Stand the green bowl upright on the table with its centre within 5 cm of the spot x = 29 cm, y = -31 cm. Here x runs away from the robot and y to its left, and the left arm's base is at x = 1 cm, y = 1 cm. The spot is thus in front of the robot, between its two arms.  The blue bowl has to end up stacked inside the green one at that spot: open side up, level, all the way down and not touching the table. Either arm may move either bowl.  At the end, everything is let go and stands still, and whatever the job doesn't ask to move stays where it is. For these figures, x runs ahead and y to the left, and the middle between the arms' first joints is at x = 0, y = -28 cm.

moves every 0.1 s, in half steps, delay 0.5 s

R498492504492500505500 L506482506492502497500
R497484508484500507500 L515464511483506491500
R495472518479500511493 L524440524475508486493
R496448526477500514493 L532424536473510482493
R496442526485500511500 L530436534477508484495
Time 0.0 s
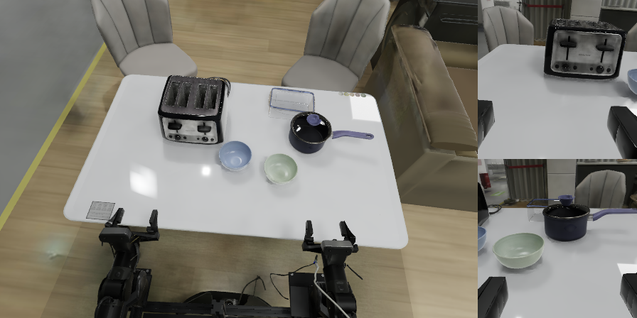C557 R570700324503515599600500496085 L429698335504510599600501495086

R496446530485502511495 L533444542475506484494
R494450534481502513495 L538448552471506484495
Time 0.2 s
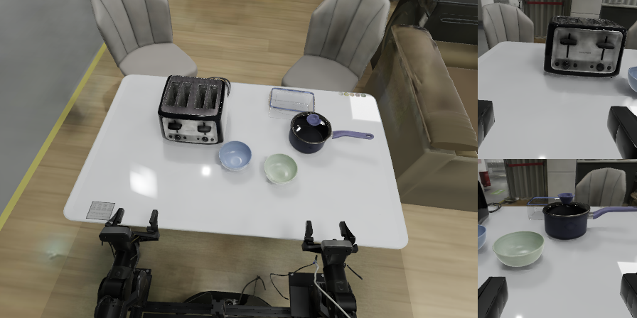C557 R570703325503521598600502496085 L429698336505515599600501495086

R494452536481502513500 L540450551473506486500
R495454540483502511494 L542456557473504486494
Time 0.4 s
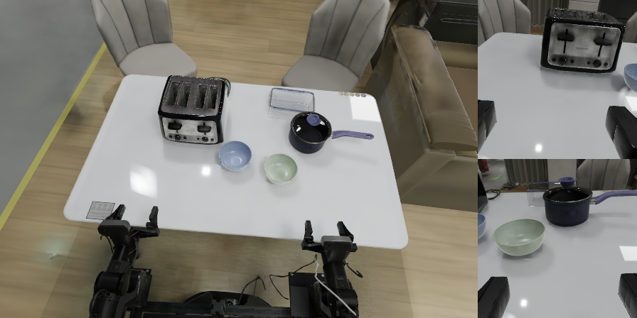C557 R570701326502529596600505496079 L431692338508523597600497493080

R493460545483502511495 L544464563473502488494
R493460547483502511500 L547466569473502490500
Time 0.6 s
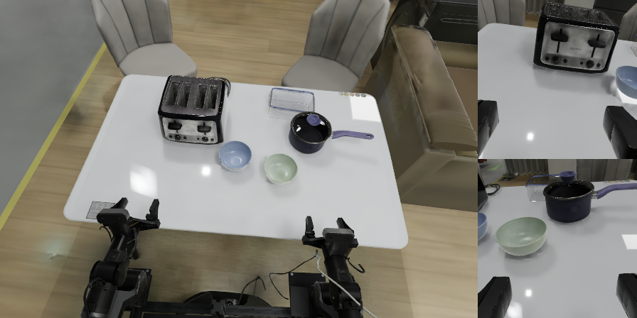C557 R569699328502535594600507496077 L433688341510529595599492492077

R493464551481504511495 L549472571473502492495
R495468552481504509495 L551480569476502494495
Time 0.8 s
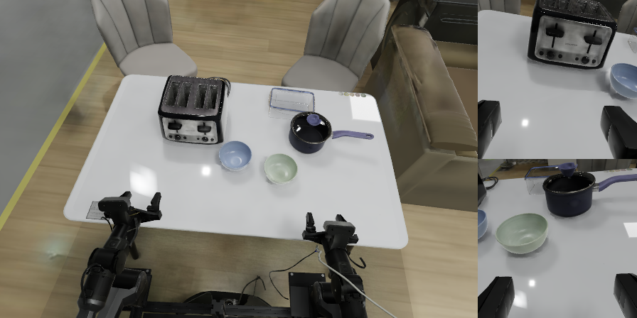C557 R569697330501542591599511494075 L436685346513538592599487491075

R496470554482504507500 L555486567476502494500
R497472538490502505500 L539484543484500493500
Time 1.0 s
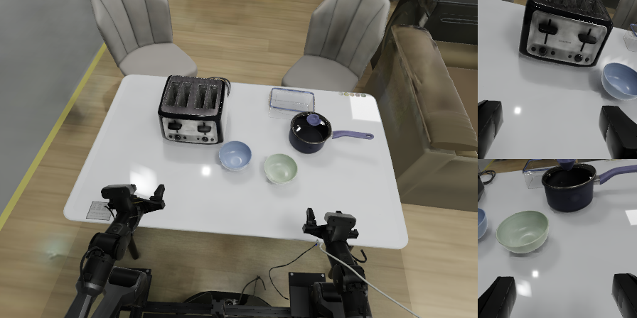C557 R569696333500548588599514492070 L440683351515545588598483492070

R497474540490502505494 L539490541486500495495
R495480546486502505494 L543496545484500497495
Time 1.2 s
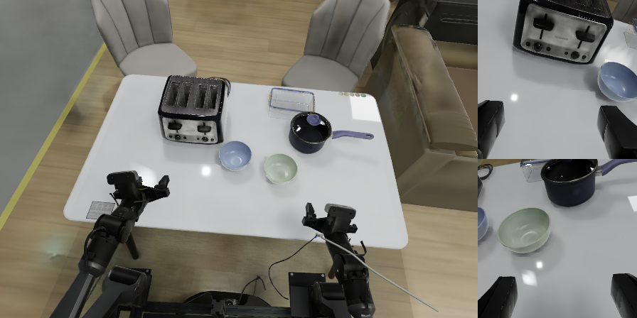C557 R568695336499554584598517490068 L443682357516553584598480494068

R494478555482502507500 L554500555480500495500
R495478542488502507500 L536492536488500497500
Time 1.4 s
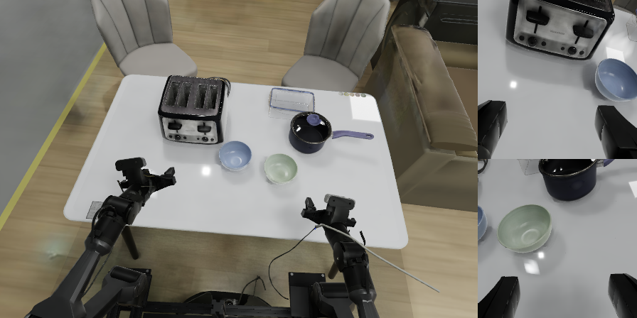C557 R567695341498561579597520486066 L448682365517560578597477496065

R495484542488502507495 L538496532488500499494
R493486547486502507495 L544500535486498499494
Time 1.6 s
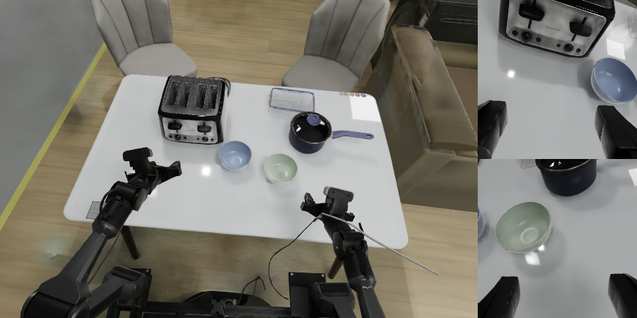C557 R567695343498564577597520485063 L450683368517563576597477497063

R492490555484504507500 L553506543484498497500
R493484541490504507500 L536498528490498499500
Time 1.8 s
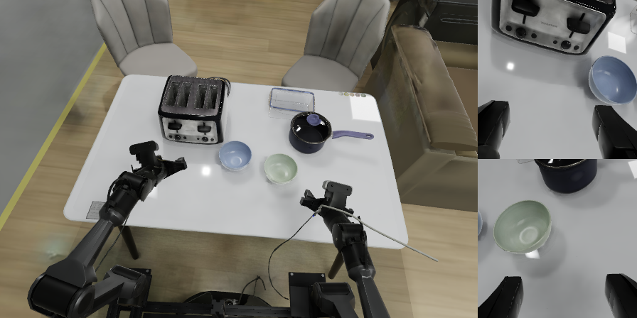C557 R567696347498569572596521483060 L454685373517568571597475500061

R493488541490504507495 L536500524490498501495
R493494547486504507495 L542504525488498501495
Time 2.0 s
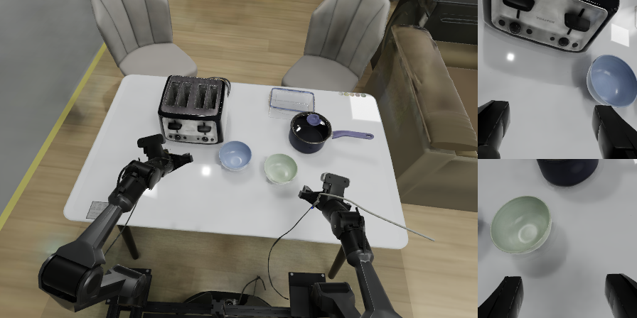C557 R566697351497573568596522481057 L458687378517572567597476501057

R490500553482504507500 L550510531486498499500
R493490539488502505500 L535498516492498499500
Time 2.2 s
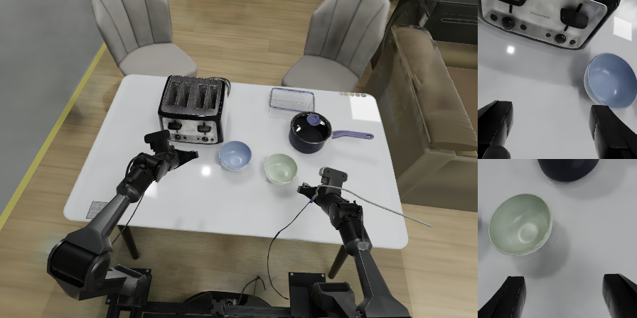C557 R566699354496577564595522479056 L462690382517575563597475504056

R490494537488504505495 L535498512492498501495
R491500541486504507495 L541502513490498501495
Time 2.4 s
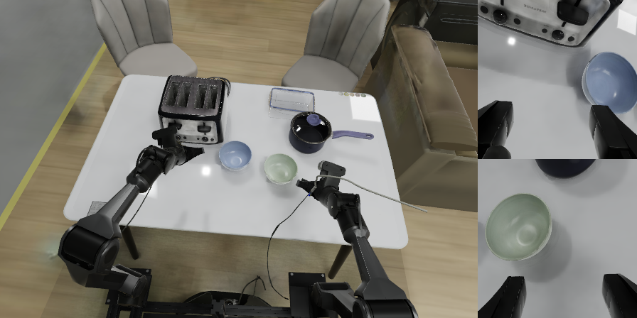C557 R566700357496579561594523476054 L464693385516578560597476505054

R489506545484504507500 L543506517490496501500
R492496533488502505500 L533496508492498501500
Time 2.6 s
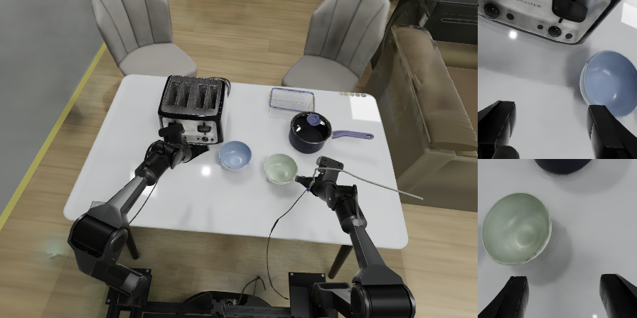C557 R565703362495583556594523473052 L469698389515581556597476508052

R492490527492502505495 L524488502494498502494
R491486521494504504495 L522480499496498502494
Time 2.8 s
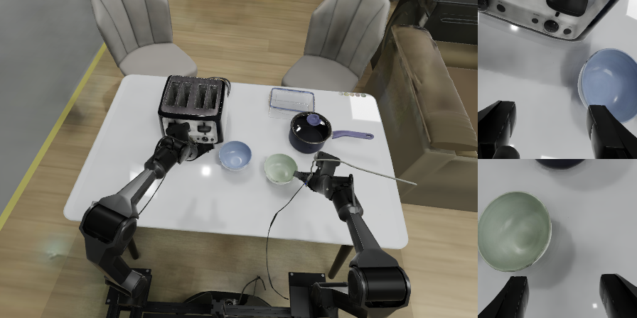C557 R565705365495585552593523472050 L471701391515583553597477509049

R491486519494504504500 L520478497
R493482516494502502500 L516474495500498500500
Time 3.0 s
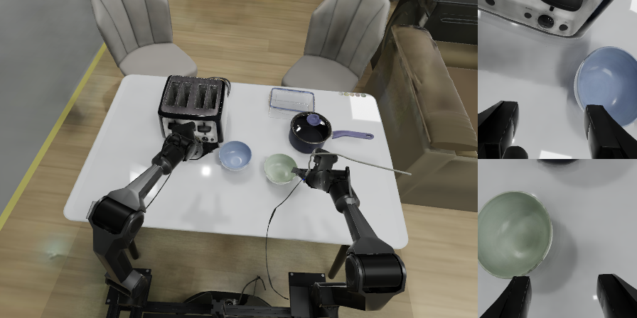C557 R564709369494588546592522468048 L476706394514586549597478511047

R495476512 L512468493500498500500
R495472508498500502500 L510460493
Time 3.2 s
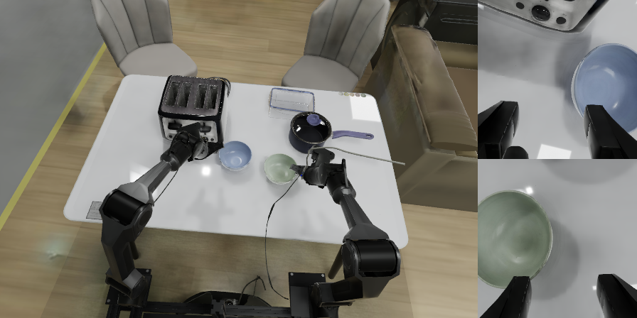C557 R564712371494590542592522467046 L478710396513588546597479513045

R494468506 L507456491502500502500
R496466506500500502500 L507454489502500502500
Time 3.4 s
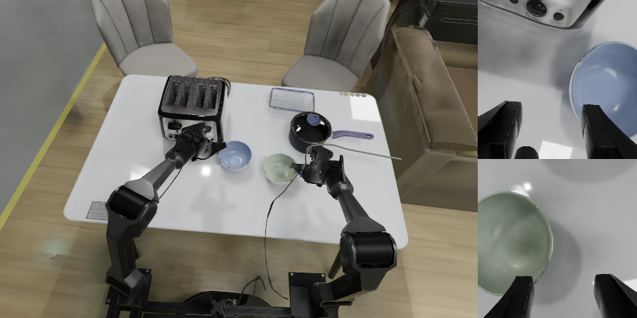C557 R563715373494592540591522464044 L480713397512589544597480514042

R496466506500500502500 L507454489
R494466506 L505454490502498500500
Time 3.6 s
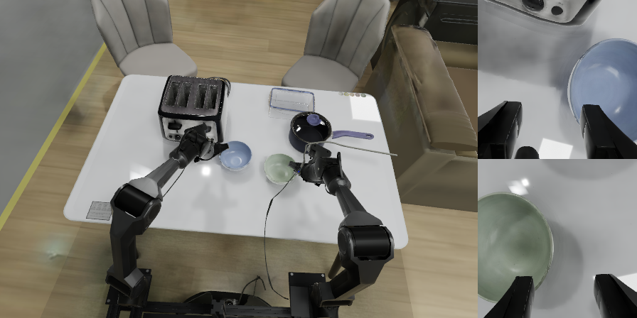C557 R563717375493593537590521463044 L481716397511590543597480515042

R494462502 L503450490
R496458500 L499446488
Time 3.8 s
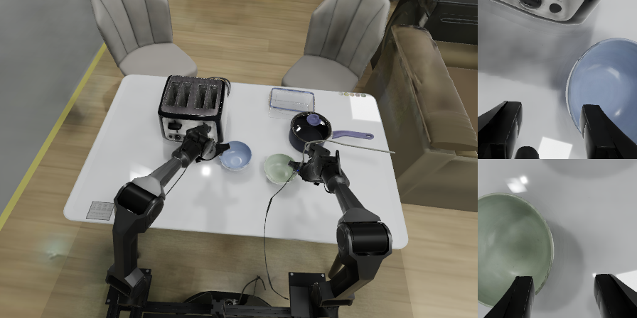C557 R563718375493593536590521462044 L482717398511590542597481515042

R496454498 L497442486
R496452498 L497438484
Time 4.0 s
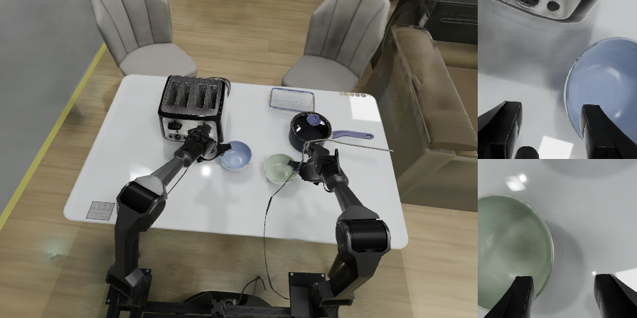C557 R563719376493594535590521462044 L483718398511590541597481516042

R496452498 L497438484
R496452498 L497438484
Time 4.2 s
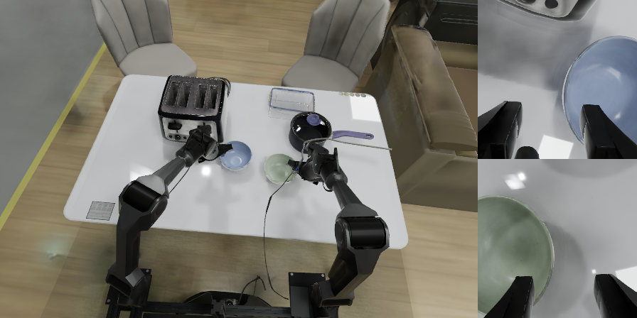C557 R563720377493594534590520461044 L484720399510591541597482517042

R496452498 L497438486
R496452498 L497438486
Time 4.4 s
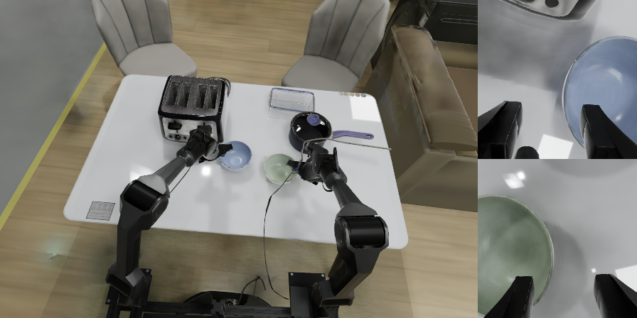C557 R563720377493594534590520461044 L484720399510591541597482517042

R498458498 L497442488
R498468498 L497444490
R500482498 L497446490
R500488498 L497446490
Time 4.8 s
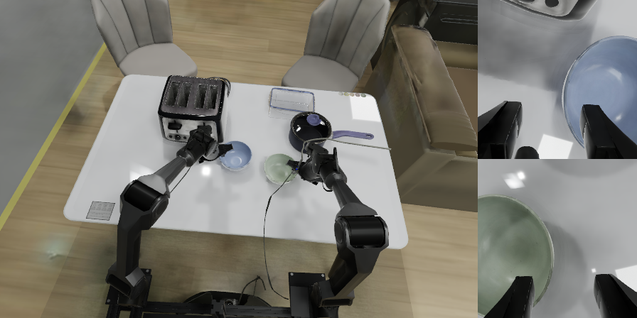C557 R562720377493594534590520461044 L484720398510591540597482517042

R500488498 L497446490
R500488498 L497446490
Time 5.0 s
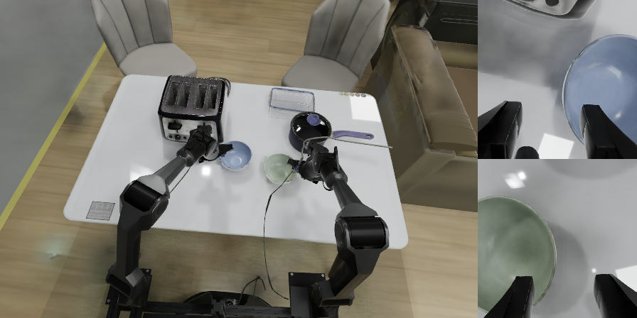C557 R562717377493594535590521462044 L484719398510591540597482517042

R500488500 L497446490
R500490500 L497456492
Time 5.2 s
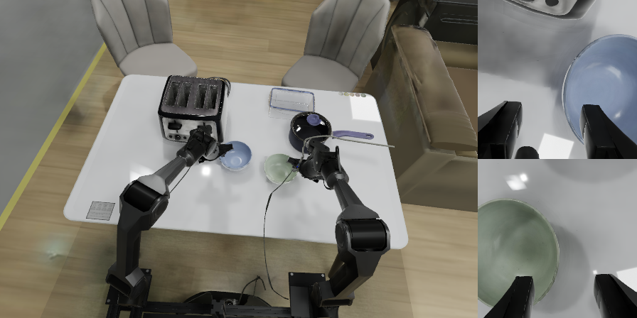C557 R562716377493593535590521462044 L484719398510591540597482517042

R500490500 L498474496
R500490500 L498490498
R500490500
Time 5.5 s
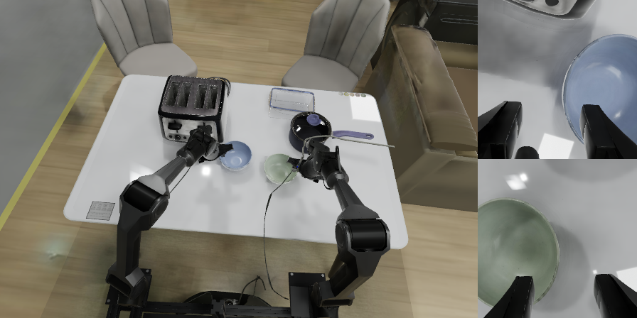C557 R562716377493593535590521462043 L484718398510591540597482517042

R500490500
R500490500
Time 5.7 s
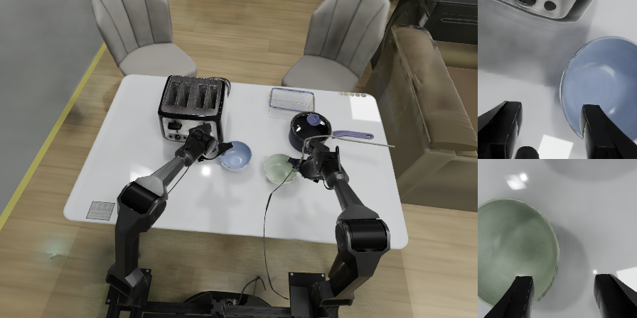C557 R562716377493593535590521462043 L484714397510590542597481516042

R500492500
R500496500
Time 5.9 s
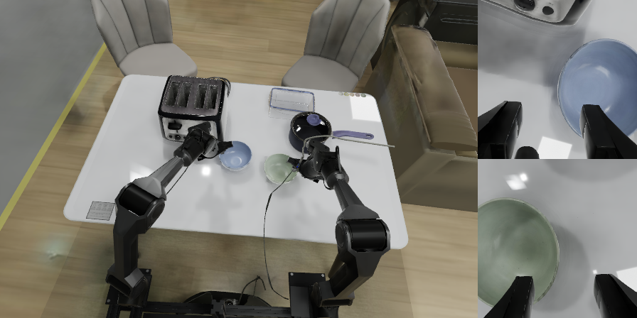C557 R562716377493593535590521462043 L484713397510590543597481516042

hold
hold
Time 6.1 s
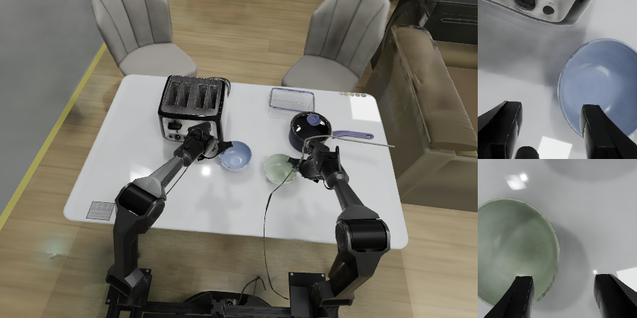C557 R562715377493593535590521462043 L484713397510590542597481516042

R498514506
R495528512498500500500
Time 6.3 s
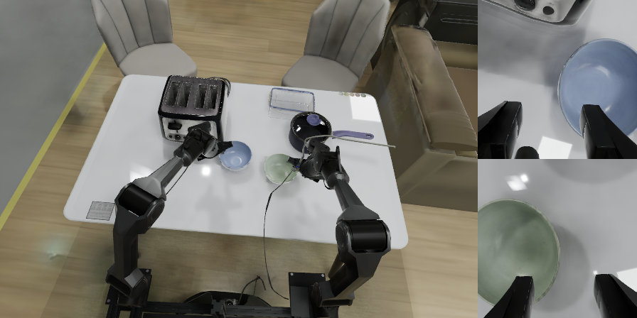C557 R562715377493593536590521462043 L484712397510590543597481516042

R493548522
R492566529
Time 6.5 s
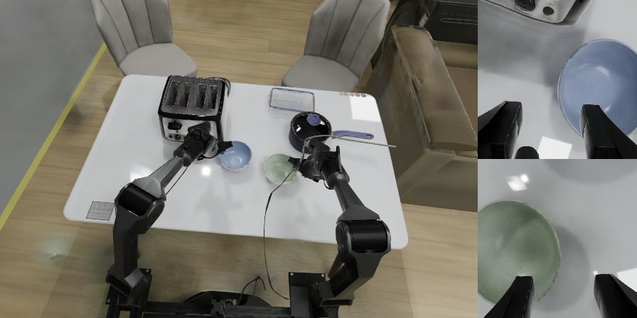C557 R562715377493593536590522462043 L484712397510590543597481516042

R492568531500500500495
R494566528500500500495
R495556520500500500491
R497546514500498500493
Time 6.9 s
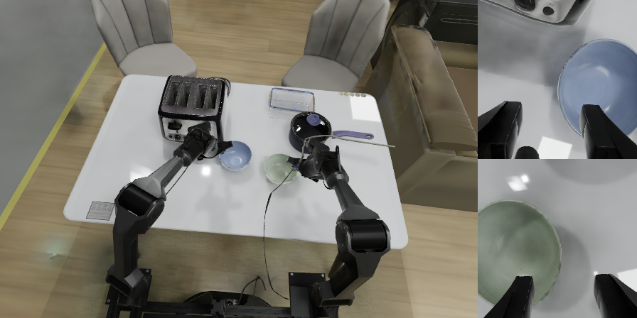C557 R561717378493593535590521462043 L484712397510590543597481516042

R499532508500498500490
R498526506500498498493
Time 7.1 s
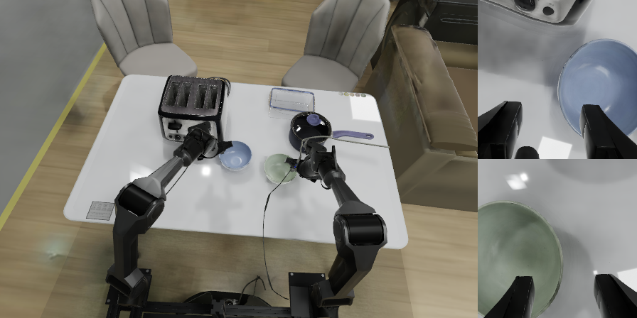C557 R561722380493593535590521462041 L484712397510590543597481516042

R500520502500498498471
R500516500498498498473
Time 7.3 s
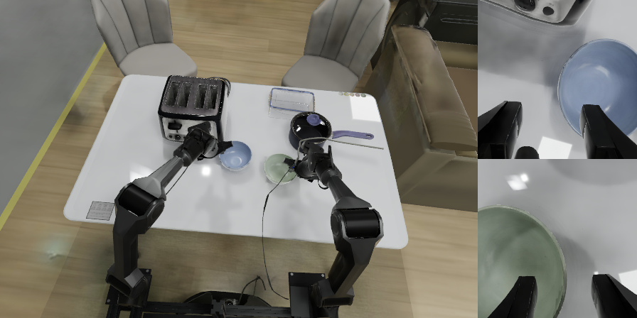C557 R560726382492593535590522462036 L484712397510590543597481516042

R500512498498500498488
R502512498
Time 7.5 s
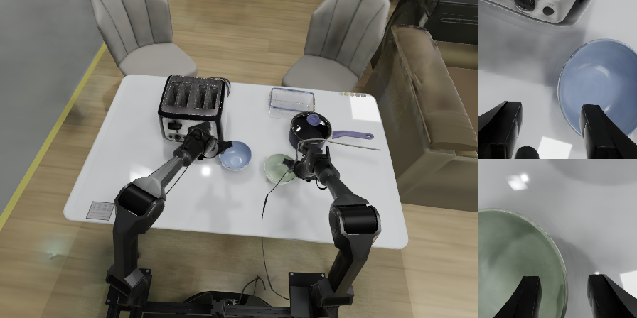C557 R560728383492593535590522462030 L484712397510590543597481516042

R502512498
R502512498
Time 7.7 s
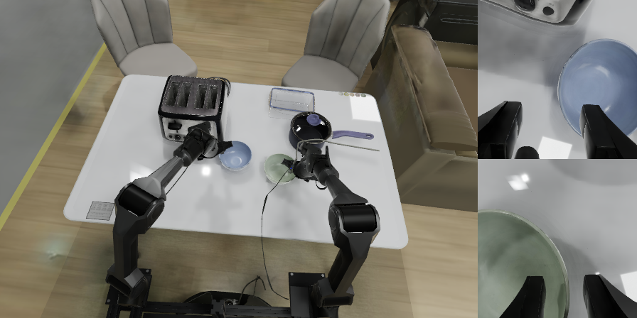C557 R560729384492593535590522462012 L484712397510590543597481516042

R498496496500494498498
R493480492500490498498
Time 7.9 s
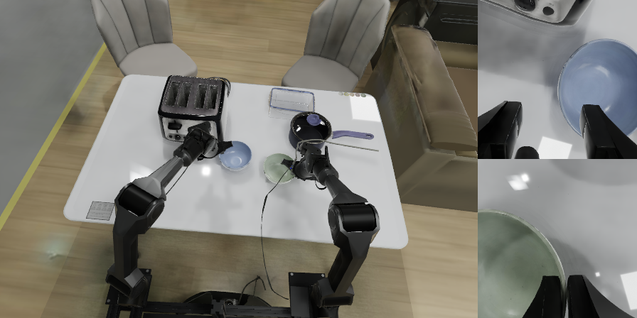C557 R560729384492593535590522462003 L484712397510590543597481516042

R474466478498484498498
R456452465500480498498
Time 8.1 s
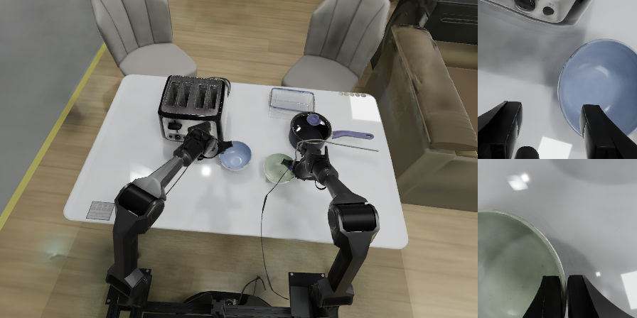C557 R560729384492593535590522462003 L484712397510590543597481516042

R450448465502480500498
R443458458502480500498
R440474448500478500498
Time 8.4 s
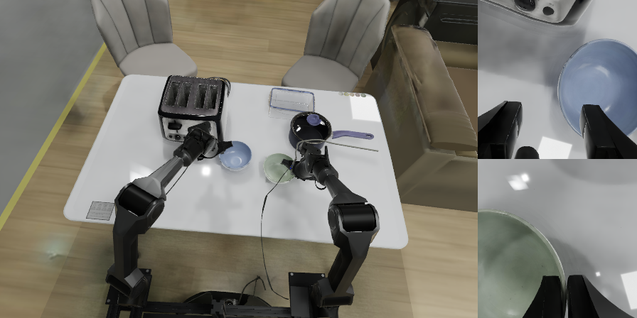C557 R560729383492593535590522463003 L484712397510590543597481516042

R442484448500480500498
R438492446500480500498 L504510506
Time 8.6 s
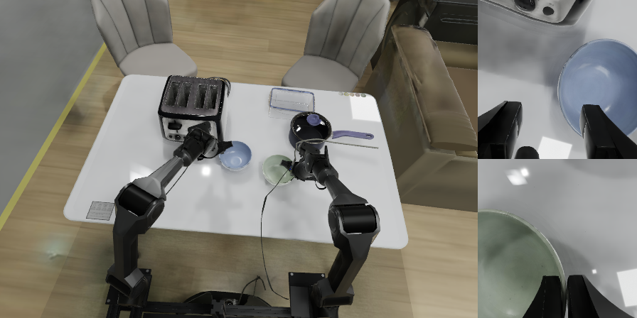C557 R556726381490594533592521467003 L484712397510590543597481516042

R436496446500480498498 L509522509
R438498448498482498498 L511528513500502500500
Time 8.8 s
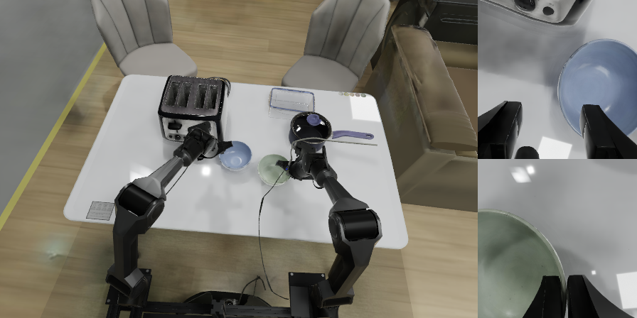C557 R552721378488593534594522473003 L484712397510590543597481516042

R439504450500482500498 L517542521500502500495
R443510450500482498498 L520548525500502500495
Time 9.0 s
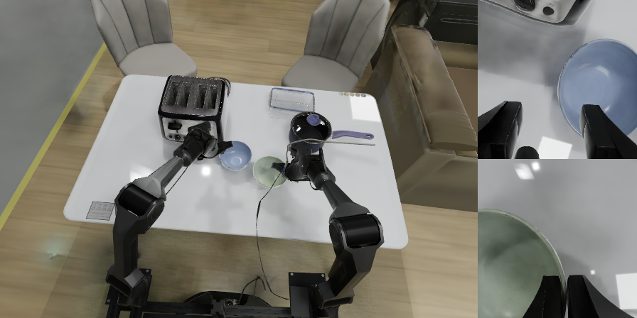C557 R547719374486593533595522479003 L484712397510590543597481516042

R449514453500484498498 L520548525
R464510470502488498498 L515536519
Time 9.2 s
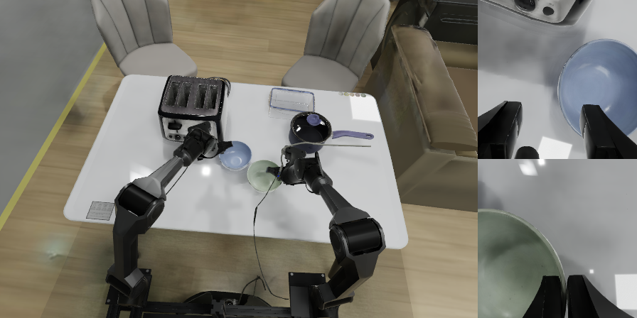C557 R539718369483593532597522486003 L484713397510590542597482516042

R473514482502490500498 L513530517
R479520485502492500498 L513526517
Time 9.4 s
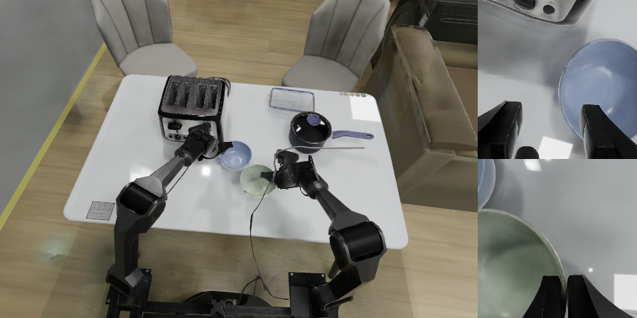C557 R535718365482593531597522489003 L484716398510590542597482516040

R481524487502492500498 L511524517502502498500
R481524487502492498498 L511520513
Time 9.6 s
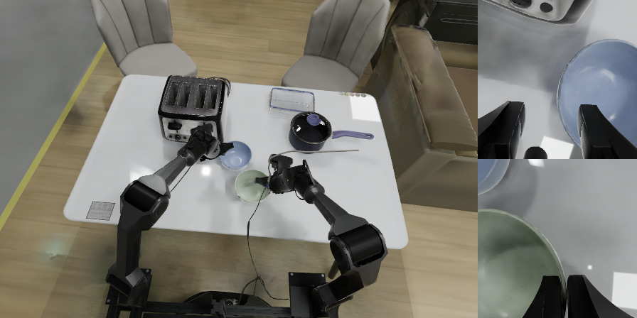C557 R530719361481594529597522495003 L485720400510591541597482516038

R483520489502492498498 L509516511
R487520491502494498498 L509514511
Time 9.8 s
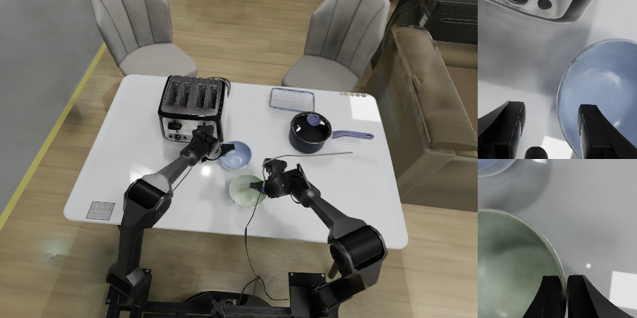C557 R527719358480594529598522498003 L486722401509591541597483516038

R489520493502494498498 L507514512
R492520495 L507512512
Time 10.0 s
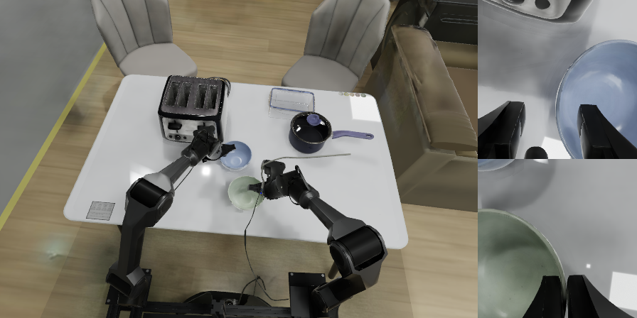C557 R526720357479594529598522499003 L487724402510591541597483516038

R492520495500494498498 L507512512
R494520496 L507508510
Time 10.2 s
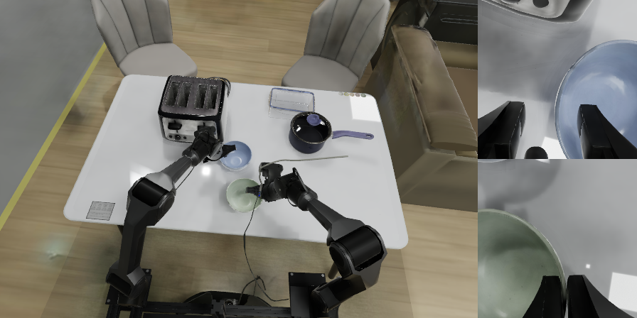C557 R525721356478593529598522501003 L487726402510591541597483516038

R498518498 L505506508
R500518500 L505502508
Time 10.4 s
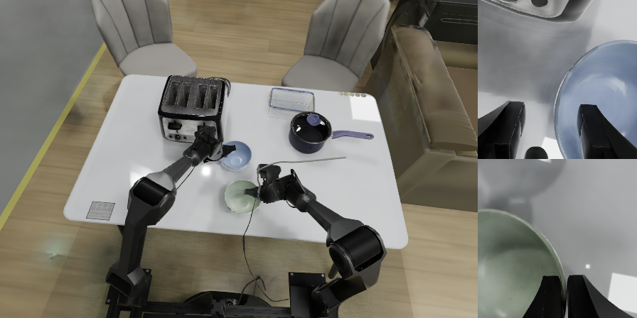C557 R524722355478593529597522503003 L487727403510591541597483516038

R500516500 L505500508
R500516500 L502500506
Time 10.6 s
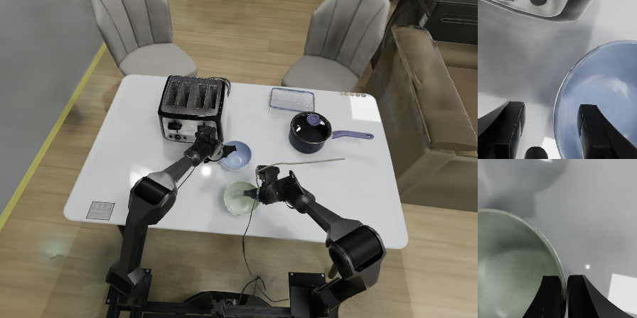C557 R523722355478593529597522504003 L487728403510591541597483516038

R500518500 L502502506
R500516500 L502502504
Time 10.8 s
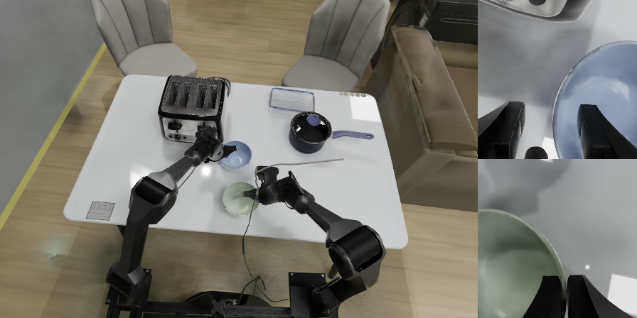C557 R522722354477593529597522505003 L488729403510591541597483515038

R502516500 L502502504
R502516500 L502502506
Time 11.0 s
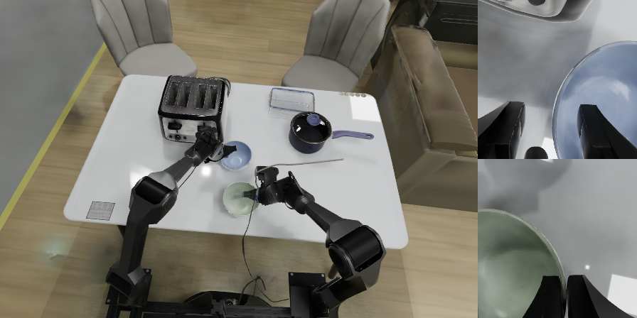C557 R522722354477593529597522505003 L488729404510591541597482515038

R502516500 L502502506
R502516500 L502502504
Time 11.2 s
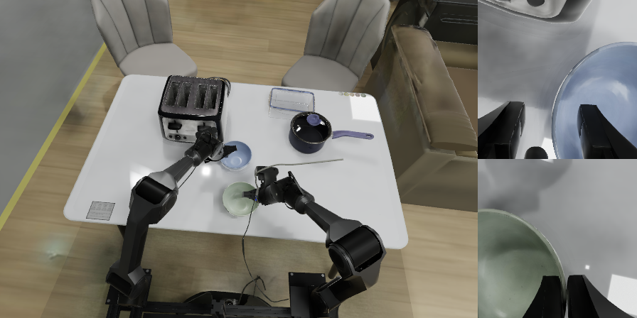C557 R522723354477593529597522505003 L488729404510591541597482515038

R502516502 L502502504
R500514502 L502502504
R500510500 L502500504
R500508500 L502502504
R500506500 L502502504
R500506500
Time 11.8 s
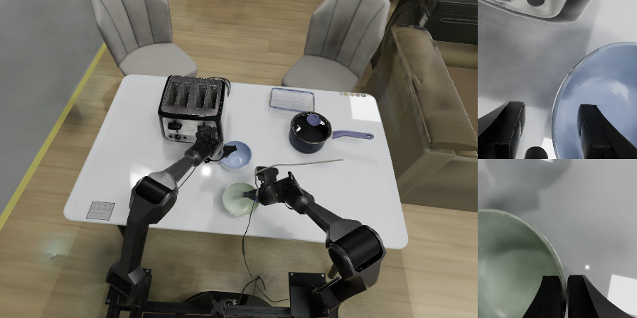C557 R522723354478593528597522505003 L488729404510591541597482515038

R500506500
R500506500
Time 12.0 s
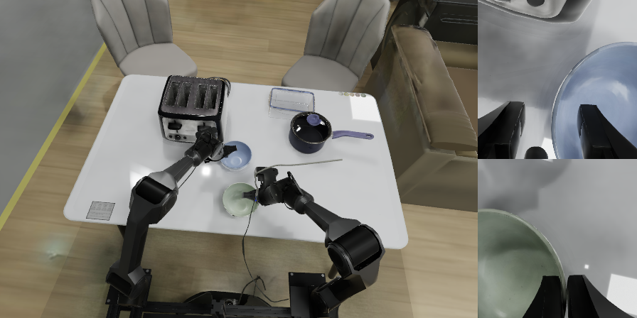C557 R522724354478593528597522505003 L488729404510590541597482515038

R500506500
R500506500
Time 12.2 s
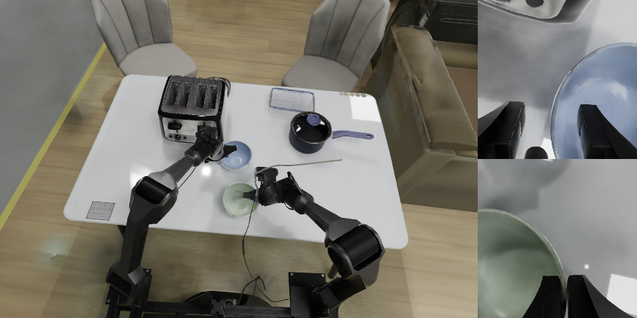C557 R522724354478593528597522505003 L488729404510590542597482515038

R500506500
R502504500
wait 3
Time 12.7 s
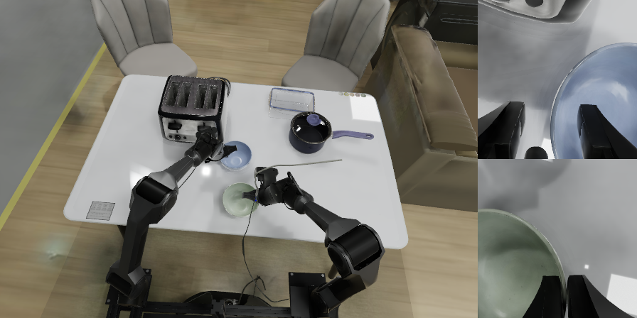C557 R522724354478593528597522505003 L488729404510590542597482515038

R500510502
R500520502
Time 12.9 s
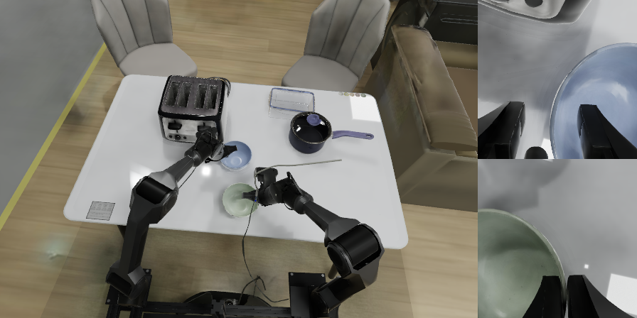C557 R522724354478593528597522505003 L488729404510590542597482515038

R500524500 L500500500500502500492
R500524500 L500500500500502500492
R500518500 L500500500500500500486
R500512500 L500500500500500500489
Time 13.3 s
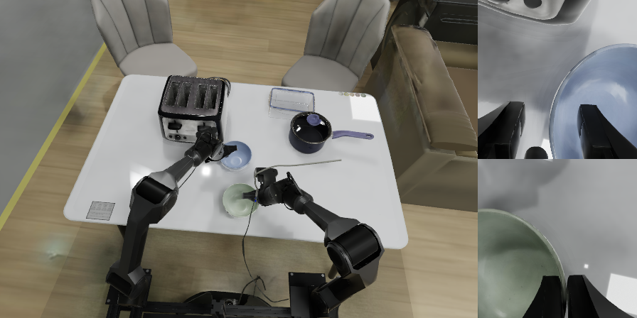C557 R522725354478593528598522505003 L488729404510590542597482515038

R500506500 L500500500500500500484
R498504500 L500500500500500500489
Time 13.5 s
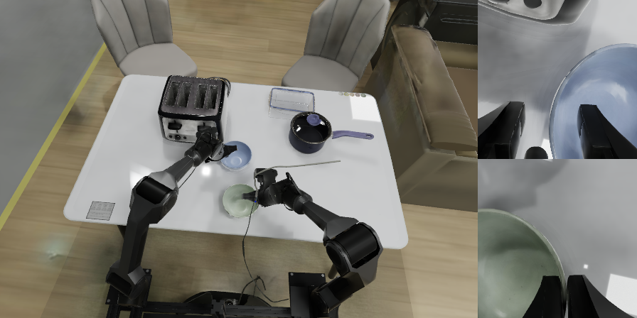C557 R522728354478594528598521506003 L488729404511590542597482514032

R500504498 L500500500500500500495
R500504498
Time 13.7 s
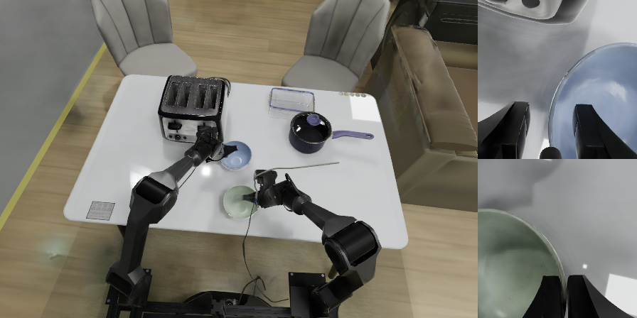C557 R523729354478594528598521506003 L488729404511590542597482514026

R500504498
R500504498
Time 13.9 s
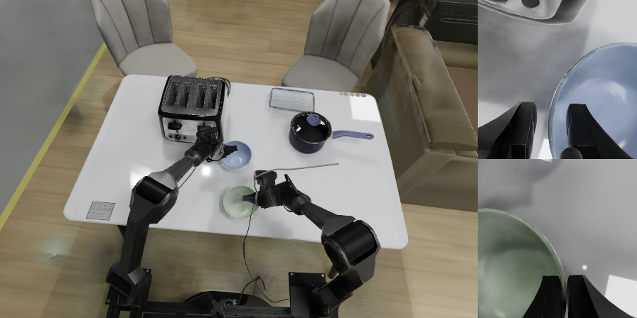C557 R522729354478593529598521506003 L488729404511590542597482514015

R500504498498502502528 L500500498500500500489
R500504498498502500528 L500500498500500500489
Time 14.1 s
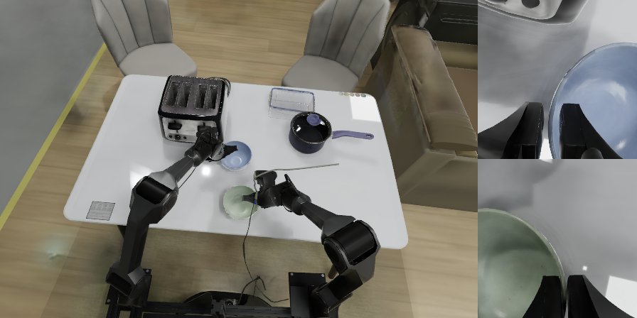C557 R522729355478593529598521506003 L488729404511590542597482514011

R500502496500500500519
hold
hold
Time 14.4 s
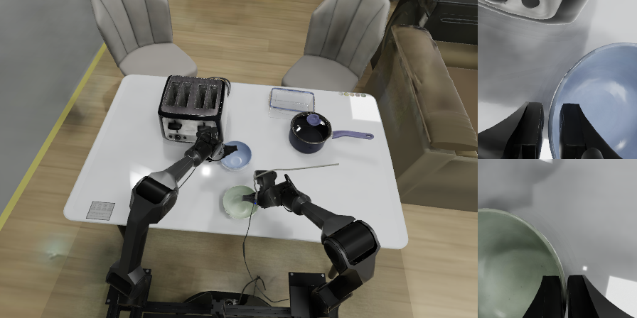C557 R522729355478593529598521506003 L488729404511590542597482514011

hold
hold
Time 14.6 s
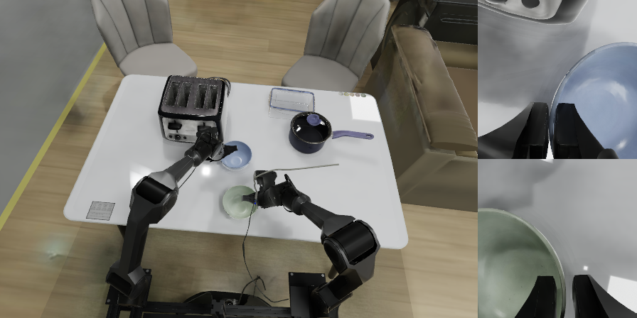C557 R522730354478593528597522506027 L488729404511590542597482514003

R510478493500504500500 L500484498500502500497
R517460487 L500466496500506500497
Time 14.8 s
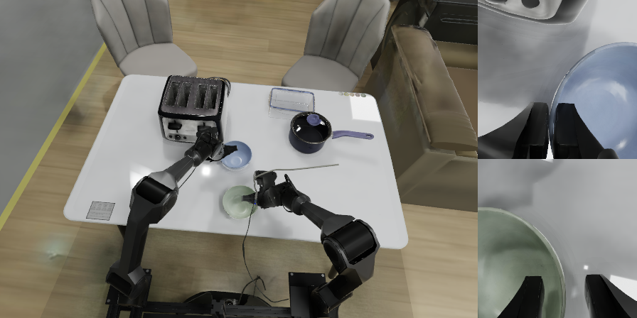C557 R522730354478593528597521506029 L488729404511590542597482514003

R542432473500508500500 L500432476500516500497
R564414462500512500500 L503400458500522500497
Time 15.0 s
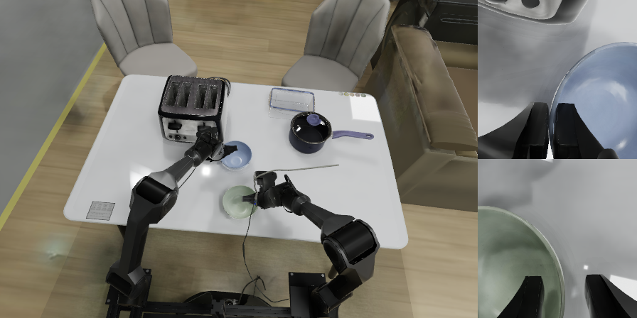C557 R522730354478593528598522506029 L488729404511590542597482514003

R592414460498514498518 L505394429502526498497
R605422459496514498518 L508410407500526500497
R600442463496512496525 L509442401498524500497
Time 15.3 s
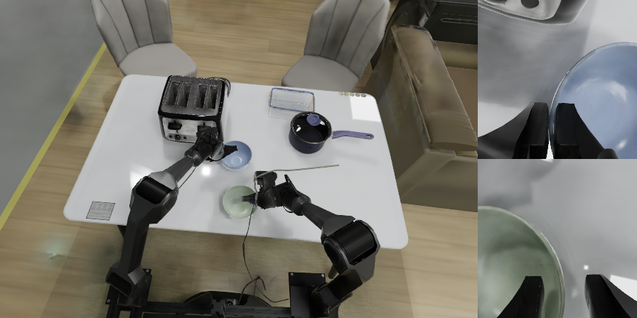C557 R523728354478593529597522505029 L488728404511590541598482513003

R588456466496510498518 L514466405498522500497
R578466471496508500509 L514480411498520500497
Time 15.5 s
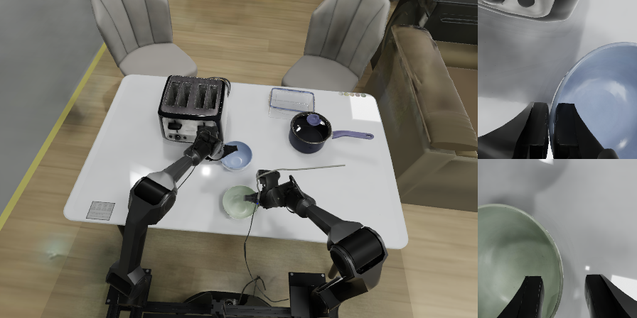C557 R526721351477593530597523503029 L489721401514590541598482507003

R578470473494508500518 L514490415498520500497
R576474473494508500517 L517494419500520498497
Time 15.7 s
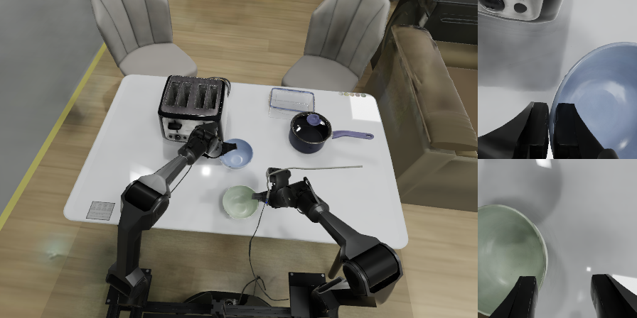C557 R535713349479592532597522498046 L488712395517590541598481500003

R569478475494506500508 L515498427500518498497
R549482481 L514502447500512498497
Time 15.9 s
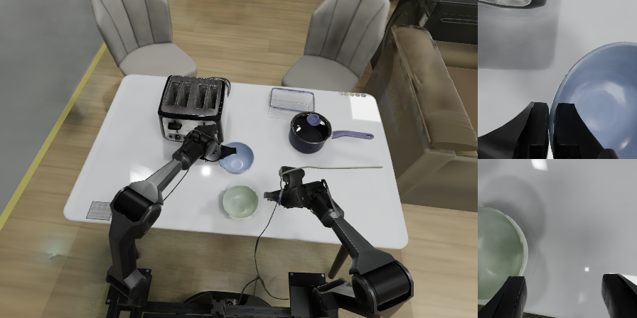C557 R542708346481592533597522495063 L489708387519590540598482494003

R523490488 L513512457498510498497
R508496495 L512518463498510498497
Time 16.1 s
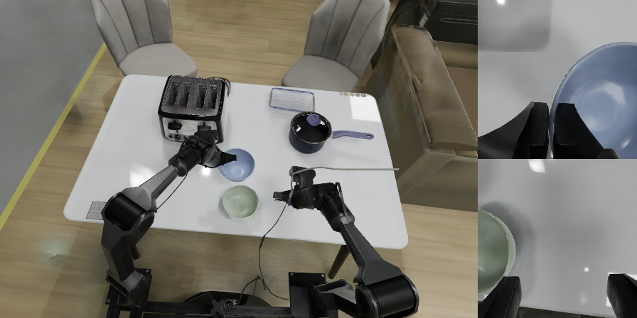C557 R549705345482592534597522493072 L490707380521590538598482489003

L512522467498510500497
L512522471498508500497
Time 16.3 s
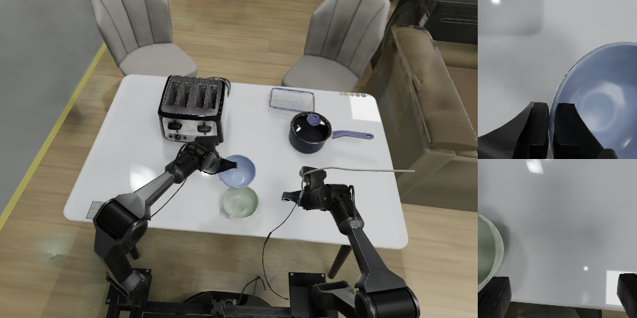C557 R555703343483593534597522490080 L490706373523590537597482483003

L513520477498506500497
L511518481498506500497
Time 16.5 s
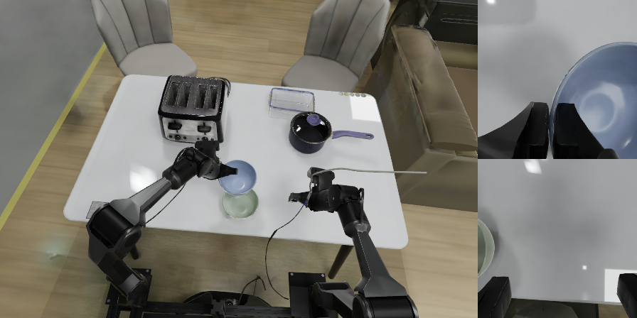C557 R558702341483593533597521490080 L491705369525590537596481481003

L511518483
L509518483498506500497
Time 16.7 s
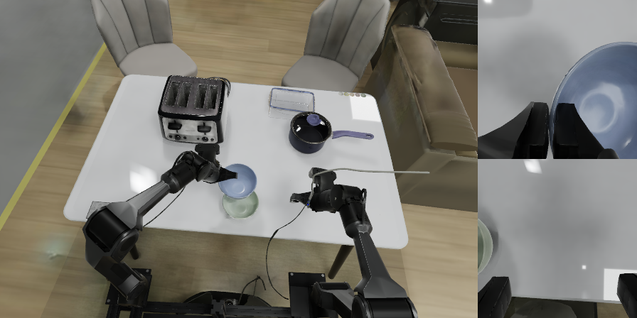C557 R559702341483593533597521490080 L491707366526590536596481478003

L509518481498506500497
L509516485
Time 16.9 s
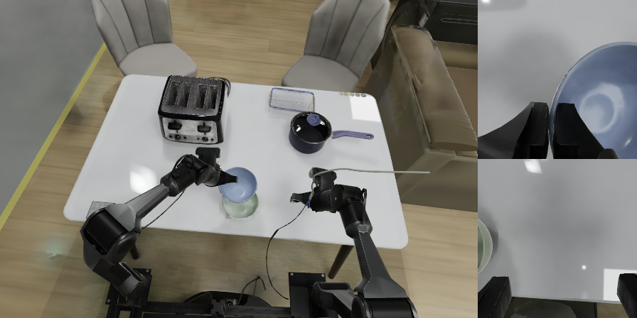C557 R559702341483593533597522490080 L491707364526590535595481476003

L509514491
L510512495
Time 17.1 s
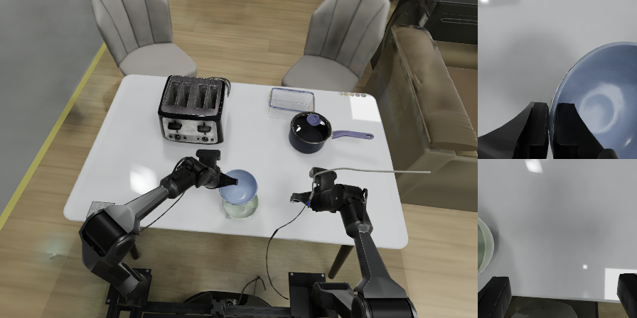C557 R559701341482593533597522490080 L491708363527590535595482475003

L508512497
L508512497
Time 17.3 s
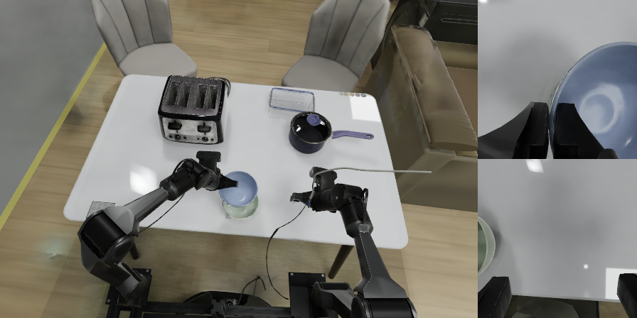C557 R559701341482593533597523490080 L491709362527590535595482474003

L508512497
L508512497
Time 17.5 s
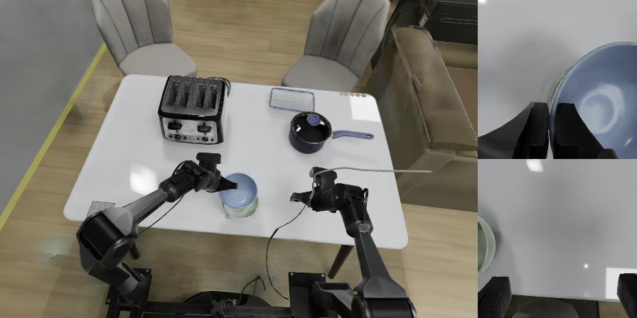C557 R559701341482593532597523490080 L492709361527590535595482473003

L508512497
L508512497
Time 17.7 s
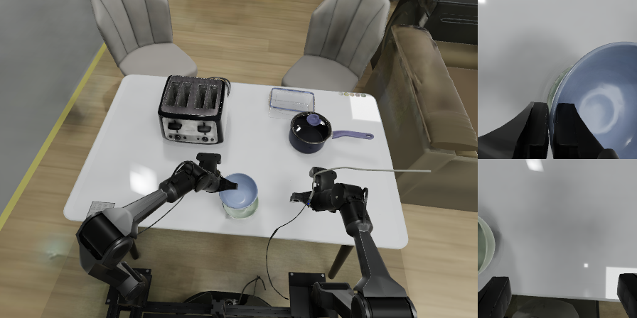C557 R559702341482593532597523489080 L492709361527590535594482473003

L506512500
L502510500
L502508500
L502506500
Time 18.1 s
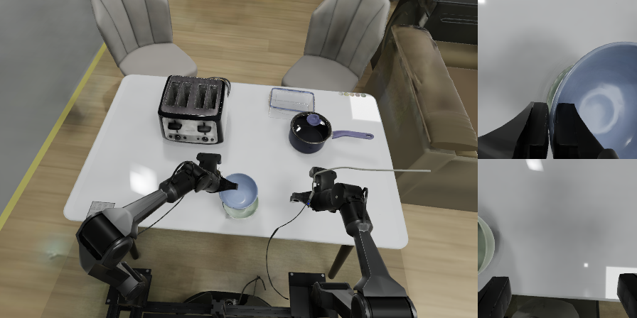C557 R559702341482593532597523489080 L492709361528589535594481473003

L502506500
L500506502
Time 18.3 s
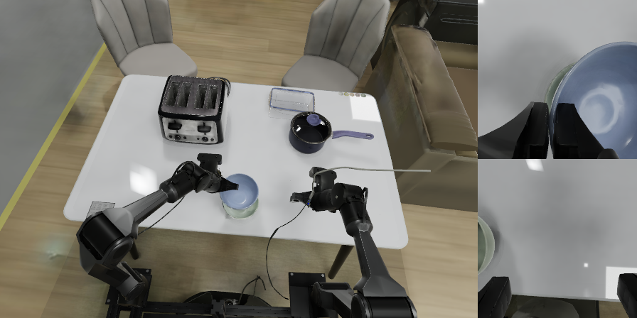C557 R559702341482593532597523489080 L493709360528590535594481472003

L500506502
L500506502
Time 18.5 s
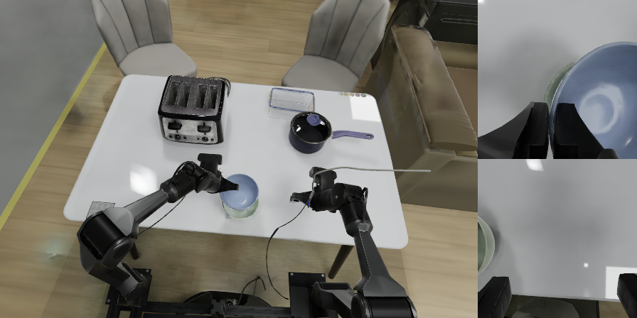C557 R559702341482593532597523489080 L493709360528590534594481472003

L500506502
L500506502
L500506502
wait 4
L504512502
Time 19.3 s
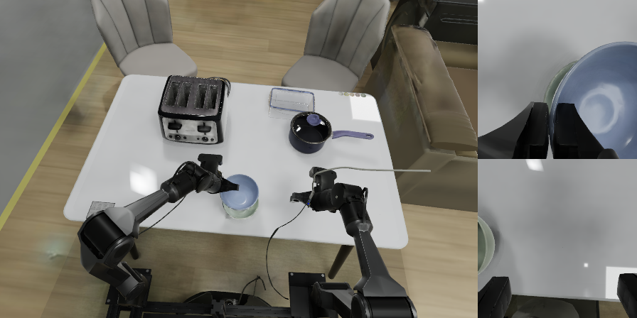C557 R559702341482593532597523489080 L493710360528590534594481473003

L508526501
L510546499498502500497
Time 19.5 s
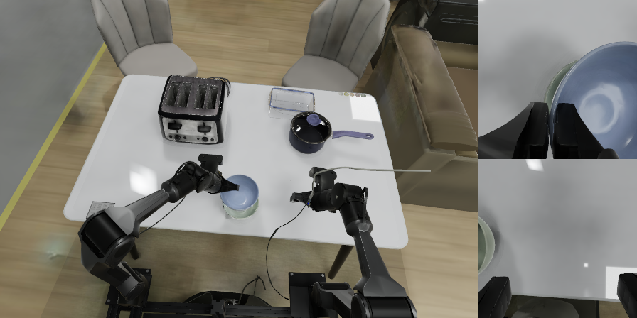C557 R559702341482593532597523489080 L493710360528590534594481473003

L510558497
L506558496
L504552496
L504538496
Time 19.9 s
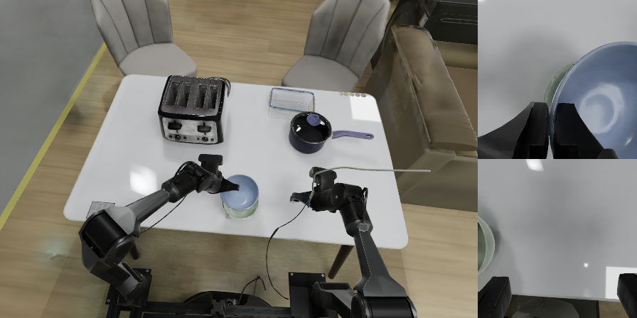C557 R559702341482593532597523489080 L493711361528590534594481473003

L504528496
L502518496
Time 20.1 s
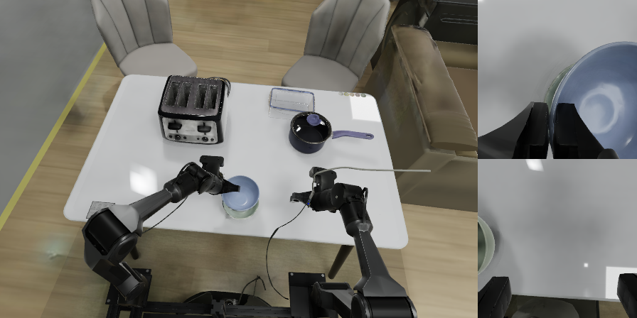C557 R559702341482593532597523489080 L494716361528590533594481473003

L502514496
L500510494
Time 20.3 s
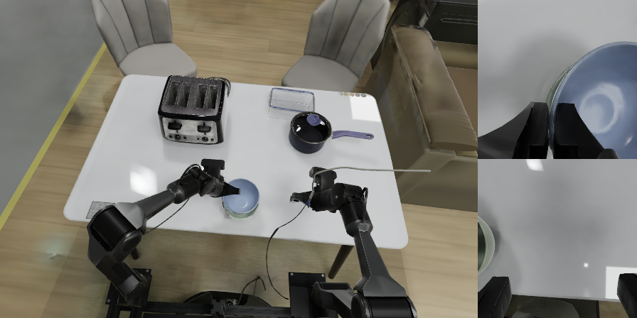C557 R559702341482593532597523489080 L494721361528590533594481472003

L500508494
L500504494
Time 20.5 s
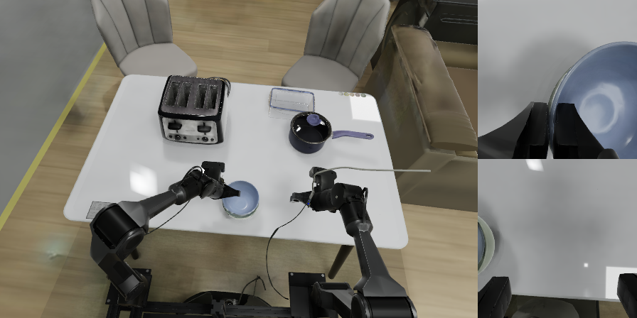C557 R559702341482593532597523489080 L494723361528590533594481472003

L500504494
L500504494498502500527
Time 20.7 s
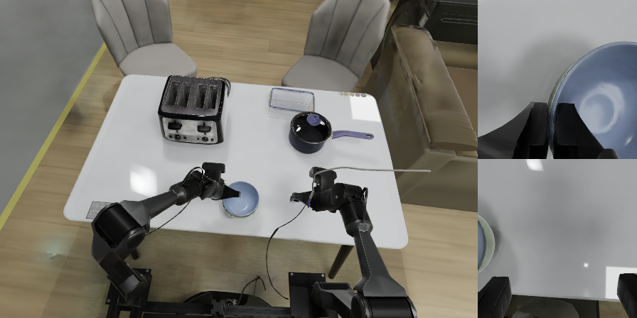C557 R559702341482593532597523489080 L494725361528590533594481472003

L500504494498502500527
L500504494498502500519
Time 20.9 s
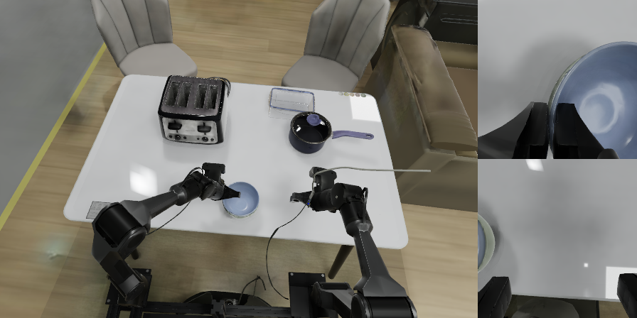C557 R559702341482593532597523489080 L494725361528590533594481472003

L498504496
L496504496
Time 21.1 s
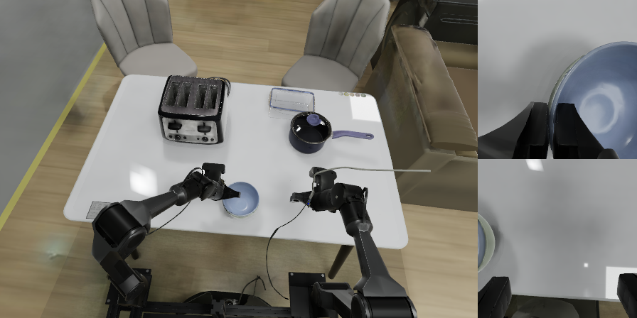C557 R559702341482593532597523489080 L494725361528590533594481472003

L496504496
L496504496
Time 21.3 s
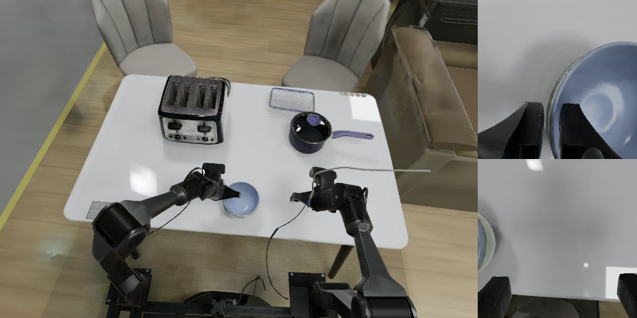C557 R559702341482593532597523489080 L495725361529590533594480472026

L489488491500498502500
L483472485
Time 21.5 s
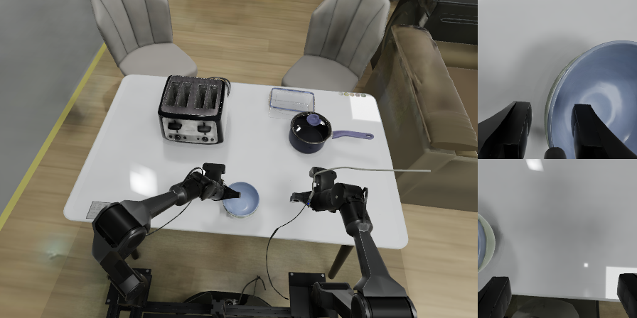C557 R559702341482593532597523489080 L495725361529590533594480471029

L464442474498494502500
L452422465498492502500
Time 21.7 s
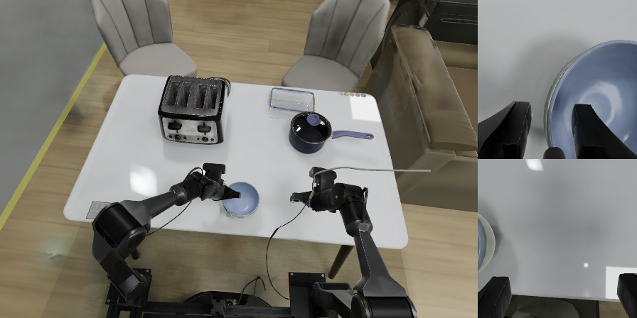C557 R559702341482593532597523489080 L495725361529590533594480471029

L436416466498490504517
L424418469498490504517
L412426476496490504526
L408432480496490504519
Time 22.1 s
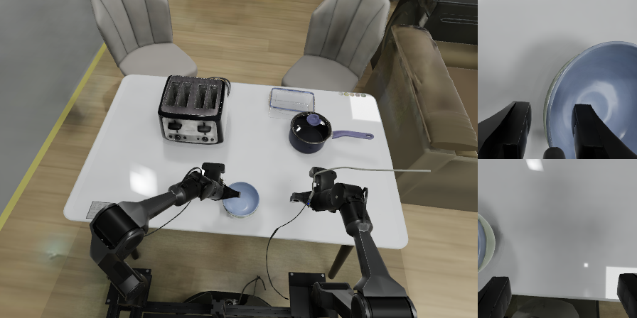C557 R559702341482593532597523489080 L494720359530589533594479472029

L437460486496494504510
L469484490
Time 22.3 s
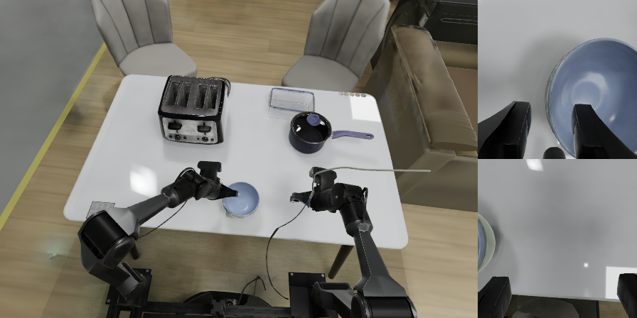C557 R559702341482593532597523489080 L490712357530589534594479474037

L489500493
L494504494
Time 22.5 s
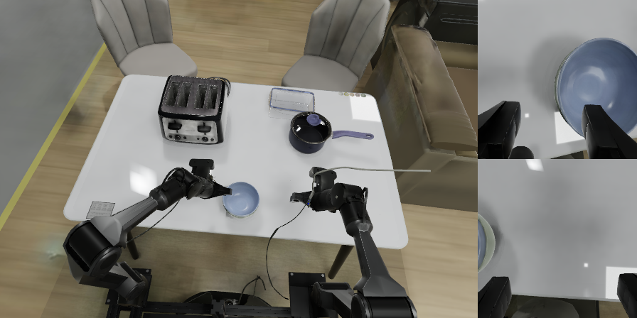C557 R559702341482593532597523489080 L484705355528589536595479477054

L496504496
L496504496
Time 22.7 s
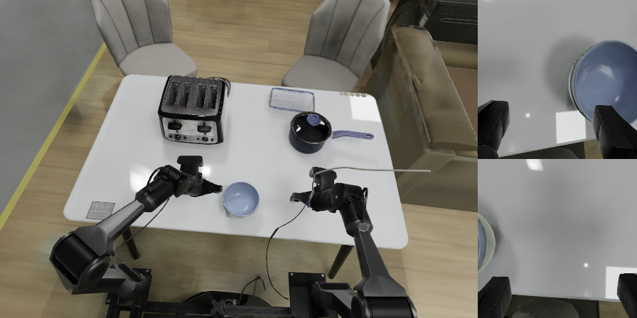C557 R559702341482593532597523489080 L477700354527589536596480480063

L496504496
L496504496
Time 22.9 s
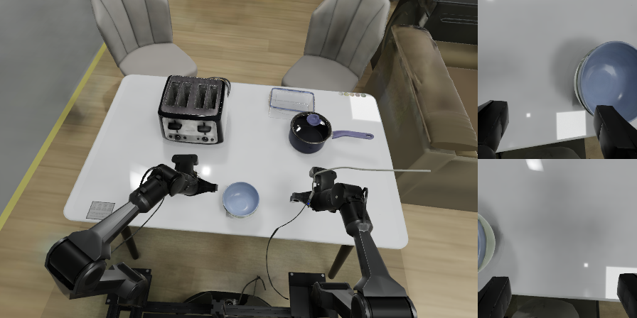C557 R559702341482593532597523489080 L476700354527589536596480480063

L496504496
L496504496
L496504496
L496504496
L498504498
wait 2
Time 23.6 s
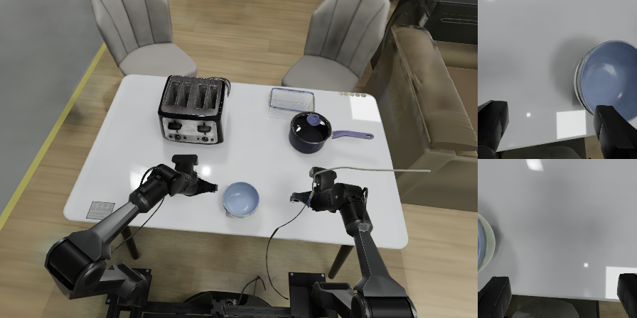C557 R559702341482593532597523489080 L476700354527590536596480480063

hold
hold
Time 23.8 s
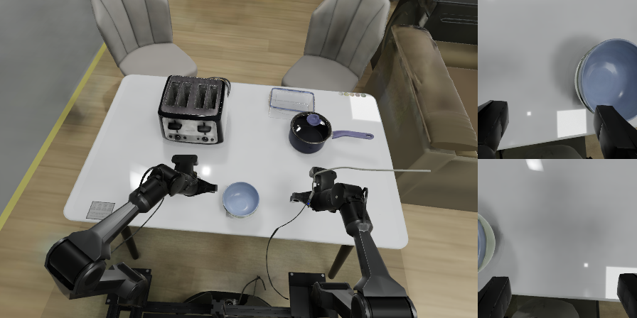C557 R559702341482593532597523489080 L476700354526590535596480480063

hold
hold
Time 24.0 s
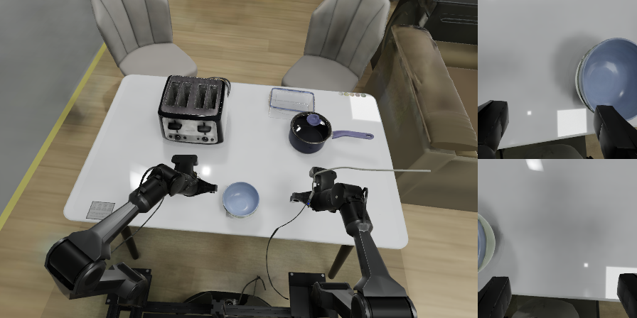C557 R559702341482593532597523489080 L476700353526590535596480480063

hold
hold
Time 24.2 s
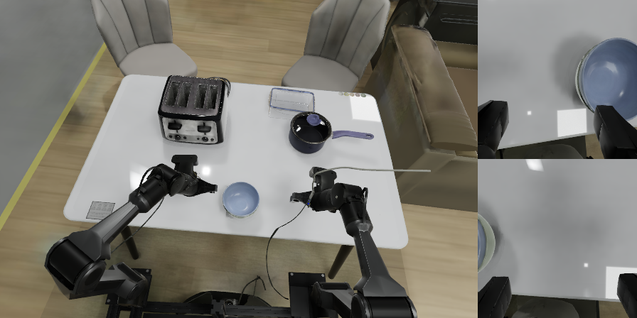C557 R559702341482593532597523489080 L476700353526590535596480480063

hold
hold
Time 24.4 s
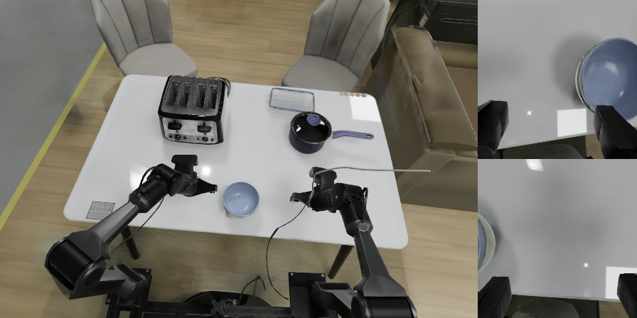C557 R559702341482593532597523489080 L476700353526590535596480480063

hold
hold
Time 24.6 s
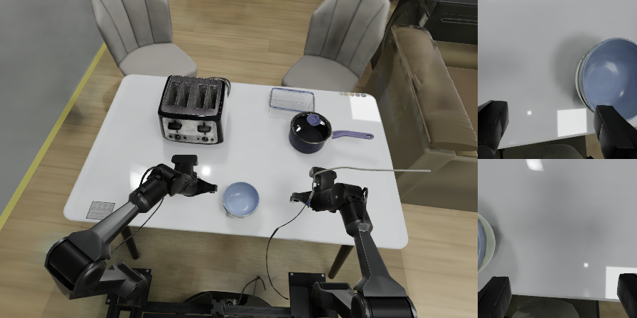C557 R559702341482593532597523489080 L476700353526590535596480480063

done
